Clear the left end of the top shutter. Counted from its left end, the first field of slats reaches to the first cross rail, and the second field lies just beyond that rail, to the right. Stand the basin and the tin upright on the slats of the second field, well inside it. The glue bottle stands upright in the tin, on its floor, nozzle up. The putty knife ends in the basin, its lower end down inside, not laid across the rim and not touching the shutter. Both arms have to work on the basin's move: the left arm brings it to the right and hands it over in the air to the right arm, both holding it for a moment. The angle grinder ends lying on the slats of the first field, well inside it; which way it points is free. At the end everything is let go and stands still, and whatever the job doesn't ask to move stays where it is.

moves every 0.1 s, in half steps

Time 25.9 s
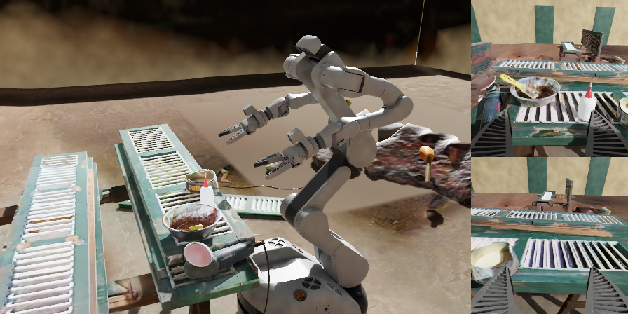C520 R483665763413540470466497594119e638609800 L521660643411535471467496594119e678607693

R497508474505486496492
R493514447509474495492
R488512430509466495487
R486512427511464494491
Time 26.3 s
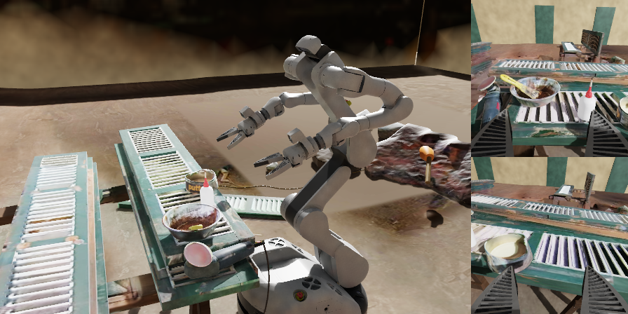C520 R482669753422546458449493586103e631618807 L521660643411535471467496594119e678607693

R486510424512464496487
R486508424510464497491
R485510426510464497487
R484512428512464496491
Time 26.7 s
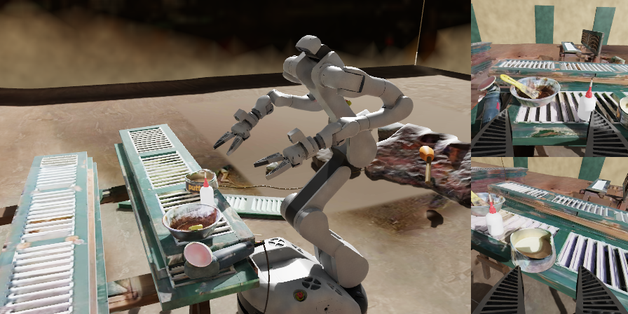C520 R481673738437553444429490570084e611634817 L521660643411535471467496594119e678607693

R483512430512464496487
R481510431512464496491
R481512428512462496487
R481510431512464496491
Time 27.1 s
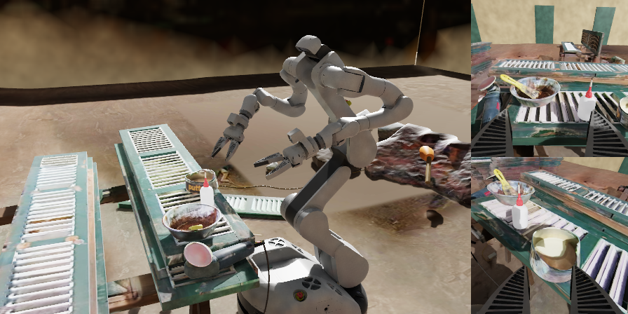C520 R480677723456561434413490548065e583644823 L521660643411535471467496594119e678607693

R480508439510468497487
R480504449509472498491
R481502459507478499500e395492506
R484498477506488501500
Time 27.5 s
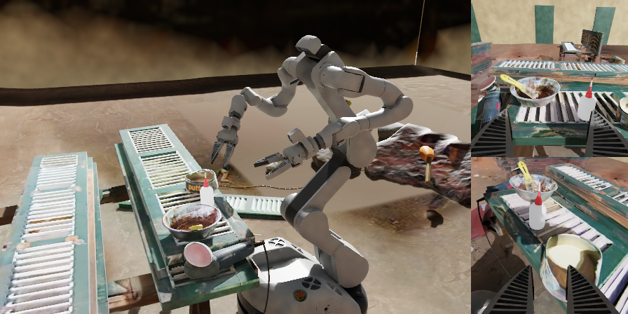C520 R479679713470566431405490531053e560645824 L521660643411535471467496594119e678607693

R485500484504492502491
R494504479504490499491
R495502478503488498500
R492498483503490500500
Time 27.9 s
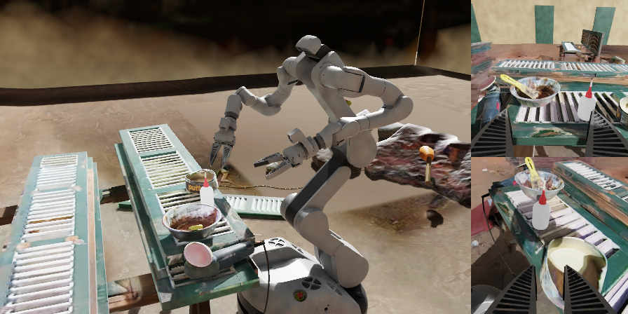C520 R478680710476568431403490524043e551644823 L521660643411535471467496594119e678607693

R493498485503492500500
R497498487502494499500
R496498488502494499500
R499502488
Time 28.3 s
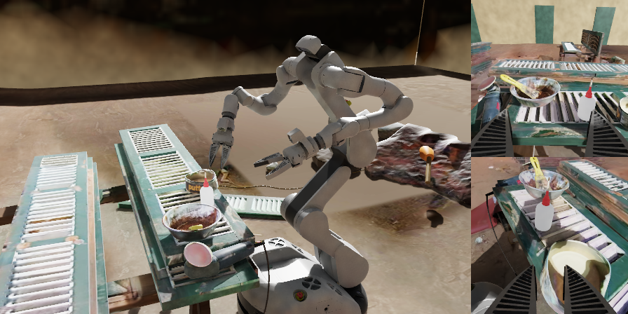C520 R477680707479569431402490520043e546643823 L521660643411535471467496594119e678607693

R497500490502494499500
R499500493e477488506
R496498495e486490508
R496498498
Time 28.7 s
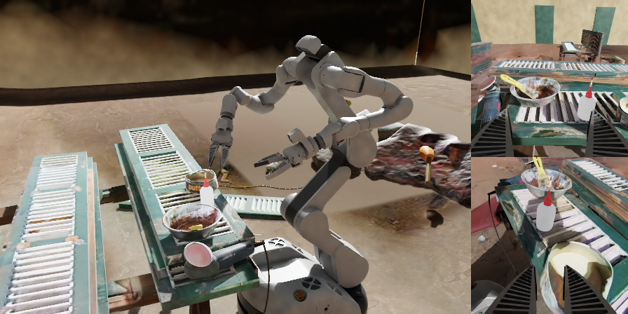C520 R477681706481570431402490517043e543642823 L521660643411535471467496594119e678607693

hold
hold
hold
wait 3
R497516490
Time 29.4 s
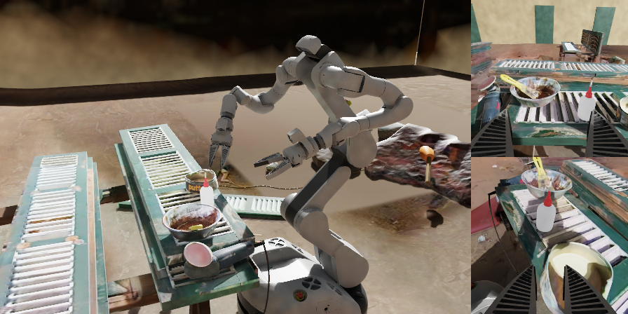C520 R477681705481570431402491517043e543642822 L521660643411535471467496594119e678607693

R494534479
R486542473500502503494
R481544469500502503494
R482544468500500503494
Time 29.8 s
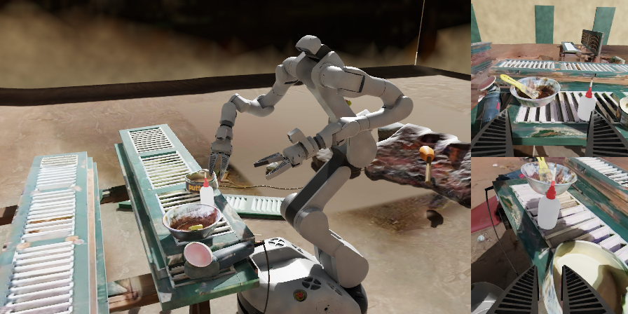C520 R477691700482570431402491517036e543644819 L521660643411535471467496594119e678607693

R479540471
R484532477
R485524481
R489516489
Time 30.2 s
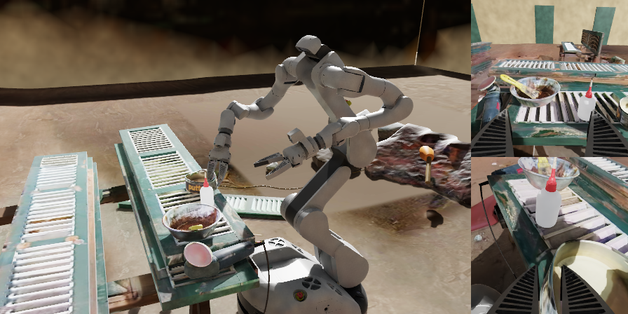C520 R475697695481570431402490517034e543646816 L521660643411535471467496594119e678607693

R489510493
R492504499500502503481
R493500501500502503481
R497502502501500502494
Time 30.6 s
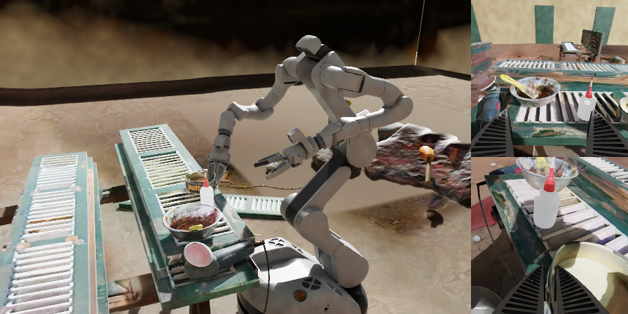C520 R474698694480569431402489517015e543647815 L521660643411535471467496594119e678607693

R498502504
R498502504
R497502502
R498502501500500500491
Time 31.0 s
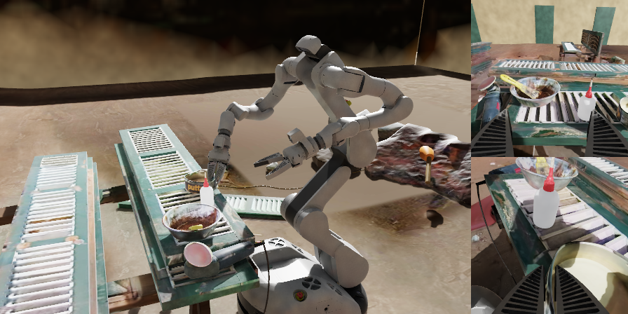C520 R474698694480569431402489517015e543647815 L521660643411535471467496594119e678607693

R501502502500500500491
R500502503500500500492
R498502501500500500492
R500502500500500500492
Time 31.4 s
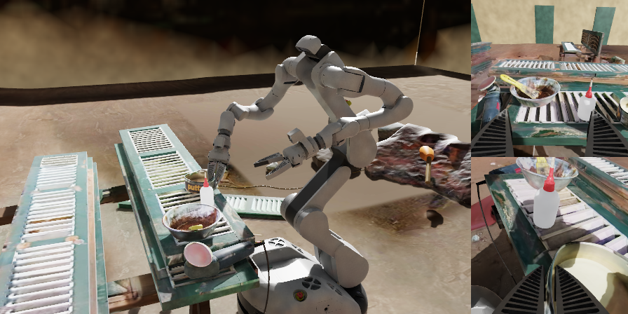C520 R474698694480569431402489517015e543647815 L521660643411535471467496594119e678607693

R500466500
R498432501
R498440497
R498474494
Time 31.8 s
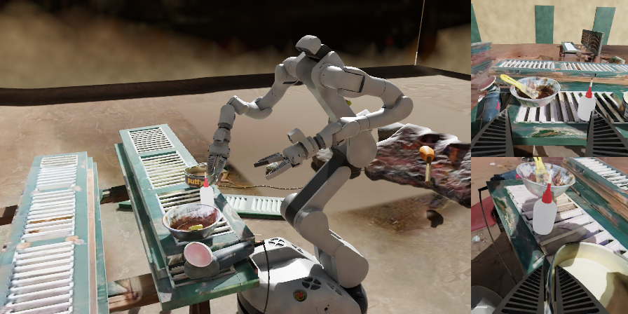C520 R474691695480570431402489517015e541646815 L521660643411535471467496594119e678607693

R502492496
R499492496
R499492496
R499492496
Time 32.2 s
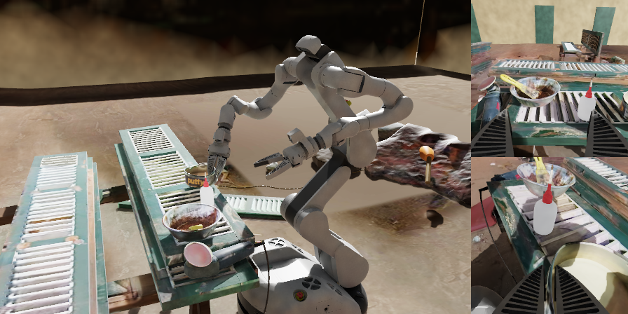C520 R474690695480570431402489517015e540646815 L521660643411535471467496594119e678607693

R499494496
R499494498
hold
hold
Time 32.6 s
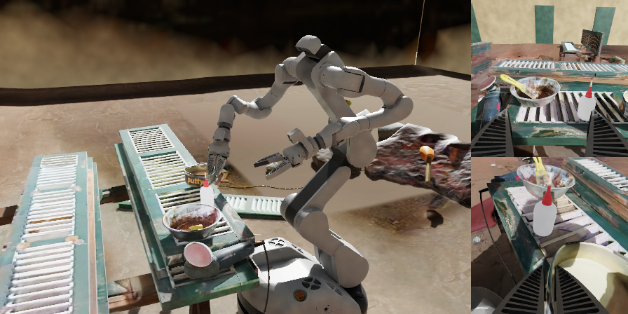C520 R474690695480569431402489517015e540646815 L521660643411535471467496594119e678607693

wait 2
R486500518500504500490
R469502538500508500490
R464508551502512499490
R468512556503512498490
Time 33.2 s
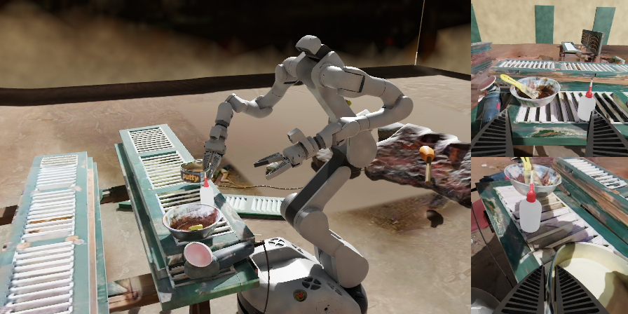C520 R466688702475569432403488523015e541645817 L521660643411535471467496594119e678607693

R468514556502512499490
R466516557500512497490
R468514556500510497490
R465514556502510499490
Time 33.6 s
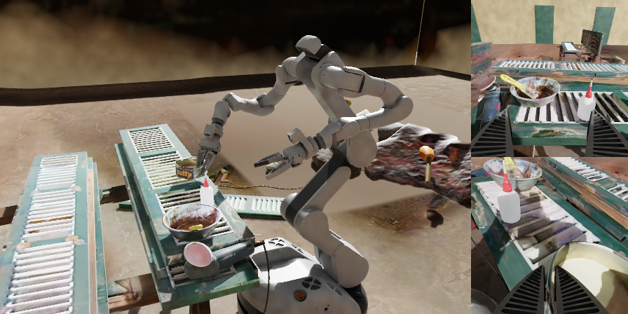C520 R457689713470569435406488531015e543643821 L521660643411535471467496594119e678607693

R465512556502512499490
R465512556500512497490
R465512556500512497490
R465512556502512499490
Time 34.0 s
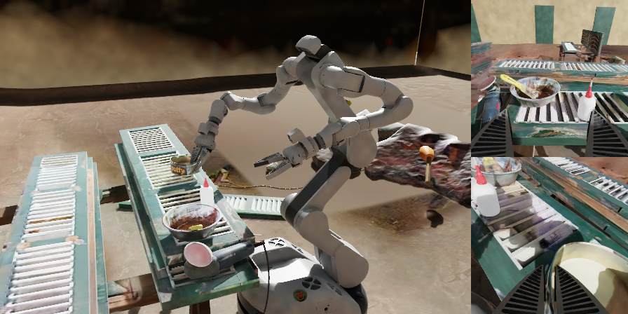C520 R449689724464570438409488539015e545642823 L521660643411535471467496594119e678607693

R465512556502510499490
R464512554502510499490
R462510555502512499490
R464508554502512499490
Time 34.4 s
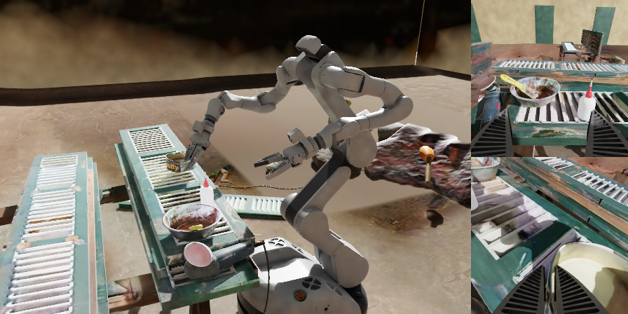C520 R440690735459570441412488546015e545641824 L521660643411535471467496594119e678607693

R462510555500512497490
R462510555499512498490
R461508557500512500490
R464510554502512499490
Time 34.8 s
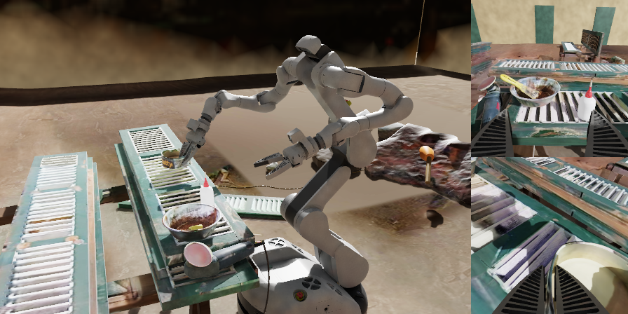C520 R432690746455570445417488554015e544641825 L521660643411535471467496594119e678607693

R462510555502512499490
R459506558500512500490
R455502556500512500490
R457502555500510500490
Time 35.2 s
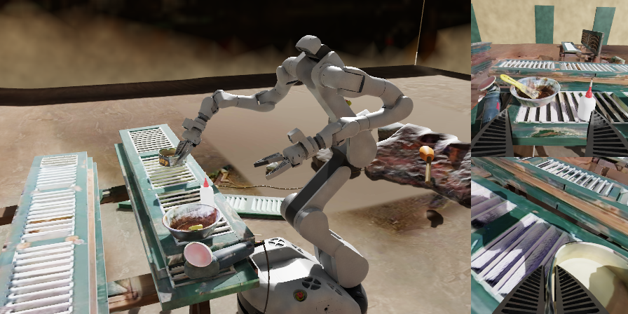C520 R424692757451571449421489561014e543640825 L521660643411535471467496594119e678607693

R454500554501510502490
R453500557501512502490
R453500557501512502490
R452498558501512502490
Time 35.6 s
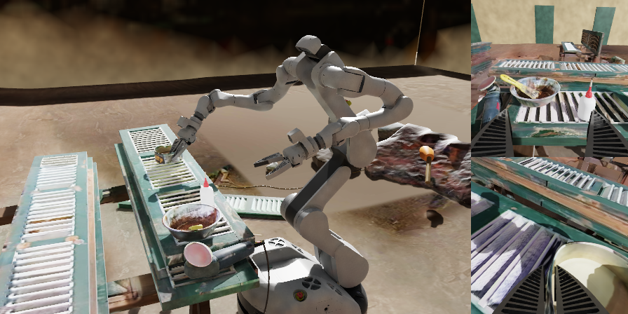C520 R415692768447571453426489567014e540639825 L521660643411535471467496594119e678607693

R452498558501512502490
R450498560501514502490
R452502558501514502490
R454502554501512502490
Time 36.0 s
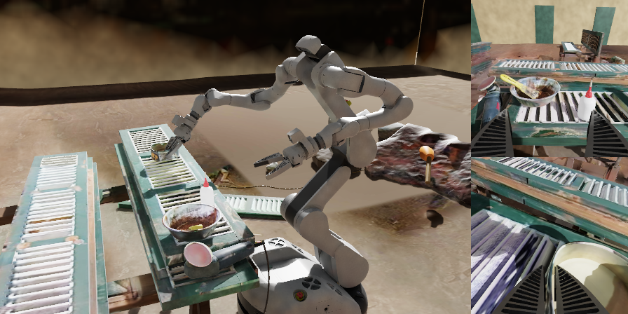C520 R406693779443571458432489573014e536638824 L521660643411535471467496594119e678607693

R467502539502508503490
R477510529503506500490
R481518525
R481518525501504502490
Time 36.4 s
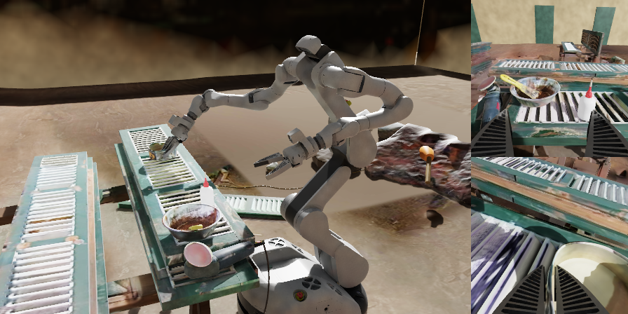C520 R402694784442571460435489576014e534637823 L521660643411535471467496594119e678607693

R485512517
R495516509
R497516505
R498518504
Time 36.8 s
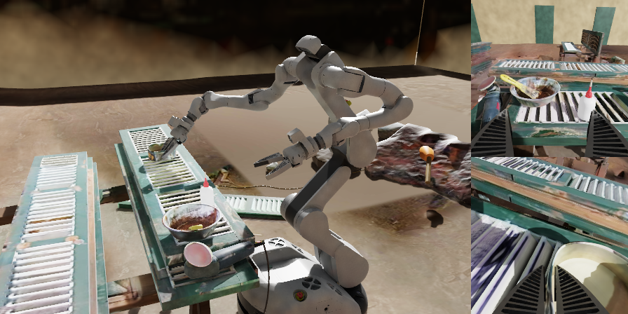C520 R401697785441570461436489576014e534638822 L521660643411535471467496594119e678607693

R498518504
R498514504
R498514504
R498516504
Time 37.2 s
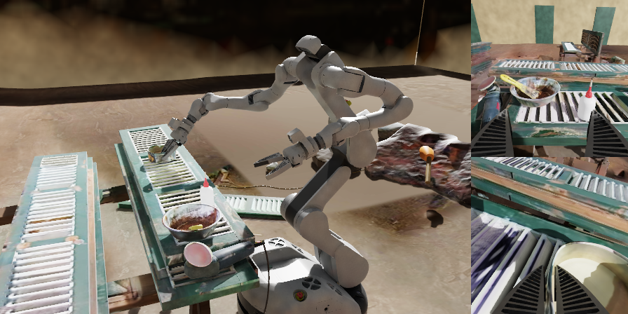C520 R401699785441570461436489576014e534638822 L521660643411535471467496594119e678607693

R498514504
R498508504
R499504506
R499504506
R501506504
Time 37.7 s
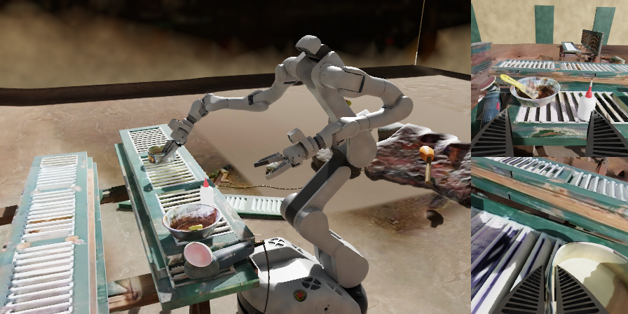C520 R400700786441570461436489576014e534639821 L521660643411535471467496594119e678607693

R500504503
R501504502
hold
hold
hold
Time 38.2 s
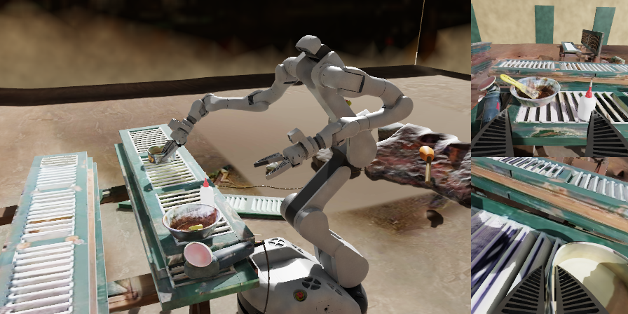C520 R400700786441570461436488576014e534639821 L521660643411535471467496594119e678607693

R500502500500500500528
R500502500500500500528
R501502502502500499521
hold
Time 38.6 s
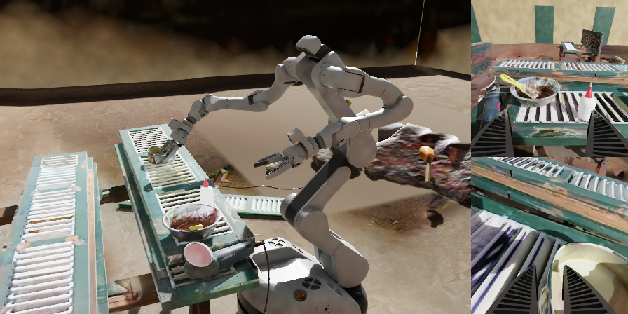C520 R400700786441571461436488576041e534639821 L521660643411535471467496594119e678607693

hold
hold
hold
R511466507
R523436513
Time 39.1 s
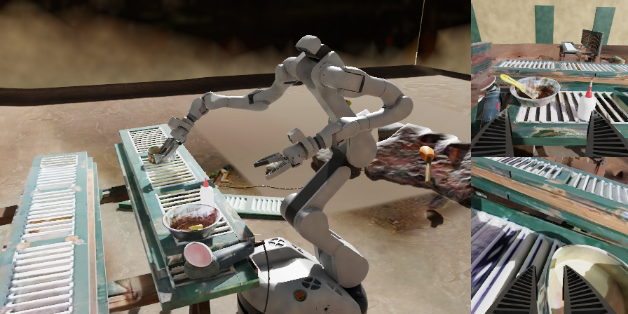C520 R401695787440570462436487576041e535638823 L521660643411535471467496594119e678607693

R537420509
R551422500
R553452473496494498500
R553484451496490498500
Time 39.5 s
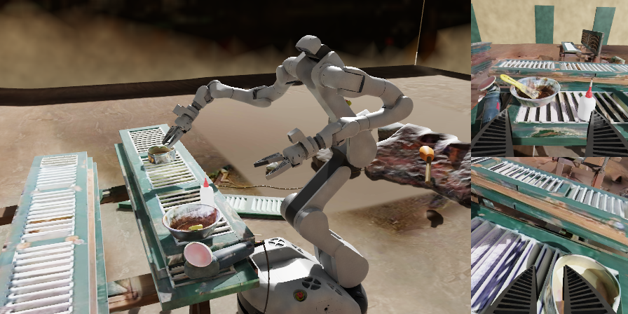C520 R408681785440570460435487575041e538635828 L521660643411535471467496594119e678607693

R550504438495490497506
R545504434494490499506
R542508434494492499506
R544508432494492499500
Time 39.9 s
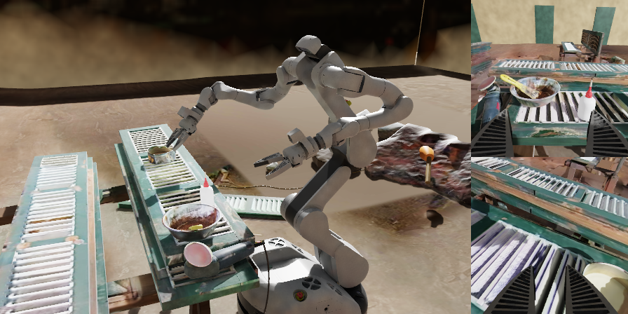C520 R416680773443568455431489571048e542638827 L521660643411535471467496594119e678607693

R544508432493492498505
R544510432493492498500
R544510432494490499505
R545508431494490499500
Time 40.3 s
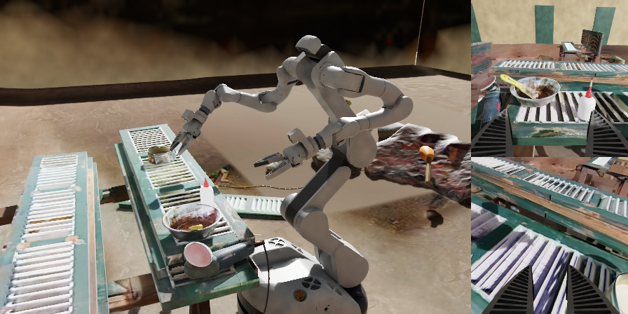C520 R423681760445566449426491567053e546641825 L521660643411535471467496594119e678607693

R544506432494492499505
R544506432494492499500
R544508432495490497505
R544508432495490497500
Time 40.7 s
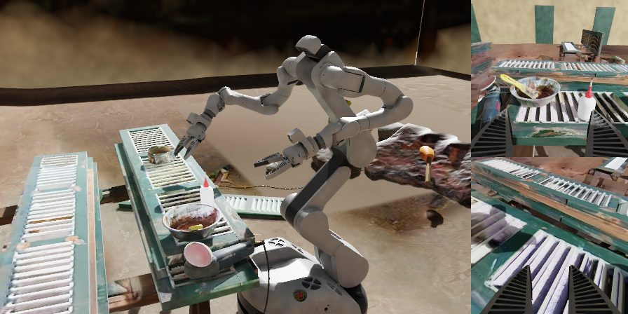C520 R431683747449565444422493563059e548644822 L521660643411535471467496594119e678607693

R539502433494492499500
R538498432494492502500
R539500433494492499505
R540502435494492499505
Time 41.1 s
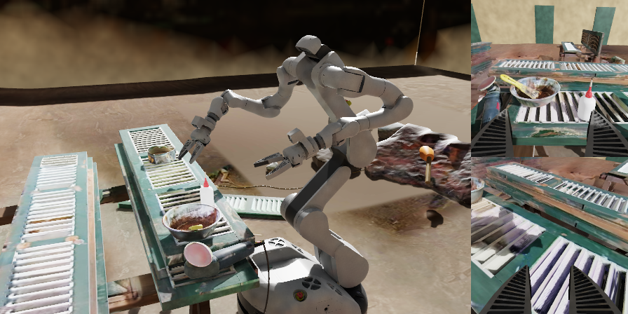C520 R439683734452563439419495558062e551646819 L521660643411535471467496594119e678607693

R538500435496492501506
R536498433494492502500
R533498436494492502505
R533498436496492501500
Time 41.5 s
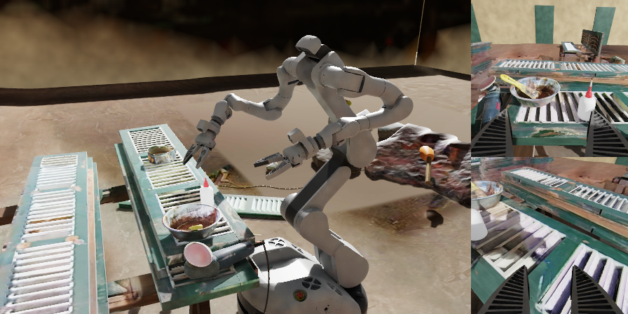C520 R447684721456561434416496554068e553649816 L521660643411535471467496594119e678607693

R533494436496492501505
R532494437494492502500
R532498437494492502505
R533496436494492502500
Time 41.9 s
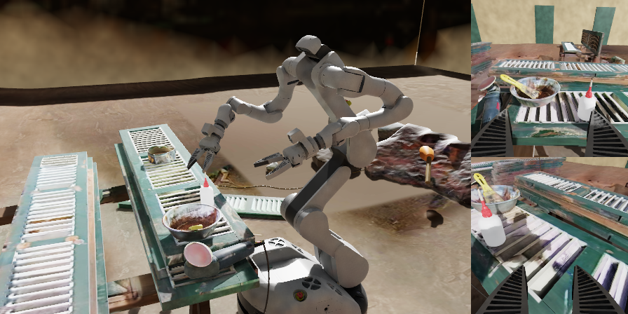C520 R454685708459559430413498549074e554651812 L521660643411535471467496594119e678607693

R530494435494492502500
R530494435494492502500
R530494435494492502506
R530494435496492501506
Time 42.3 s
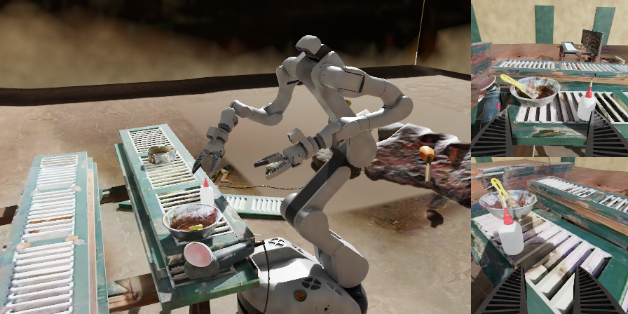C520 R462685695464556426410499543078e554652808 L521660643411535471467496594119e678607693

R530494435496492501506
R530496438494492502500
R514496463
R512496467
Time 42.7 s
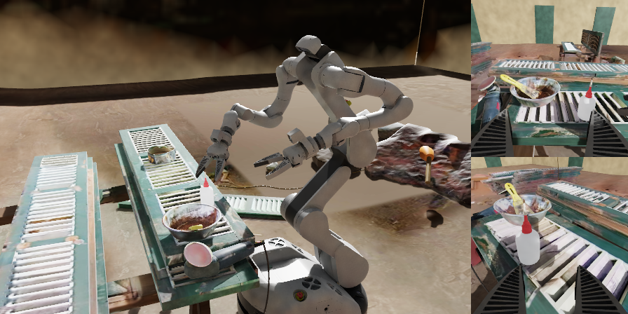C520 R467685685467554423408499539082e554654805 L521660643411535471467496594119e678607693

R517498461498496501500
R522498460497494500500
R507496479
R505496481496498501506
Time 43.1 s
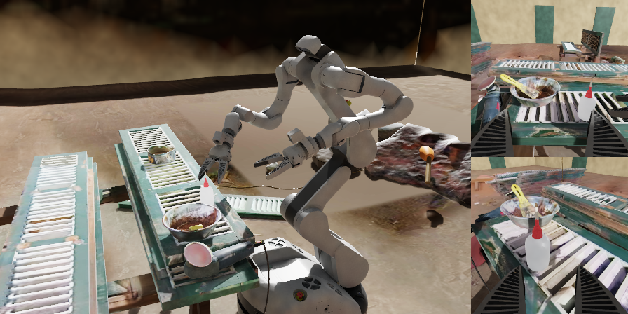C520 R471685679469553421407499537083e554654802 L521660643411535471467496594119e678607693

R508498478497498502506
R510498480
R506496482
R504496486499498498500
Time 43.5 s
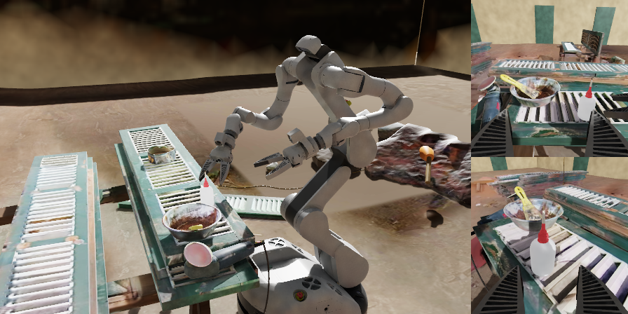C520 R472685675469552421407499536087e554655801 L521660643411535471467496594119e678607693

R506498488
R507500489
R509500488497498500500
R507500489
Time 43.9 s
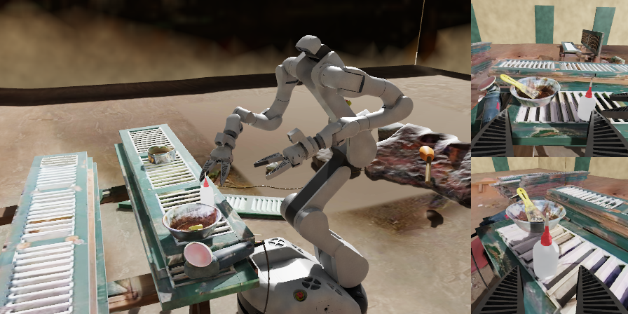C520 R473684673470552420406500535087e554655800 L521660643411535471467496594119e678607693

R507502492
R502502496
hold
hold
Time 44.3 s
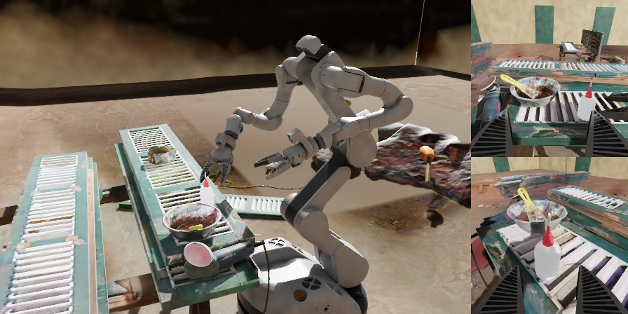C520 R474685672470552420406500535087e554655799 L521660643411535471467496594119e678607693

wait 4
R495508481
R489514460
R479512448500500500494
R474512441500500503494
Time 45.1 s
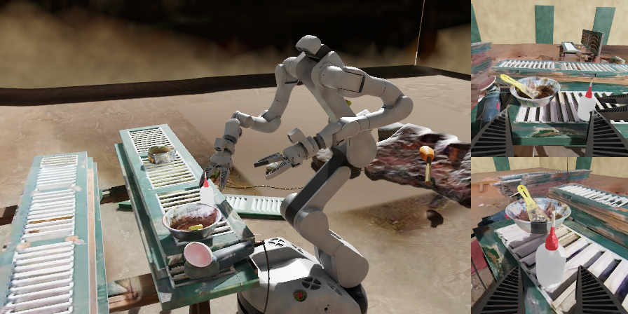C520 R472689664471552420406500534083e552656793 L521660643411535471467496594119e678607693

R475508449500500503494
R479504458
R483500472
R490498480
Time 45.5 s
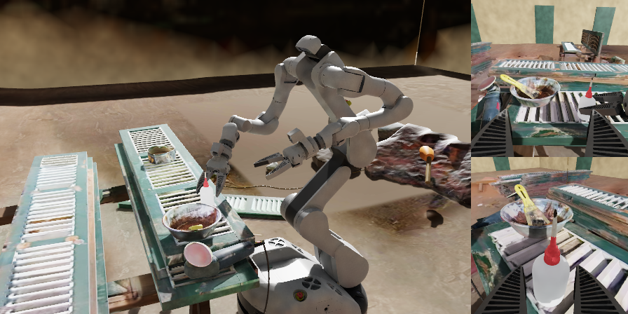C520 R470691657471552420406500534079e549656787 L521660643411535471467496594119e678607693

R493498491498500501481
R496496495498500501481
R497498500500500500494
hold
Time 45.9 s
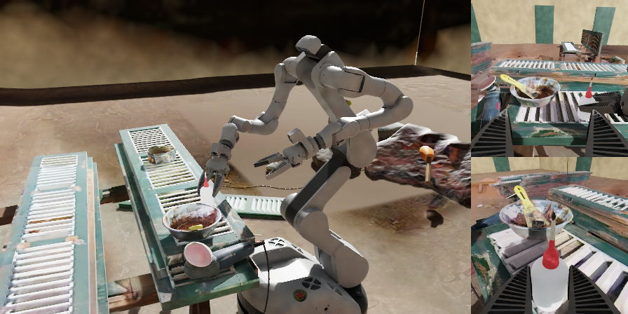C520 R469691656470552420406499534059e548656787 L521660643411535471467496594119e678607693

hold
hold
R500500500500500500487
R500500500500500500487
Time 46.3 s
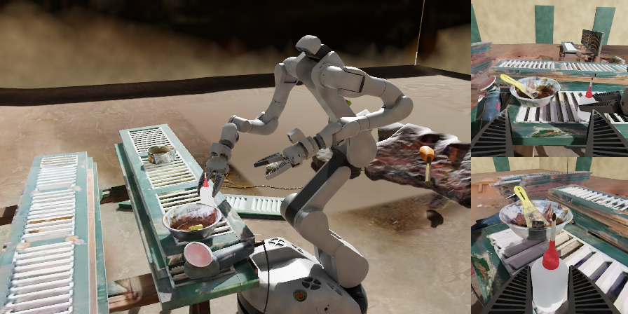C520 R469691656470552420406499534057e548656786 L521660643411535471467496594119e678607693

R500500500500500500489
R500500500500500500491
R500500500500500500491
R500500500500500500491
R500464500
R500430500
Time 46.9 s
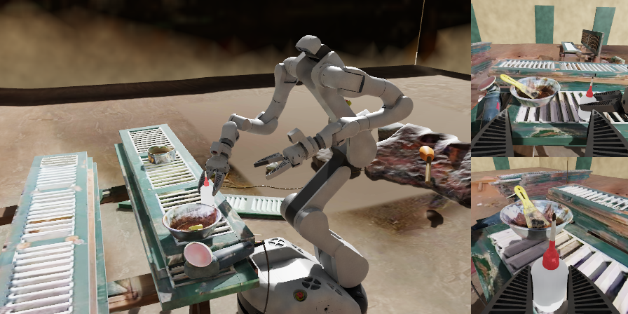C520 R469687657470553420406499534055e548655786 L521660643411535471467496594119e678607693

R498440497
R500476497
R502494499
R502494499
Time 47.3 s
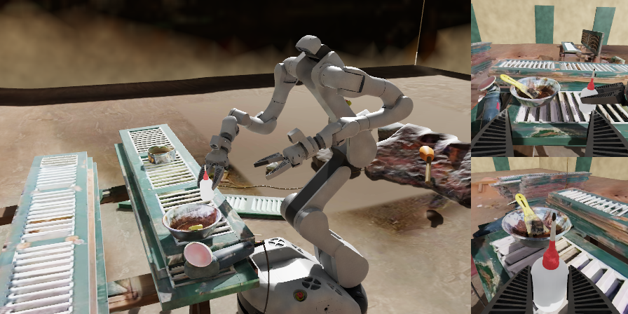C520 R469683657470552420406499534055e546655785 L521660643411535471467496594119e678607693

R502494499
R499494498
R500498500
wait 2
R490498523500504500490
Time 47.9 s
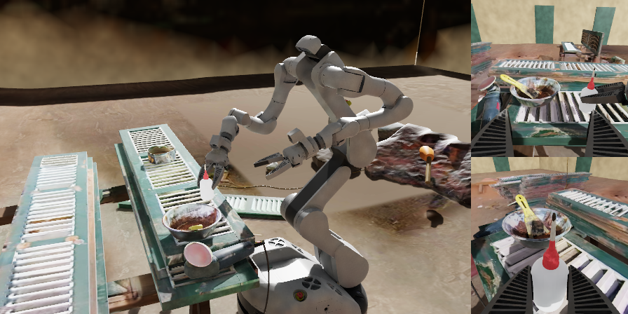C520 R468681657470552420406499535055e546655786 L521660643411535471467496594119e678607693

R482496548500506500490
R482502565502508499490
R485506568502510499490
R486506570502510499490
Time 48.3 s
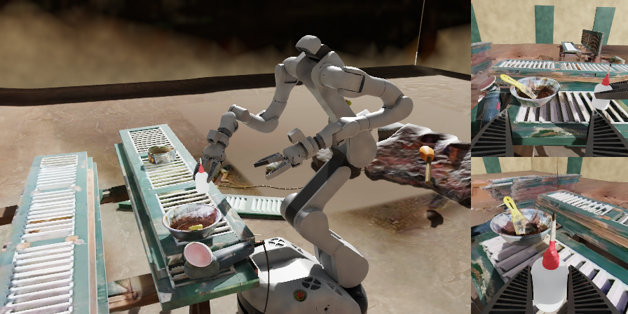C520 R463679669464551422409499541055e548655791 L521660643411535471467496594119e678607693

R486508570502508496490
R483506569503508498490
R483506569502510499490
R486506570502510499490
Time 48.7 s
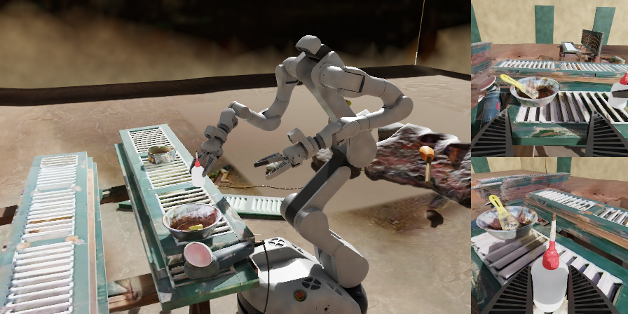C520 R457678683459552425412499548055e552655798 L521660643411535471467496594119e678607693

R488506568502508499490
R486504567502508499490
R484504566500508497490
R484502566500508497490
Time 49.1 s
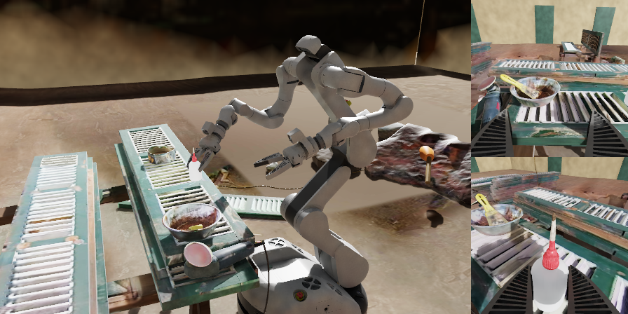C520 R452677698454552428415499553055e555654803 L521660643411535471467496594119e678607693

R484502566502508499490
R485504565500508500490 Le504498489
R482504565500510500490 Le503498488
R485504565502510499490
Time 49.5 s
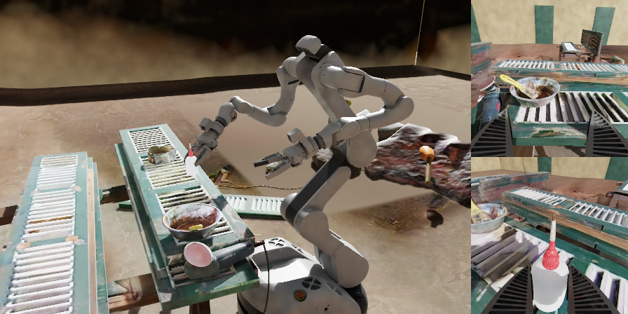C520 R447676712449552432420499559055e558653808 L521660643411535471468496595119e678607692

R485502565502508499490
R484502566502508499490
R482502565500508497490
R482504565500508497490
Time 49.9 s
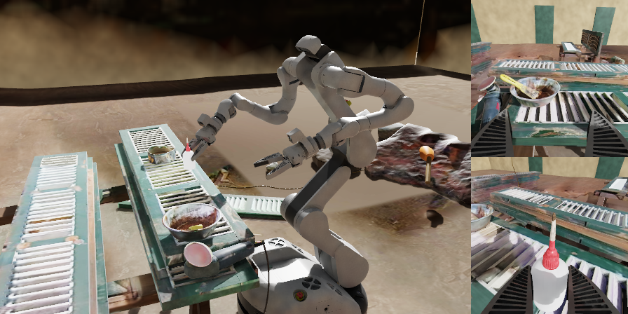C520 R442675725445552435423499564055e560652812 L521660643411535471468496594119e678608691

R482504568502510499490
R482504568502510499490 L478510492491510495493
R481504566500508500490 L458520485483518491493
R481502566500508500490 L440524486479524489488
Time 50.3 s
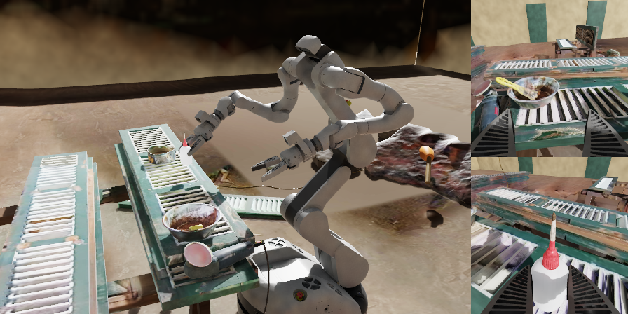C520 R437674739440552439428498570055e562650815 L517663641411537475475505597109e676615684

R481504566500510497490 L436524484477526487492
R481504566500510497490 L434524481477526487488
R481504569502510499490 L435522480477524487492
R481504569502508499490 L435522480476524489487
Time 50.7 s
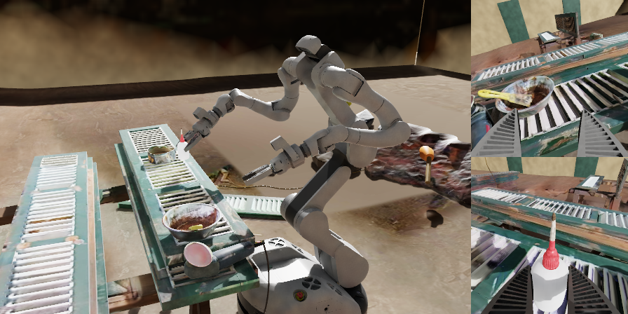C520 R432673753436552444433498575055e563649817 L505669637411543485493521597091e666627665

R481502566502508499490 L437522478474526487492
R479502567502510499490 L437524476476526486488
R478502566499510498490 L437522476474524487492
R478502566499508498490 L436522474474524487487
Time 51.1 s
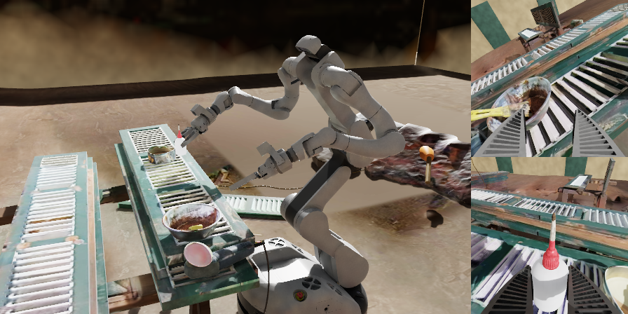C520 R426672767432552448439498579055e562648819 L493675634413549493513537592072e653630644

R479502567502508499490 L437524476477526487492
R480500562502508499490 L443520473479522489488
R482502552502508499490 L450514478480520490492
R485500542500506500490 L459508484482516494500
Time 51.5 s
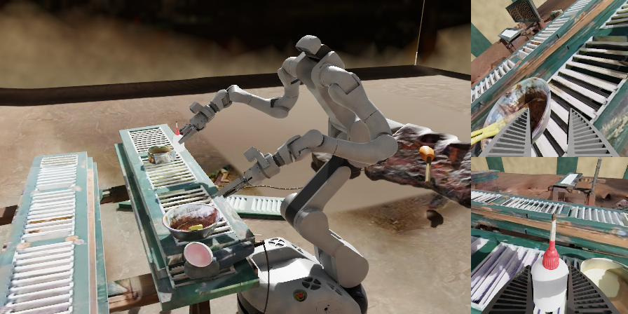C520 R422671779430553453443498582055e561647821 L483680630417556498530547583057e640628629

R493500523 L474502487489508496500
R492500519500502500490 L481502492492508496492
R492500522 L481508492492508496492
R492498522500504500490 L480506490492508496500
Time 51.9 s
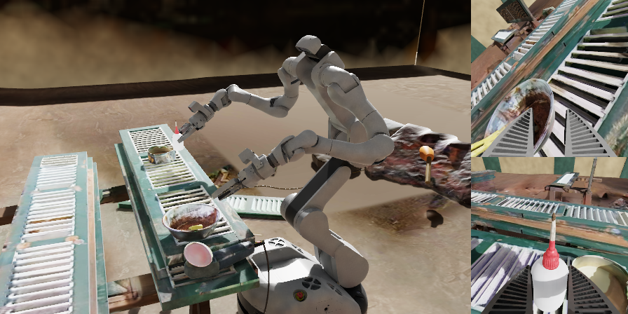C520 R421671783429553454445499583055e560646822 L480681629418558500536551579048e634626624

R492498516 L482504494493506498500
R494498515 L485502494493504498500
R494498515 L489502496496504498500
R493498511501502502490 L489502493496504498500
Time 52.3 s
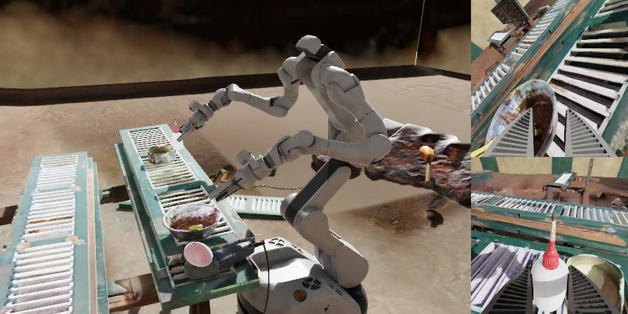C520 R420671786428553455446499584055e560646823 L477682628419559500539553576048e631624622

R495498509 L491504495496504498500
R494498512 L490502497496504498500
R494498512 L493502498
R497500505 L496500498
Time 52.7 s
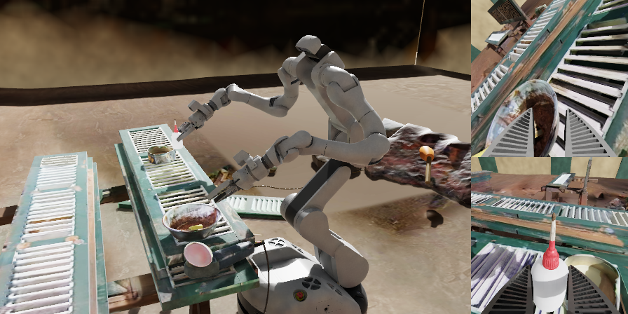C520 R419671788428553455446498584055e559646823 L476683627420560501541554574048e629624620

hold
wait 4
R477500513 L486514501499502498500
R456500525 L470530501
R445498531 L456534496498500501493
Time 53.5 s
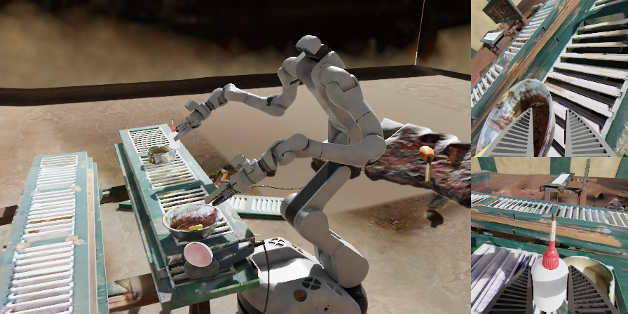C520 R414671791428553455447498585055e555644824 L473688628421561502543553573046e625625620

R441494531 L449532494498498501493
R441494531 L451532496501498502493
R440494530 L451528493
R440500530 L459524494
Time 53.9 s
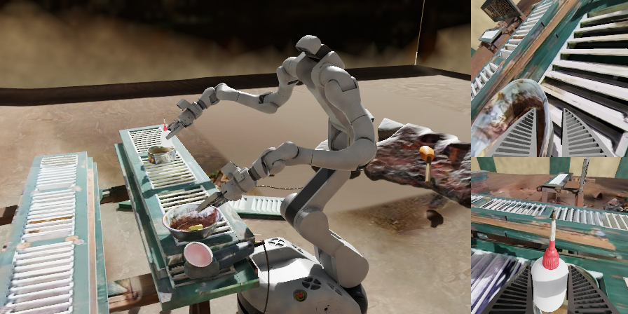C520 R403671797428553455446498584055e545641824 L464697628421561502543553573037e616629620

R441506531 L465516494
R450520527 L476508496
R459530522 L485504497
R477542510 L492500496498500501484
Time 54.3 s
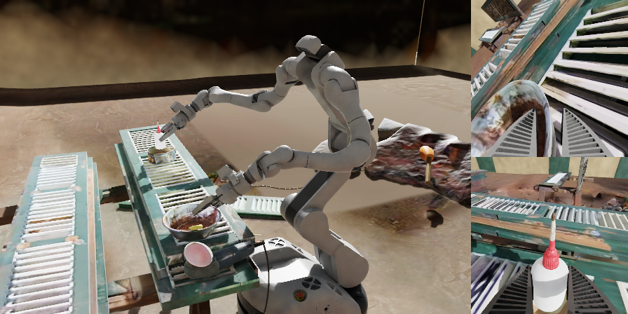C520 R394677802428553456447498584055e537639823 L460699628421561502542553573032e612631621

R491550505 L496498498498500501484
R499552498 L497498500500500500487
R500550500 L499498498500498500494
R500536500 L499498498500498500484
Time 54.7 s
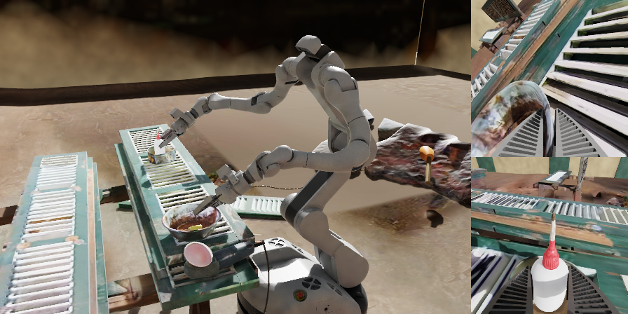C520 R393686802428553455446498584055e537641820 L460699628421561501542553573015e612631621

R500528500 L502502499500500500486
R499516498500502500514 L502502499500500500487
R500508497500502500510 L500500500500500500487
R502504499500500500506 L500502500500500500487
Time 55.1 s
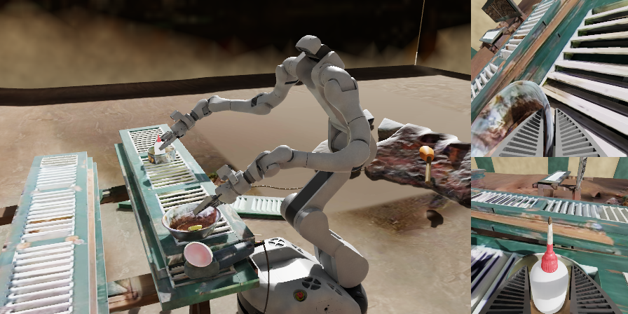C520 R393688802427552456447498585064e537641819 L460699628421561501542554573014e612631621

R503506500
R503506500
R503504500
R503504500500500497520 L500490500
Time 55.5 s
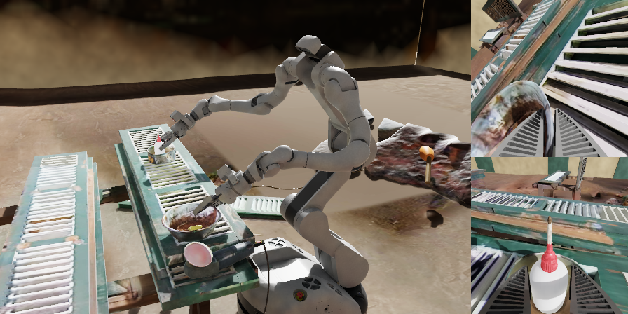C520 R393688802427552456447498585069e537641820 L460699628421561501542554573014e612631621

R503504500500500497520 L500478500
R520486510500500500510 L500470500
R536468520 L497466500
R548472526 L497468500
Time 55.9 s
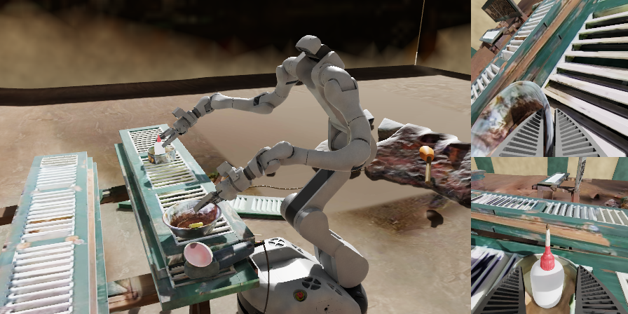C520 R396683805427552456447497585083e540641822 L460695628421561501542553573014e612630620

R547482521 L497470500
R539486517 L496472498
R525494509 L497480500
R521494507 L496482498
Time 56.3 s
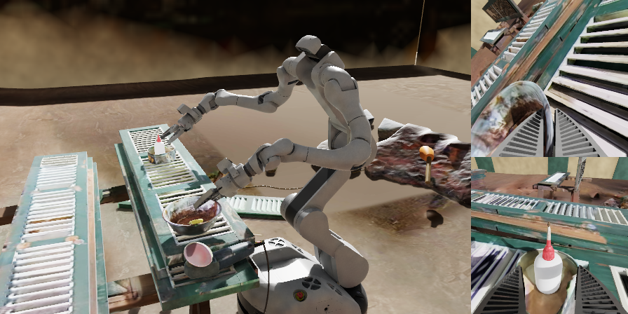C520 R402680808427552456447497585083e546641826 L460692628421561501542553573014e612629620

R519490508 L497482500
R519490508 L494482499
R518492506 L494484499
R514494504 L497484500
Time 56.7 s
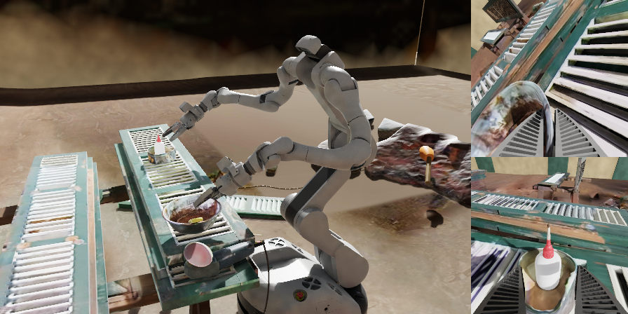C520 R405678810427552456447497585083e548640827 L460690628421561501542553573014e612629619

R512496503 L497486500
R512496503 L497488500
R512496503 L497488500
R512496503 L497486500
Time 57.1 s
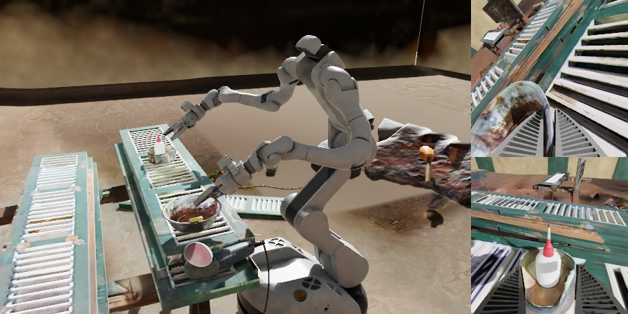C520 R406676811427553456447497585083e549640828 L460689628421561501543553573014e612628619

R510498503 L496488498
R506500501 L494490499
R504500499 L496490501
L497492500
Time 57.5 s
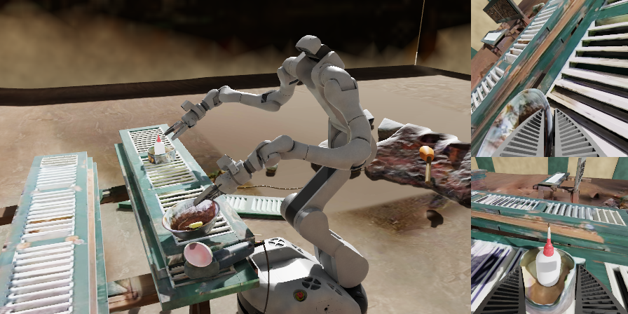C520 R407676811427553456447497585083e550640828 L460688628421561501542553573011e612628619

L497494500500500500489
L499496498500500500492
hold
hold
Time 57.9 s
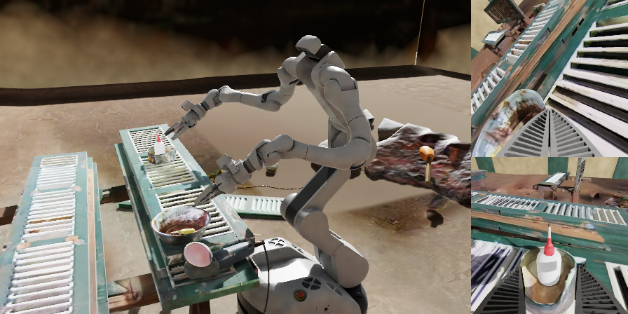C520 R407676811427553456447498585083e550640828 L460688628421561501542554573000e612628619

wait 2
L512492493500500500524
L523486484500500500524
L526490487502500499517
L516498498
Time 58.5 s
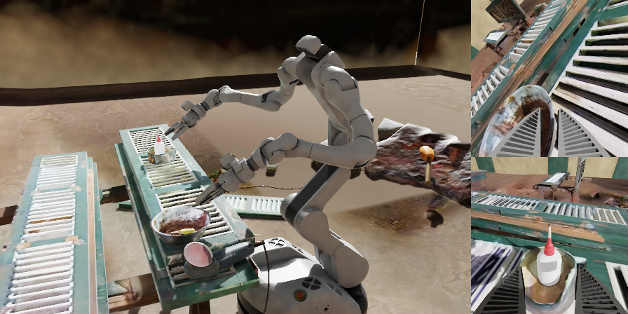C520 R408676811427553456447498585083e550640828 L463685624421561501542553574023e616626618

L512498499500500500525
L512496496500500500525
L512496496500502500513
L510496497
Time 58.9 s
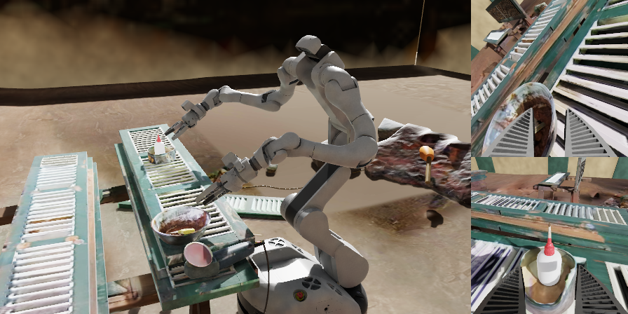C520 R408676811427553456447498585083e550640828 L465684623421561501542554573047e618625618

L510496497
L510496500
L510498500
L507498499
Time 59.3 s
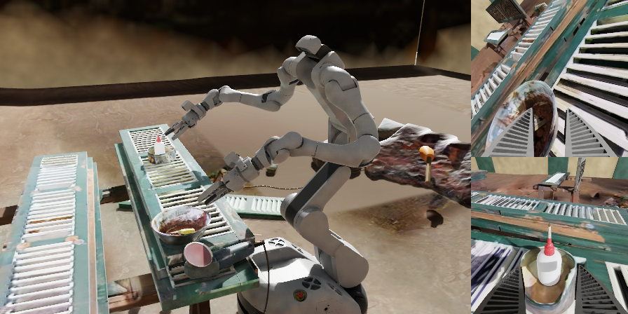C520 R408676811427553456447498585083e550640828 L467683622421561501542554573047e620624618

L504500502
hold
hold
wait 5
L484514500
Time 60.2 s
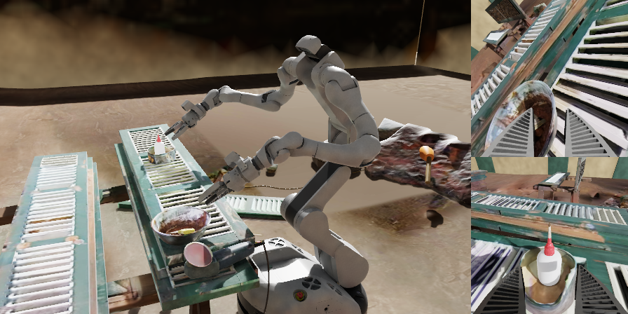C520 R408676811427553456447498585083e550640828 L467684623421561502543553573047e619624618

L472530500
L457536493498498501493
L449536490498498501493
L449532490500498503493
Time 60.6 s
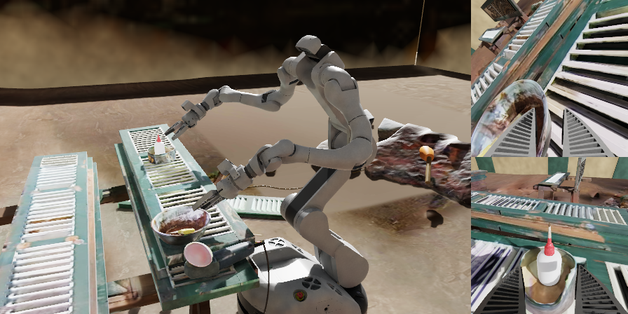C520 R408676811427553456447498585083e550640828 L460693623421562502543552573039e612628619

L450528488
L458526492
L465520492
L475512491
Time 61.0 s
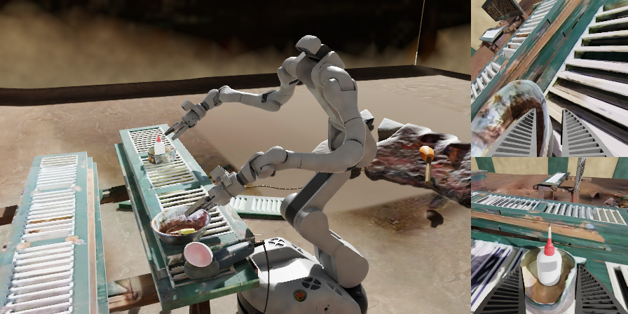C520 R408676811427553456447498585083e550640828 L453699623421561502542553574037e606630620

L483506495
L489500496498500501485
L495498497498500501485
L496500495498500501494
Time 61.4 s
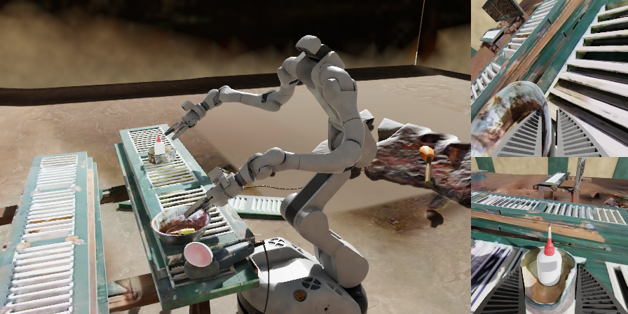C520 R408676811427553456447498585083e550640828 L452699623421561502542553574020e604631620

L499500496
L499500496
L499500496
L499500496499498498493
L500500497500498500493
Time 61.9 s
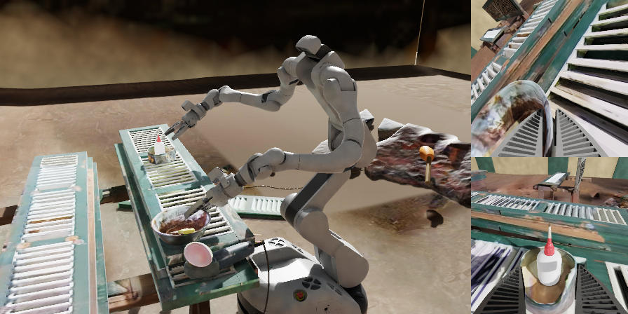C520 R408676811427553456447498585083e550640828 L452699622421561501542553573016e604631620

hold
hold
hold
hold
L500500500500500500485
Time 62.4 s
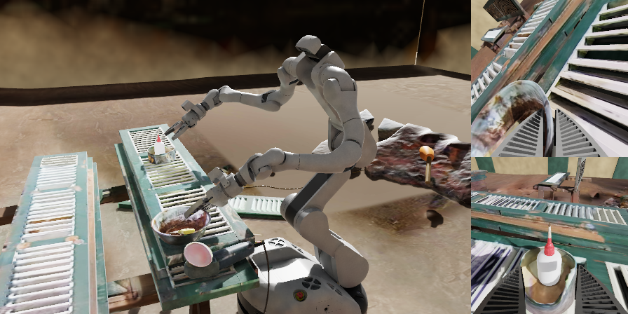C520 R408676811427553456447498585083e550640828 L452699622420561501542553574015e604631620

L500500500500500500485
L501502502502500499487
L501502502500500500487
L500502500500500500487
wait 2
L500478500
L500456500
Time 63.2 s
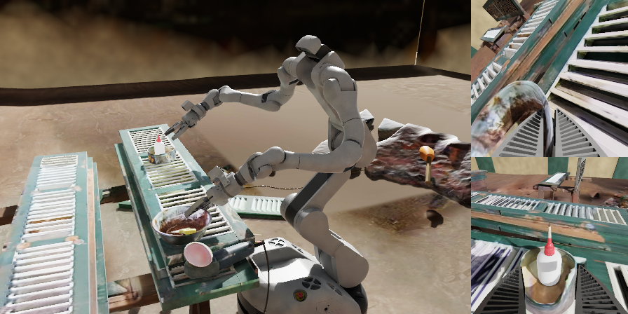C520 R408676811427553456447498585083e550640828 L452697622421561501542553574014e604630620

L497440500
L496436498
L495458497
L496480495
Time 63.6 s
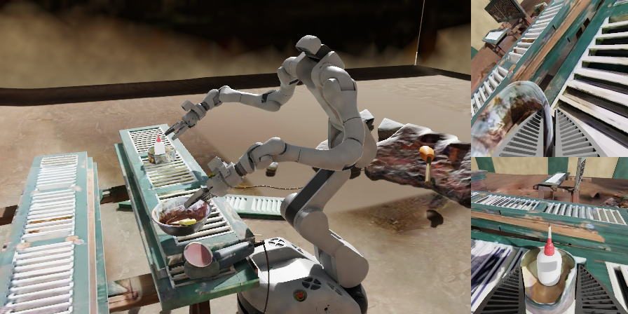C520 R408676811427553456447498585083e550640828 L452689622421561501542553574014e605629618

L498492497
L498492497
L498494497
L498494497
L497494500
L497496500
hold
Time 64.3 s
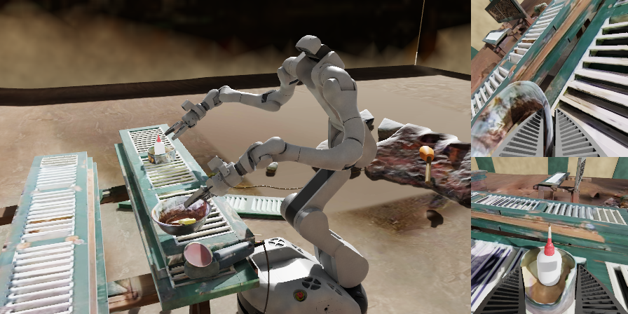C520 R408676811427553456447498585083e550640828 L452688622421561501542553574014e605628618

hold
hold
R505494473496500495500 L496500524500502500490
R509488450493500491500 L493500549499504498490
R508482435493500491500 L491496566500506500490
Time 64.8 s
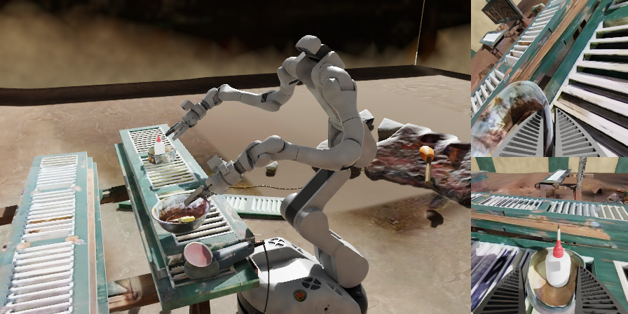C520 R409675805430555454447503585083e549640828 L451688629421561503544553573014e603629619

R507482428493498491500 L489492567498506501490
R509480427491498489500 L490496571498506501490
R505478429490500490500 L487494571
R505478429490500490500 L486494570500504503490
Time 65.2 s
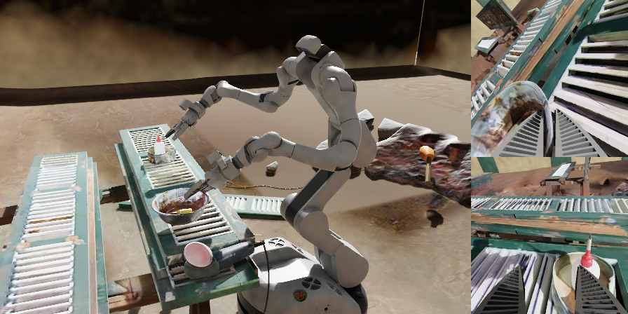C520 R412672791435557450447513584083e545641825 L449688643421561506546553571014e599632622

R507480428490500490500 L487494571500506503490
R507480428490500490500 L488494568498506501490
R507480425490498490500 L488492568498506501490
R506480427491498489500 L486490570
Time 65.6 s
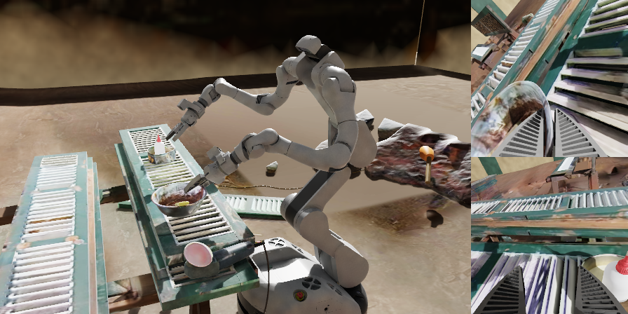C520 R414670778440559446448523583083e540642820 L448688658421561509549554568014e594635625

R506482427491500489500 L486492570500504503490
R505482425490500490500e469502474 L486492570501506502490
R506484424488500491500e472500474 L488492568498506501490
R505492435493500491493 L487492571498506501490
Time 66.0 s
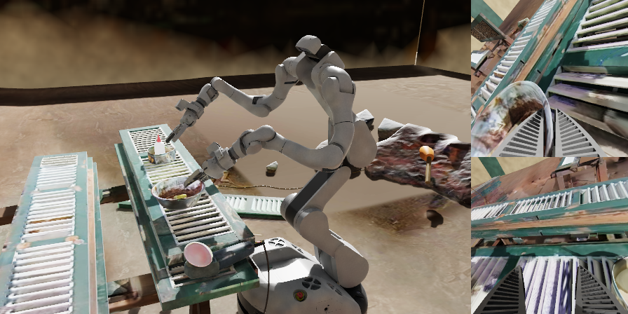C520 R416668763445560442451532581081e534643815 L446688672422561512552554566014e588638629

R507494428491498489493 L487492571
R505492429490500490491 L486492570500504503490
R503496436493502491495 L486492570500506503490
R505500432493500491492 L488494568500506500490
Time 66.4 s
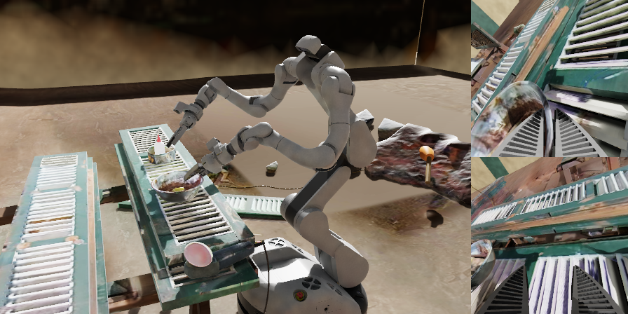C520 R419668748450560438453541578069e530642811 L444688687422561515554555563014e582640634

R504502433491500489495 L486494567500504500490
R505502432491500489492 L486494570498504501490
R505500432490500490495 L487496571498506501490
R506500434491500492492 L487494564
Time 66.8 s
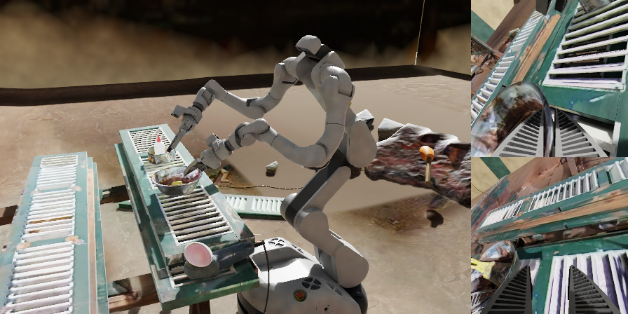C520 R421669735455560434457550575057e527643806 L442688702423561518557555561014e575641640

R505500442494500492495e489498486 L487494551500504503490
R503498452494500492500e490494500 L489494541
R491496482 L493496523
R493498485497502500494 L496496521
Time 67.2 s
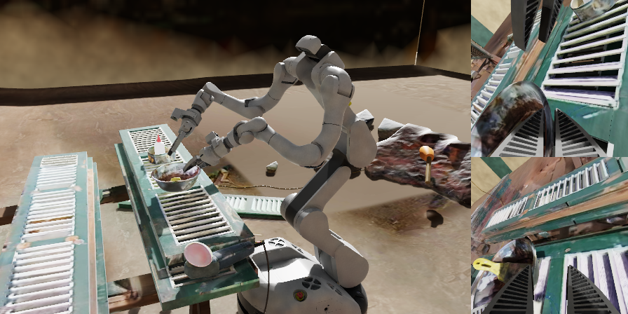C520 R422670727458560432459554573052e525643805 L441687709422560519558555560014e571642644

R497498477496500498494e497492515 L496498518498502501490
R500500474e496488524 L496498521
R492500493499502498500 L495498517e495508519
R495500491 L495498517e497508522
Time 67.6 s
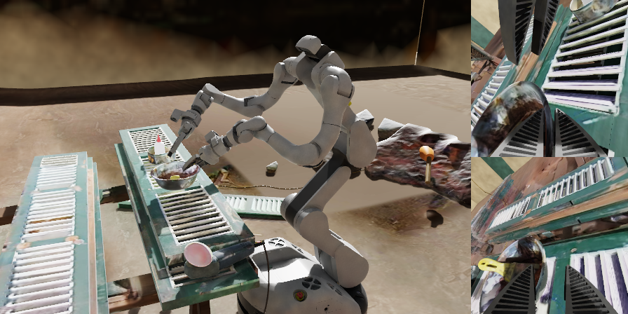C520 R423670723459559430459557572047e525641807 L440686712422560519558556559014e569642646

R499500488 L500502520
R496496485499500498500e495482529 L501502517
R496496485e494478538 L501502514499502498490
R486496501 L500502513
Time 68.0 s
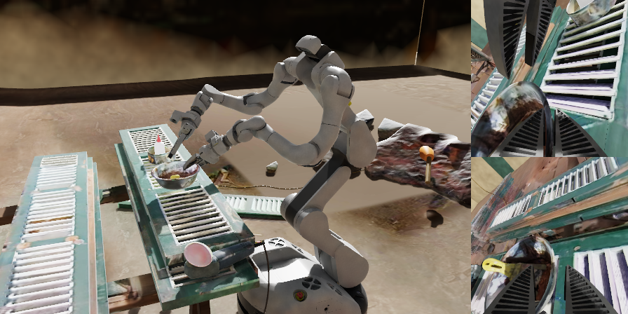C520 R424671721460559430460557571047e525639811 L440687715423560520559556559014e569643648

R492496496500502500500 L498498507
R496496495 L498500504e506506508
R495496497e497492512 Le508508507
R496496498e498492514 L502504506
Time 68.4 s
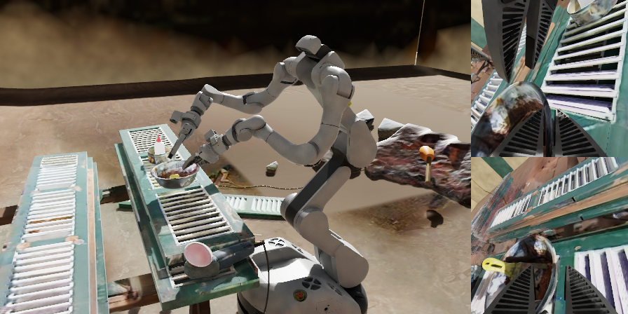C520 R424671720460560430461558572047e524639812 L440686715423560519558556559014e568643649

R493494501 L504502505
R496496498
R496496501
R496498501
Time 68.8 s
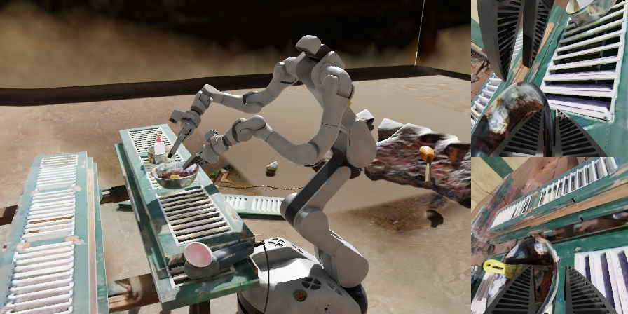C520 R423670720460559430461558571047e524638812 L440687716423561519559556559014e568644650

hold
hold
hold
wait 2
R493518485
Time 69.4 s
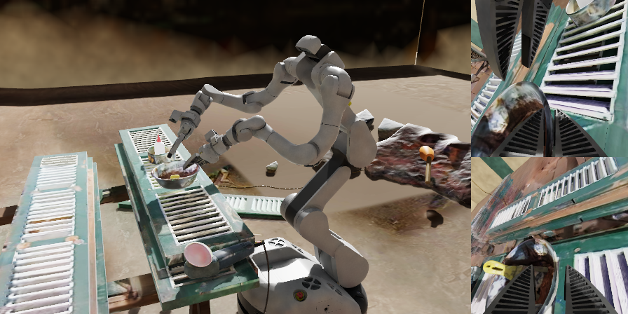C520 R423671720460559430461558572047e524638812 L440687716423560519559556559014e569644650

R485534471
R479540463500500497493
R476536463500500497493
R481518476e486496488
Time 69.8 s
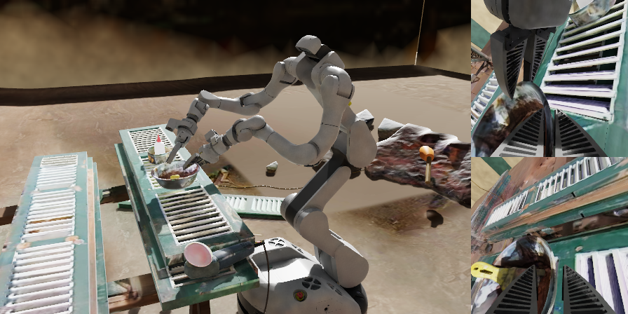C520 R420679713461561431461558572040e521639806 L440687716423560519559556559014e569644650

R484514480e489494493
R482518481
R484520482502502499500
R488514484
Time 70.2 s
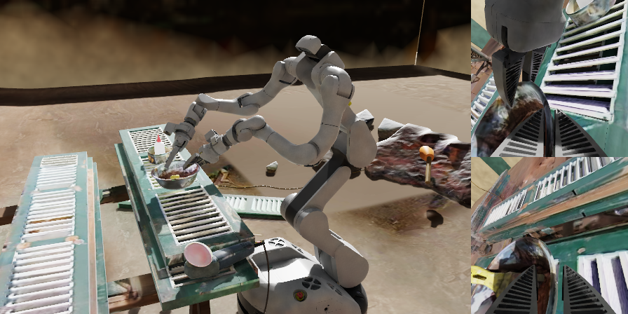C520 R417683709461561431462558572040e520639804 L440687716423560519559556558014e569644650

R490512487500500500494
R491512489500500500494
R493510491
R494506492
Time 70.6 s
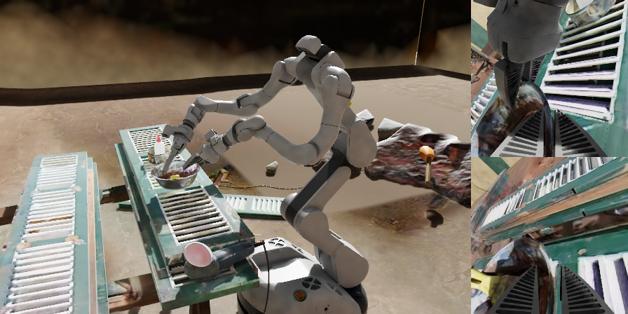C520 R416685707462561431463558572033e519639802 L440687716423560519559556558014e569644650

R495506494
R495508494
R497508492
R495506494
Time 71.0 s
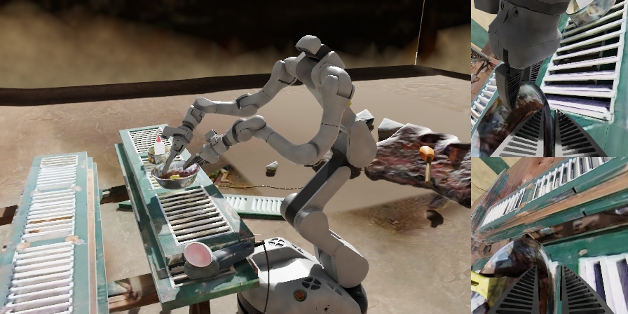C520 R415687706462561431463558572033e518639801 L440687716423560519559556558014e569644650

R498504497502500499487
R499502498502500499487
R502500499500498500495
R503502498
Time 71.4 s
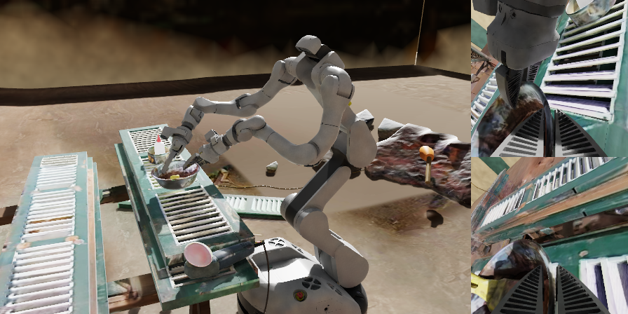C520 R415687706462561431463558572020e518639800 L440687716423560519559556559014e569644650

hold
hold
R501502502503500500493
R501502502501500502493
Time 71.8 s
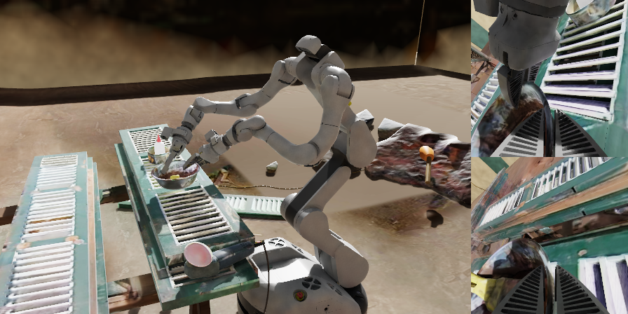C520 R415687706462562431463557573016e517639800 L440687716423560519559556558014e569644650

hold
hold
hold
hold
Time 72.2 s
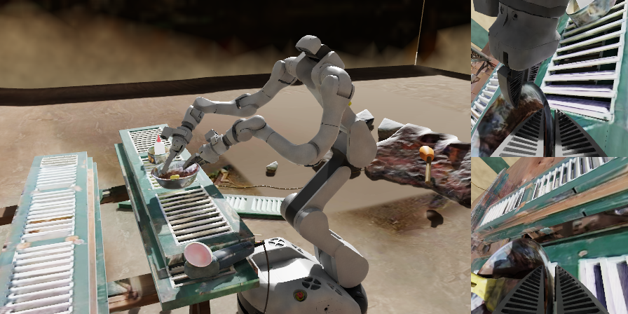C520 R415687706461562431462557573015e518639800 L440687716423560519559556558014e569644650

R502500499499500498485
R502500499499500498485
R500500500500500500486
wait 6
L500500500500502500514
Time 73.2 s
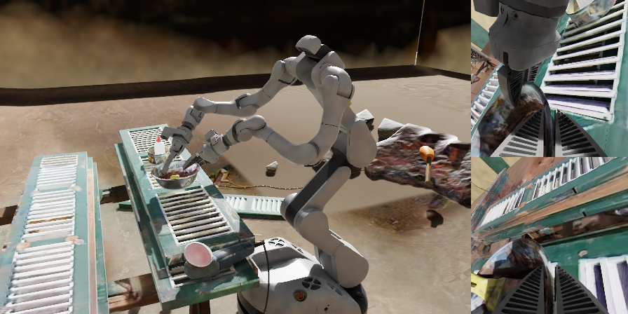C520 R415687706461561431462558573015e518639800 L440687716423560520559556558014e569644650

L500500500500502500510
L500500500500500500508
hold
hold
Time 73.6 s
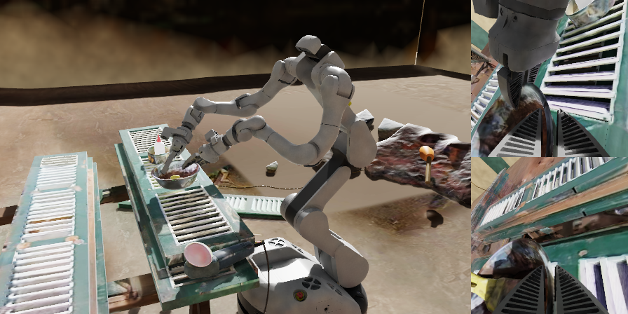C520 R415687706462562431462558573015e518639800 L440687716423560520559556558022e569644649

hold
L499502498500500500524
L500502500500500500524
L500500500500500500513
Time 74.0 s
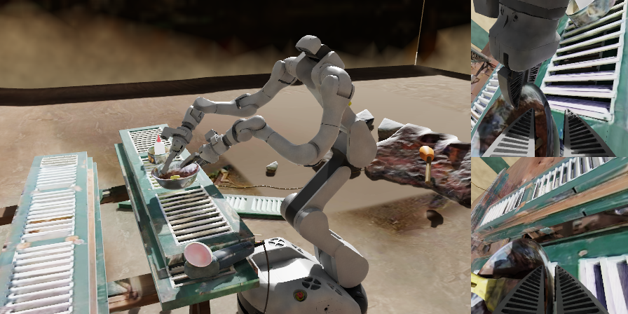C520 R415687706462562431462558573015e518639800 L440687716423560520559556558045e569644649

hold
hold
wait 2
L519478495
L538456490
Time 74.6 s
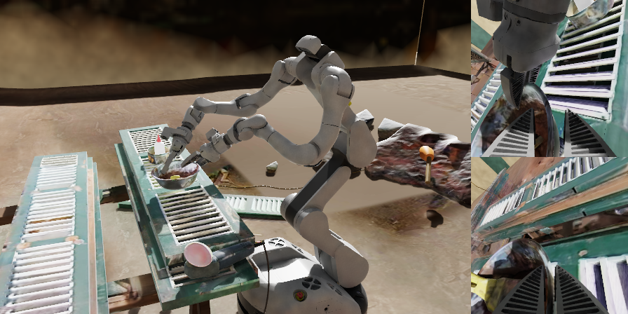C520 R415687706462562431462558573015e518639800 L442684716423560520559556558045e569643648

L544450488
L543450484
L545448482e512498483
L545448482e512498486
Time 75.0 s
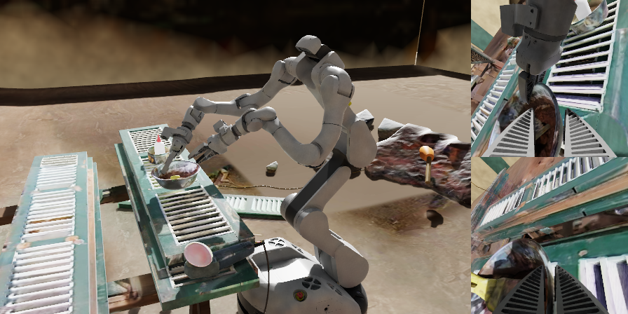C520 R415687706462562431462558573015e518639800 L451673713422560520559557558045e572642644

R499500511500502500490 L546462474507494499500
R497500525500506500490 L542470457513488500500
R498502532500508500490 L537488443521480501500e588540515
R499504534500508500490 L531506442528476500500e612556544
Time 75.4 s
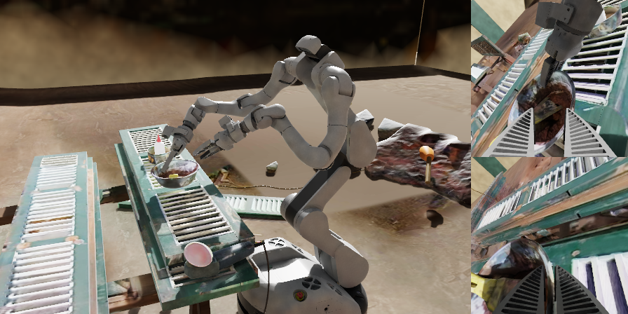C520 R414687710459562433465557574015e520640803 L457666701419556517550551570045e582646644

R497504535500506500490 L533524451530478499500
R496504537500508500490 L529524449530478499500
R496502537500508500490 L526522446531476501500
R497502535500508500490 L525520445530474502500e595528578
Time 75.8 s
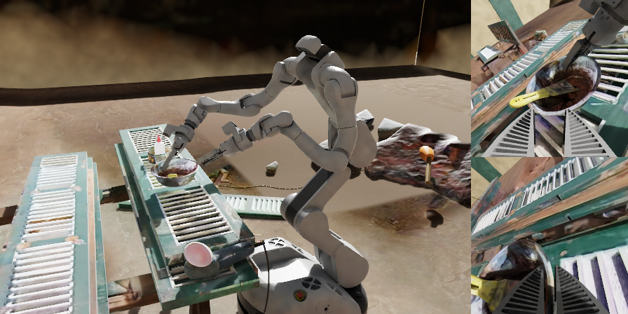C520 R413687718455562435469557576014e523640806 L461669688416552513535535587045e602654654

R497502535498508501490 L523522446530476502500e583520582
R497504535498508501490 L521520443531476501500
R500504536500506500490 L520518441531474501500
R500502536500506500490 L519514440530474502500
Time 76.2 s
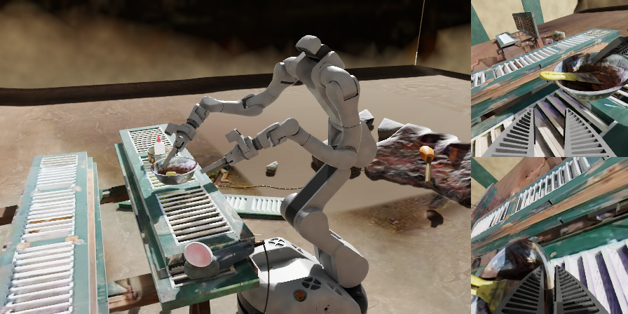C520 R412687725451561437472557577014e526641810 L464672674413549508518516597045e615656668

R496502537500508500490 L517512438531474504500
R497504535500508500490 L516512436531474504500
R497502535500508500490 L516514436530474502500
R499504537500508500490 L516514436528474503500
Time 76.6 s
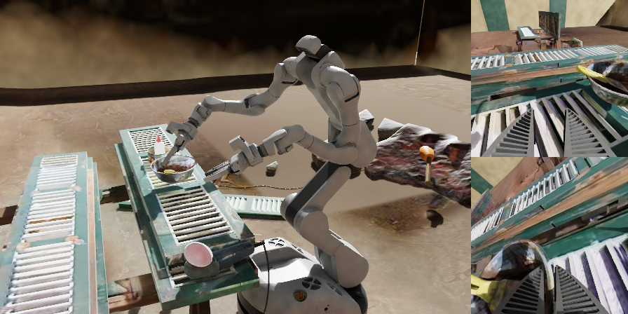C520 R411687732448561440476557579014e529641813 L467674659411545501499495600045e619656680

R497504535498508501490 L516514436528474503500
R497504535500508500490 L515514435530474502500e495498529
R497502535500508500490 L513512436530472502500e490500520
R497500535498508501490 L514514433530472502500
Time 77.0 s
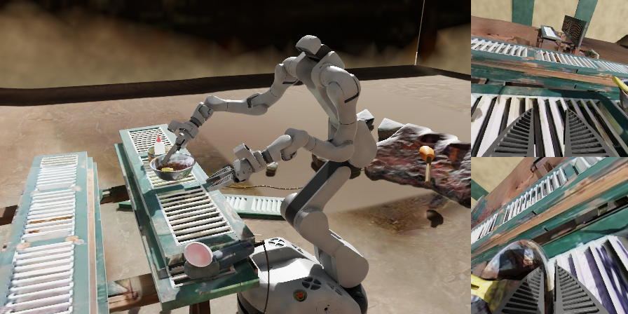C520 R410687739444560443480557580014e533642815 L471676645411544493480475595045e618656687

R497502535500508500490 L513514436530474502500
R499504534500506500490e515506503 L512510437531474504500
R497502535498506501490e515506503 L510508441531474504500e470500514
R502508532500506500490 L508508443531474504500e469502506
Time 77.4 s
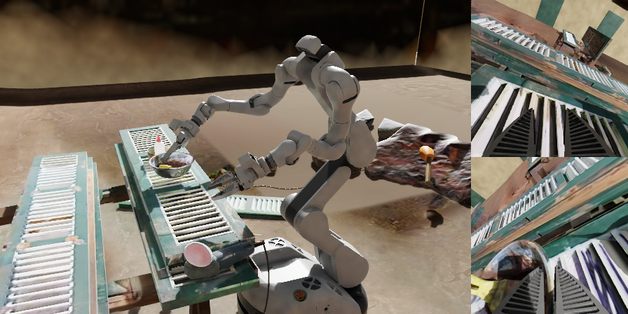C520 R409687746441560446484557580014e536642817 L474679630412545486464455581045e612656692

R502508534500508500490 L512512437527474502500
R495502539500508500490 L509510440526476500500
R497504538500508500490 L507508441515484496507e464506470
R497504538500508500490 L508508435505490491507
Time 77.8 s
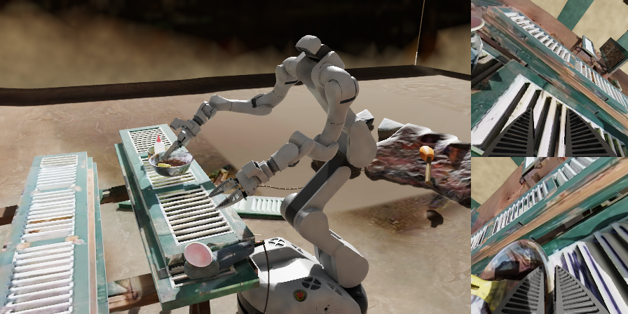C520 R408688754438560449488557581014e539643819 L477682617415549479451445568050e605656690

R499504524 L505504455502496493500
R499504521500506500490 L504502456495500491509
R495504529498510501490 L513510442490502485508e501506420
R497504522498508501490 L512506450493502488500e515504425
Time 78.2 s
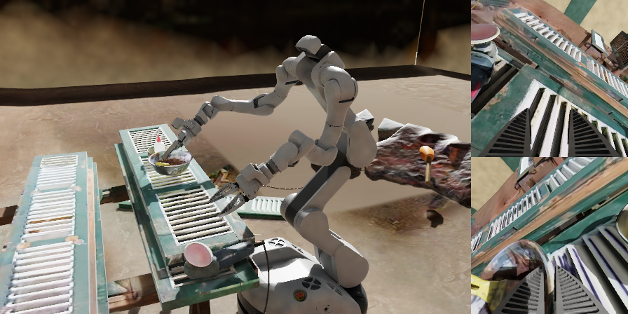C520 R408689759435559452492557582014e541643820 L478683607419554477447451569059e603657678

R499508518 L513508446492502486509
R497508522501504502490 L518516432490500480509
R496506521 L521516440491500482505
R498510517 L519512440489500483510
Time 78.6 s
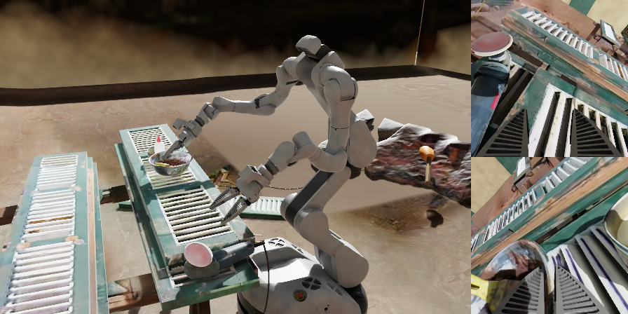C520 R408690762434559453493557582014e543643820 L481685597425561475443460572069e608655660

R497512515 L517514431487502480510
R495512517 L512508447490502485505e512474424
R497514512 L514506443490502485510
R499518508 L515510432488502481510
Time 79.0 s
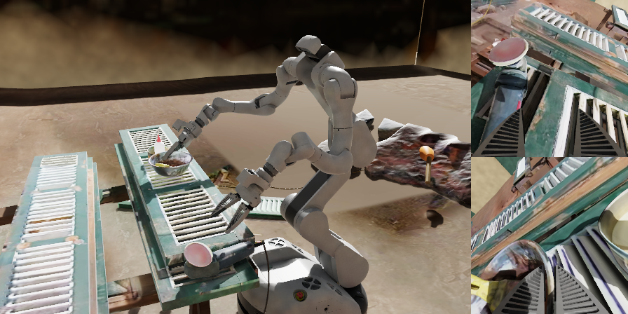C520 R407692764434559453493557582014e543643821 L484688586432568472440472575082e610650645

R499516506 L512506447490500485505
R501516502 L511504453492500486509
R500516500 L510506454492502486508e502464445
R500516500 L511504453492502486505e503462446
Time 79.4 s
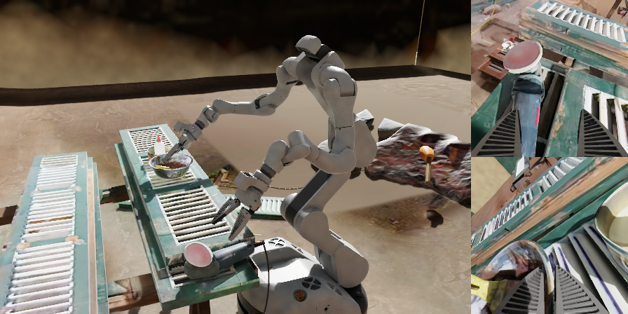C520 R407695764434559454493557582014e544644820 L486690577439573469439482577091e609644635

R498510501 L508500465494500492500
R498508501 L505498473495500494509
R500508500 L503502478495500494508
R500506500 L504502476495500494505e511468466
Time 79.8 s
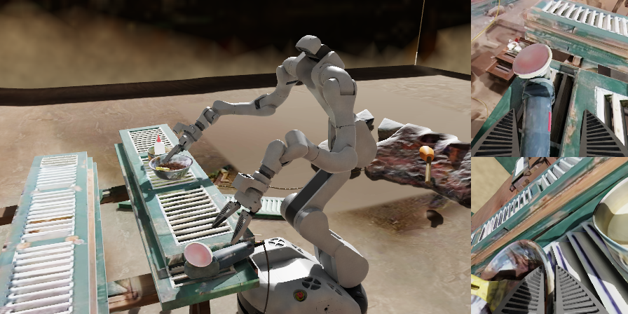C520 R407696765434559454493557582014e544644820 L486691573442575467439487578099e609640629

R500506500 L505502478496500495500e516464462
R500506500 L510502471496498495500
R500506500 L506504482496500495500
R500508500 L503502488e509472475
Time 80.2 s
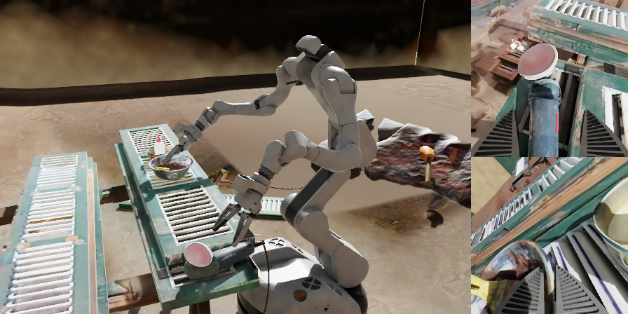C520 R407696764434559453493557582014e544644820 L487691569444576466439491578100e610635624

R501508502 L503500488498500497500e512466470
R501510502 L510502480496498495500
R501508502 L506500485
R501508502 L501500494e504482486
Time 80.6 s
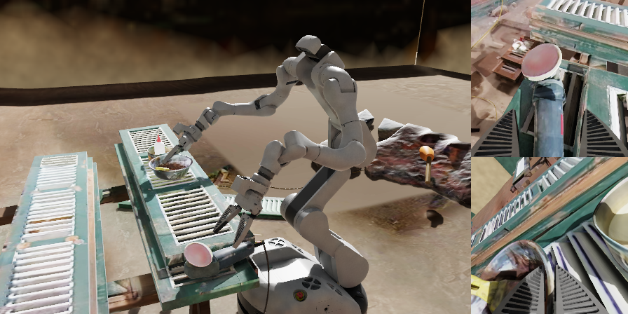C520 R407696764434558453493558581014e544644820 L488692568446576465438493578100e612631621

R501508502 Le506484488
R501508502 L504500492
R501508502 L503502498
R501506502
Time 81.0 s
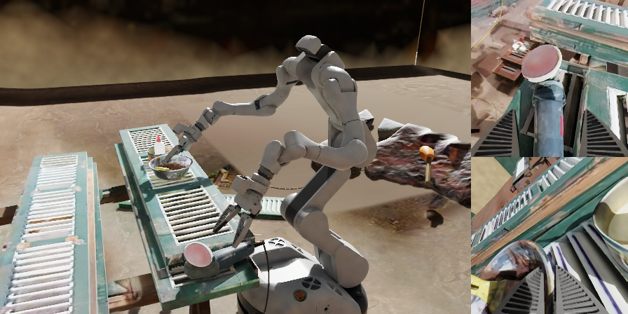C520 R407697764434558453493558581014e544644820 L488692567446576464438493578100e612629620

R501506502
R501506502
R501506502
R501506502
R501506502
R501506502
R501506502
R501506502
R501506502502502499514 L492520496502500496500
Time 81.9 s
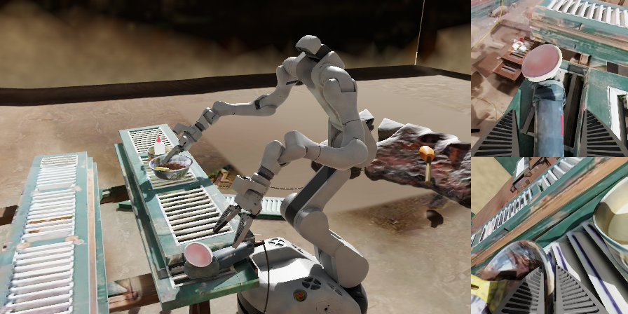C520 R407697765434559454494558582015e544644820 L488693567447577465438493578100e612629619

R501506502502502499508 L485540491503500495500
R502502499502500499528 L477546480505500493494e467470475
R499496498500500500522 L475550479505500493494e459464471
R499496498500500500512 L476542470503498495493
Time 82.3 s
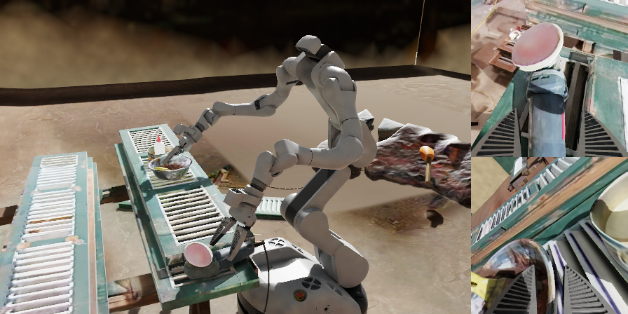C520 R407698765434559454494557582042e544644820 L485705566451581468438494578092e605625616

L476542473505498493500
R512482509 L477532480505498496500
R526466517 L478522482503498498500
R538464526 L484516490
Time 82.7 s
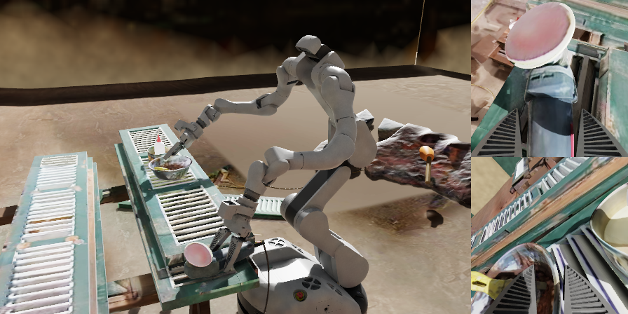C520 R409692767433559454494557582043e546643822 L482713562455584470437494578090e597622614

R545470525 L487506493
R545470525 L492500496501500502490e494486492
R545470525 L496498498501500502490e497486492
R544468527 L497492490498498501492
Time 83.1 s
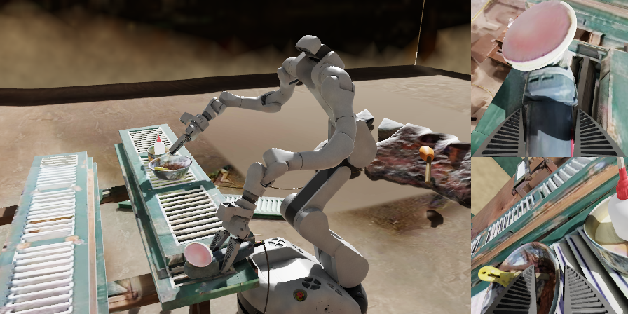C520 R416683772433559454494557582043e552641827 L481714562455584470437493578078e596621613

R544468527 L498496497
R541472523 L497498500500500500494
R538478519
R524492511 L499498498500500500492
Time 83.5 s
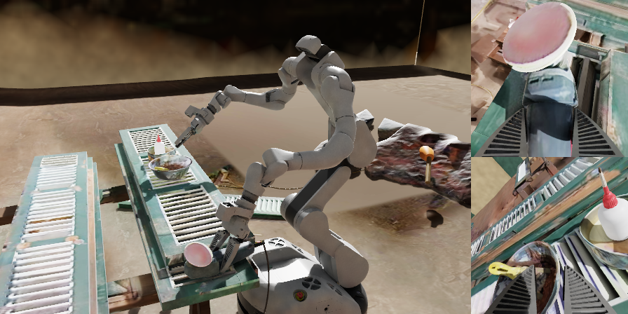C520 R423676776433559454494557582043e557639831 L480714562455584470437493577072e595620613

R514504504 L499498498500500500494
R507504502 L499498498500500500494
R504502502 L499498498500500500494
L500498500500500500504
L500498500500500500490
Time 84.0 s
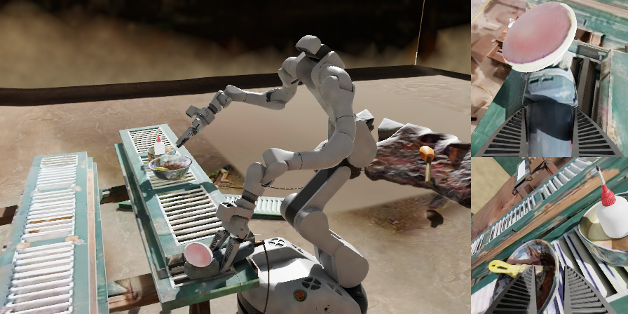C520 R424677777434559454494557582043e557639831 L480714562455584470437493577072e595620613

hold
hold
hold
hold
L498484494
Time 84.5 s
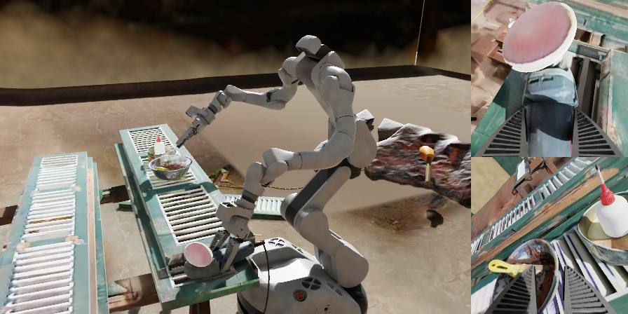C520 R424677777434559454494557582043e558639831 L481714562455584471437493577072e595620613

L497468490
L492444486
L488430484
L485434491e502470483
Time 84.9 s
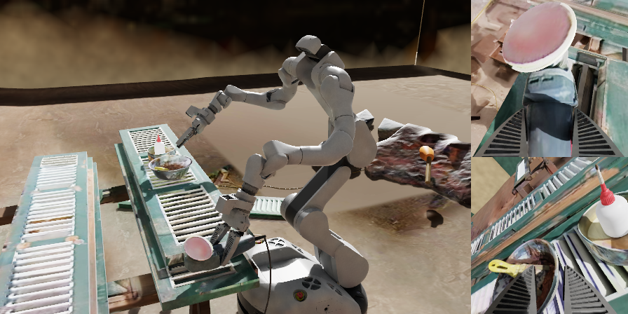C520 R424677777434559454494557582043e558639831 L481706561456585471437494577072e595618611

L491446495e505468483
L493452488
L493458485
L490466497
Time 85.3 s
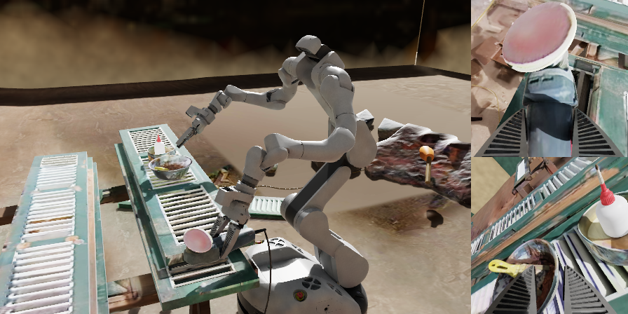C520 R424677777434559454494557582043e558639831 L481699560456585471437494577072e596614609

L492472499
L492474496e504474489
L492476496e504470486
L492472486
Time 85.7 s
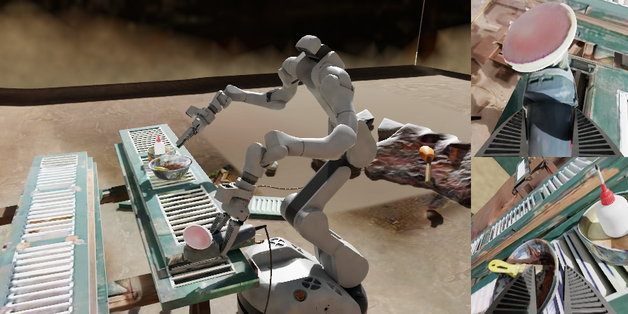C520 R424677777434559454494557582043e558639831 L481696561456585472438494578072e596611608

L490470485
L489476499
L490480497
L493486495e502480493
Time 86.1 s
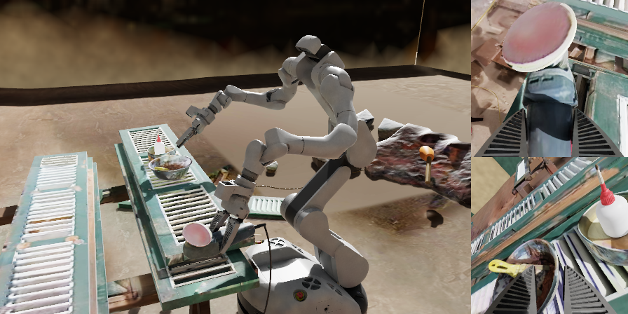C520 R424677777434559454494557582043e558639831 L481694561456585471437494578072e596610608

L493488498e502482493
L493484491
L488484491
L491486495
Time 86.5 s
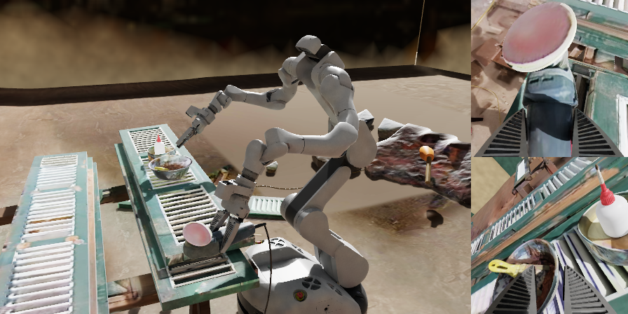C520 R424677777434559454494557582043e558639831 L481694560456585471437494578072e596608607

L492492496
L496496498
hold
hold
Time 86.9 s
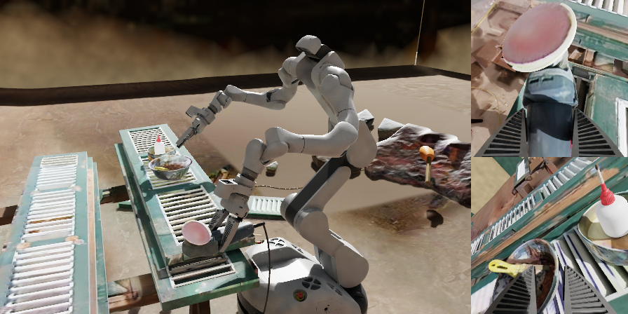C520 R424677777434559454494557582043e558639831 L480693560455584470437494577072e596607607

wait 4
L491500525500514500490
L484500551500526500490
L484500564500534497490
L487502564499536498490
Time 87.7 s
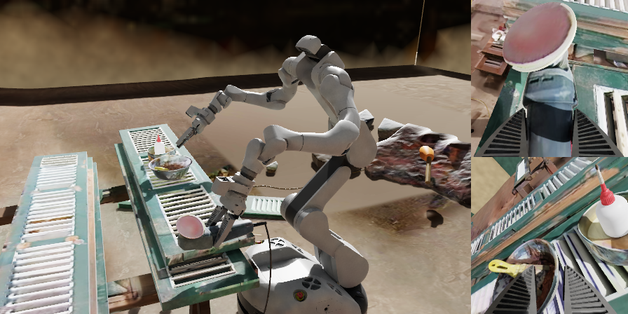C520 R424677777434559454494557582043e558639831 L476693571450584480453493588072e597605606

L483494562499536498490e501462489
L480494562499536498490e494460489
L478486556498536501490
L470480552498534504490
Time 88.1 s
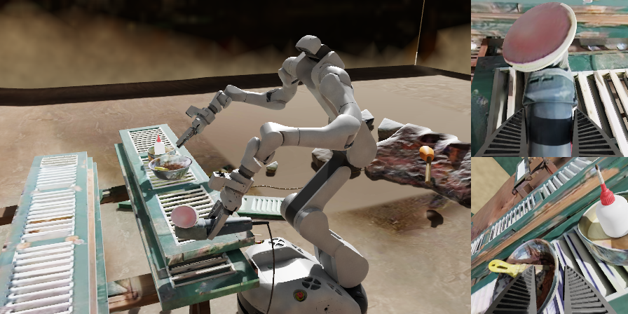C520 R424677777434559454494557582043e558639831 L473694586448585494478493597072e595599604

L473488562500534503490
L473488562498536501490
L470484562498536501490
L467482562500534503490
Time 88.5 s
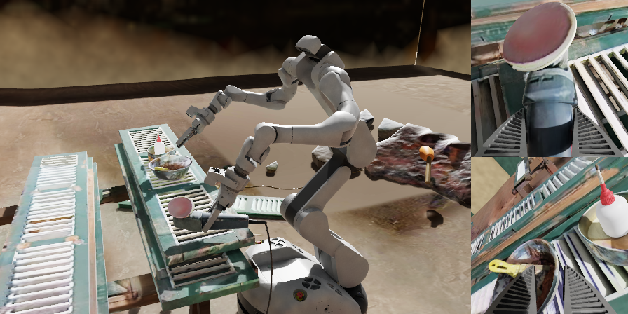C520 R424677777434559454494557582043e558639831 L470694600449586508504493600072e591596604

L464480561501536504490
L467484564500536503490
L466484563500534503490
L464484564501536504490
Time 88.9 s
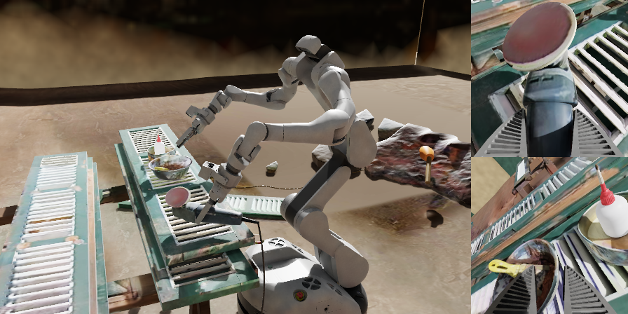C520 R424677777434559454494557582043e558639831 L466694615453585522530492595072e584594604

L466484567501536504490
L465484566500534503490
L465486566501536502490
L466486567501536502490
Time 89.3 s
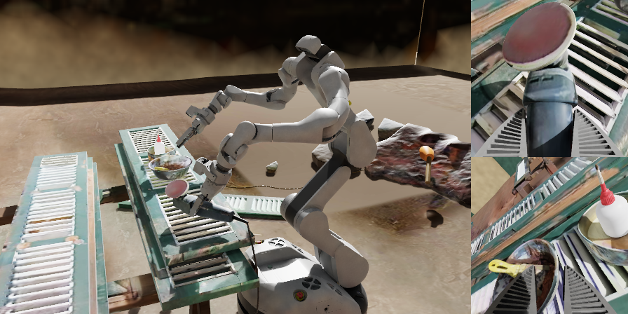C520 R424677777434559454494557582043e558639831 L462694628461586534554492584072e575593606

L463482570501536504490
L465484571501536504490
L467488572501536502490
L469490568501536502490
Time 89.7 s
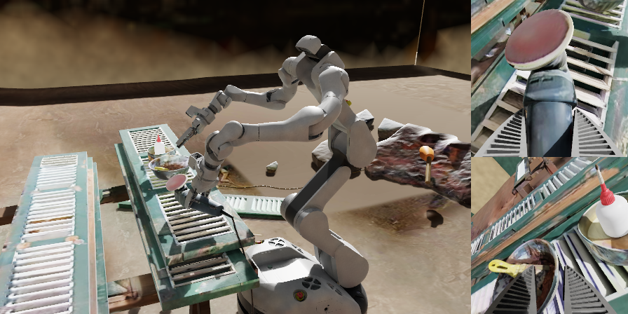C520 R424677777434559454494557582043e558639831 L458693642471585543574492567072e564592611

L473488544502522503490
L477492536502516503490
L485500532500518500490
L486502537500518500490
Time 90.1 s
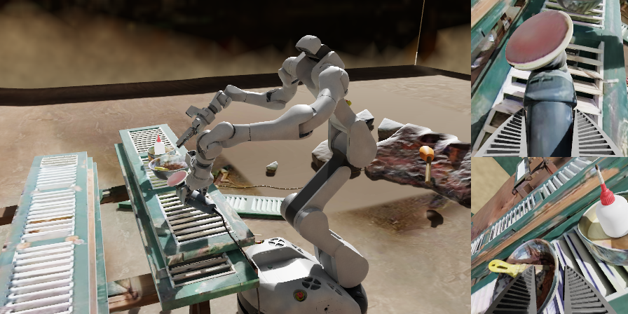C520 R424677777434559454494557582043e558639831 L456694649477585547583492556072e556592615

L484502528501508502490
L488508520
L493512513e488492507
L496512511e489490506
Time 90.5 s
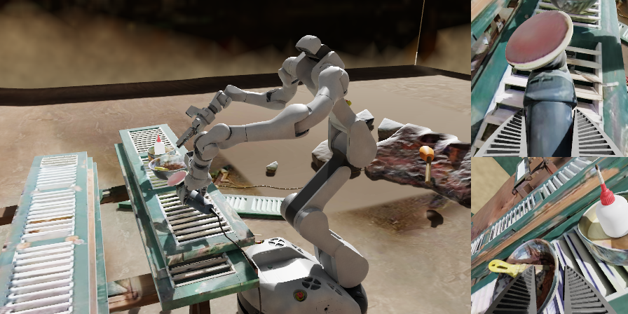C520 R424677777434559454494557582043e558639831 L455696653478585548584491553072e553592617

L489500506
L487500506
L493506511
L494508512
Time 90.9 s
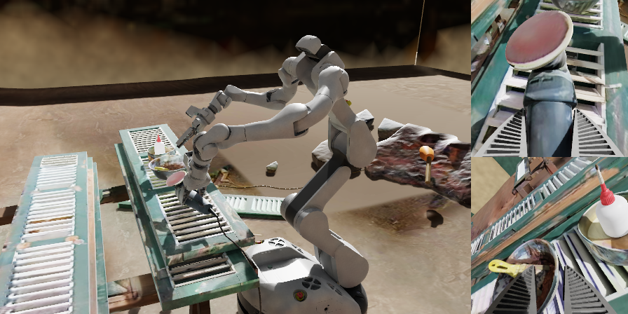C520 R424677777434559454494557582043e558639831 L453697654477585547584492554072e552592618

L496506508
L498502507
L498500504
L498500504
L498500504
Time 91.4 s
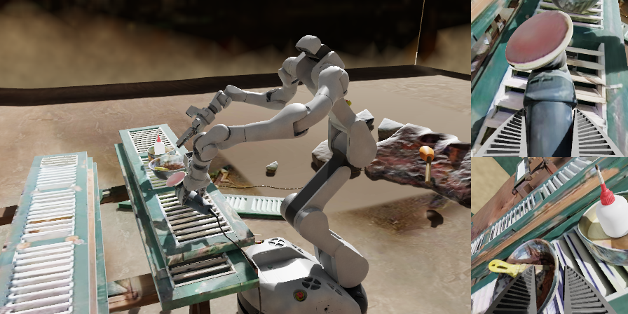C520 R424677777434559454494557582043e558639831 L453697654477585547584492554072e552592618

L498500504
hold
hold
hold
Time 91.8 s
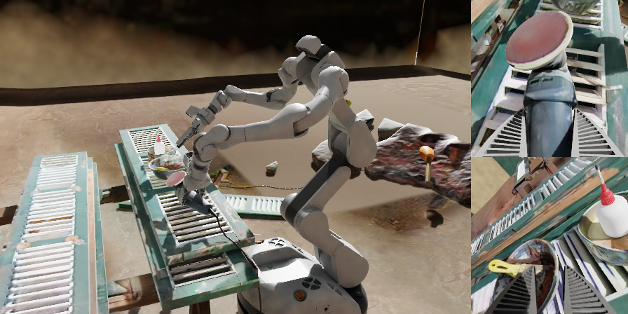C520 R424677777434559454494557582043e558639831 L453697654477585548584492554072e552592618

hold
hold
hold
hold
L500506500
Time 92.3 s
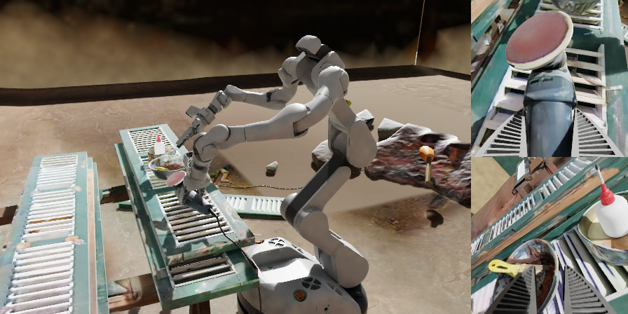C520 R424677777434559454494557582043e558639831 L453697654477585548584492554072e552592618

L500512500
L500514500
L500514500
L502514499
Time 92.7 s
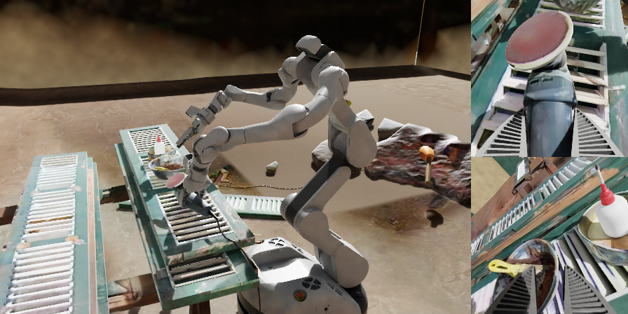C520 R424677777434559454494557582043e558639831 L453699655477585548584492554072e551593619

L502514499
L503510498498502501514e494494502
L502506496498502501510e496492501
L498498491498500501507
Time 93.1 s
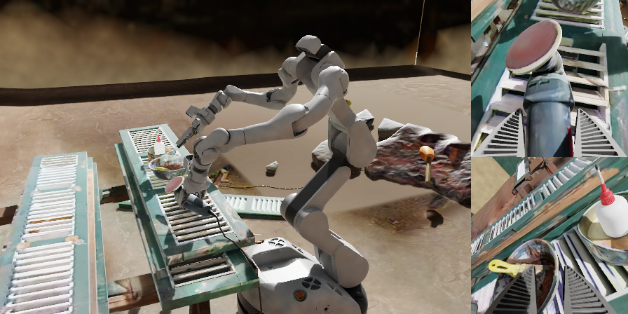C520 R424677777434559454494557582043e558639831 L453700656476584549584492553080e550592619

L503506490
L505508491
L507508492
L505508493498500497520
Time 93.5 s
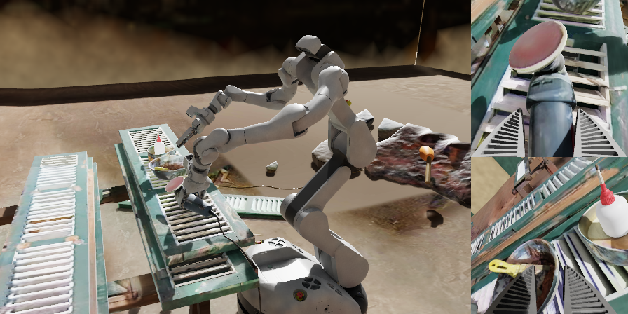C520 R424677777434559454494557582043e558639831 L452700655476584549584493554085e551592619

L503508495498500497520
L503502498499500498510
hold
hold
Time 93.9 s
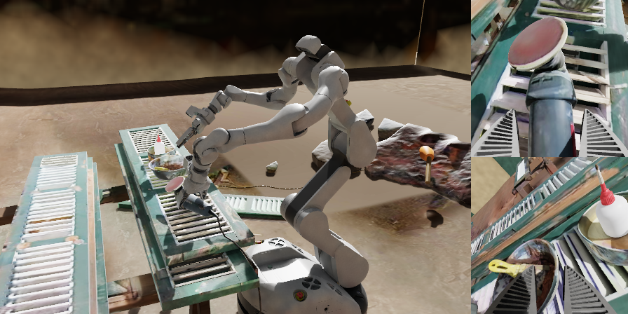C520 R424677777434559454494557582043e558639831 L453700655477585548584492554099e550592619

hold
L505478491
L510454480
L512428467
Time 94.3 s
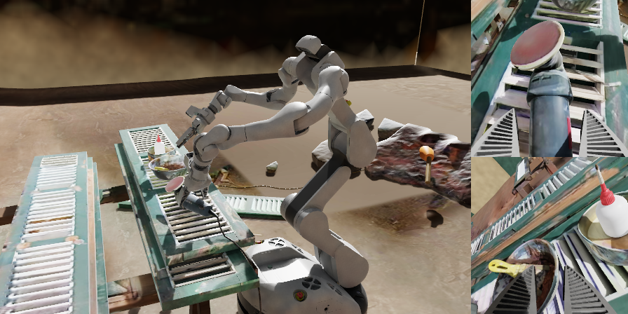C520 R424677777434559454494557582043e558639831 L455695652478585548584492554099e552589617

L514412463
L513406462
L513408462
L507442477
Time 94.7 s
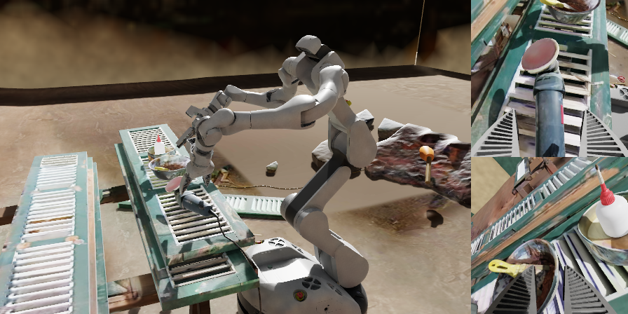C520 R424677777434559454494557582043e558639831 L458679645478585548584492554099e558582612

L499478493
L500496503
L500496503
L500496503
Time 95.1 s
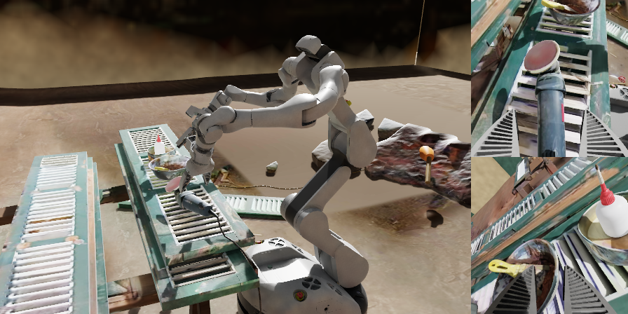C520 R424677777434559454494557582043e558639831 L458678644477585547584492554099e559581612

L500496503
hold
hold
hold
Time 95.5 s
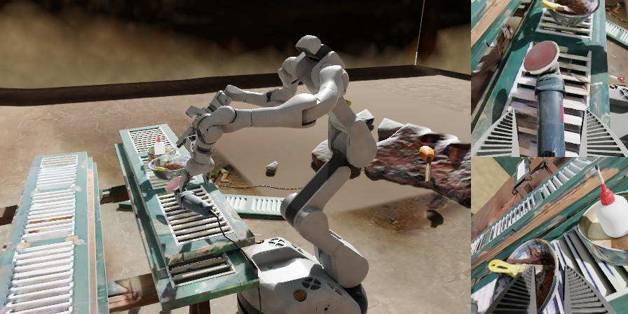C520 R424677777434559454494557582043e558639831 L458677644477585548584492554099e559581612

hold
hold
hold
hold
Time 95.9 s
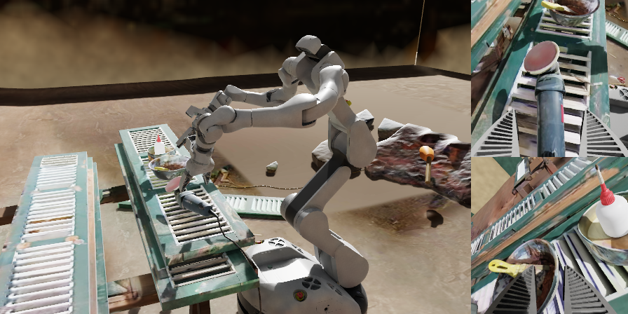C520 R424677777434559454494557582043e558639831 L458677644477585548584492554099e559581612

done
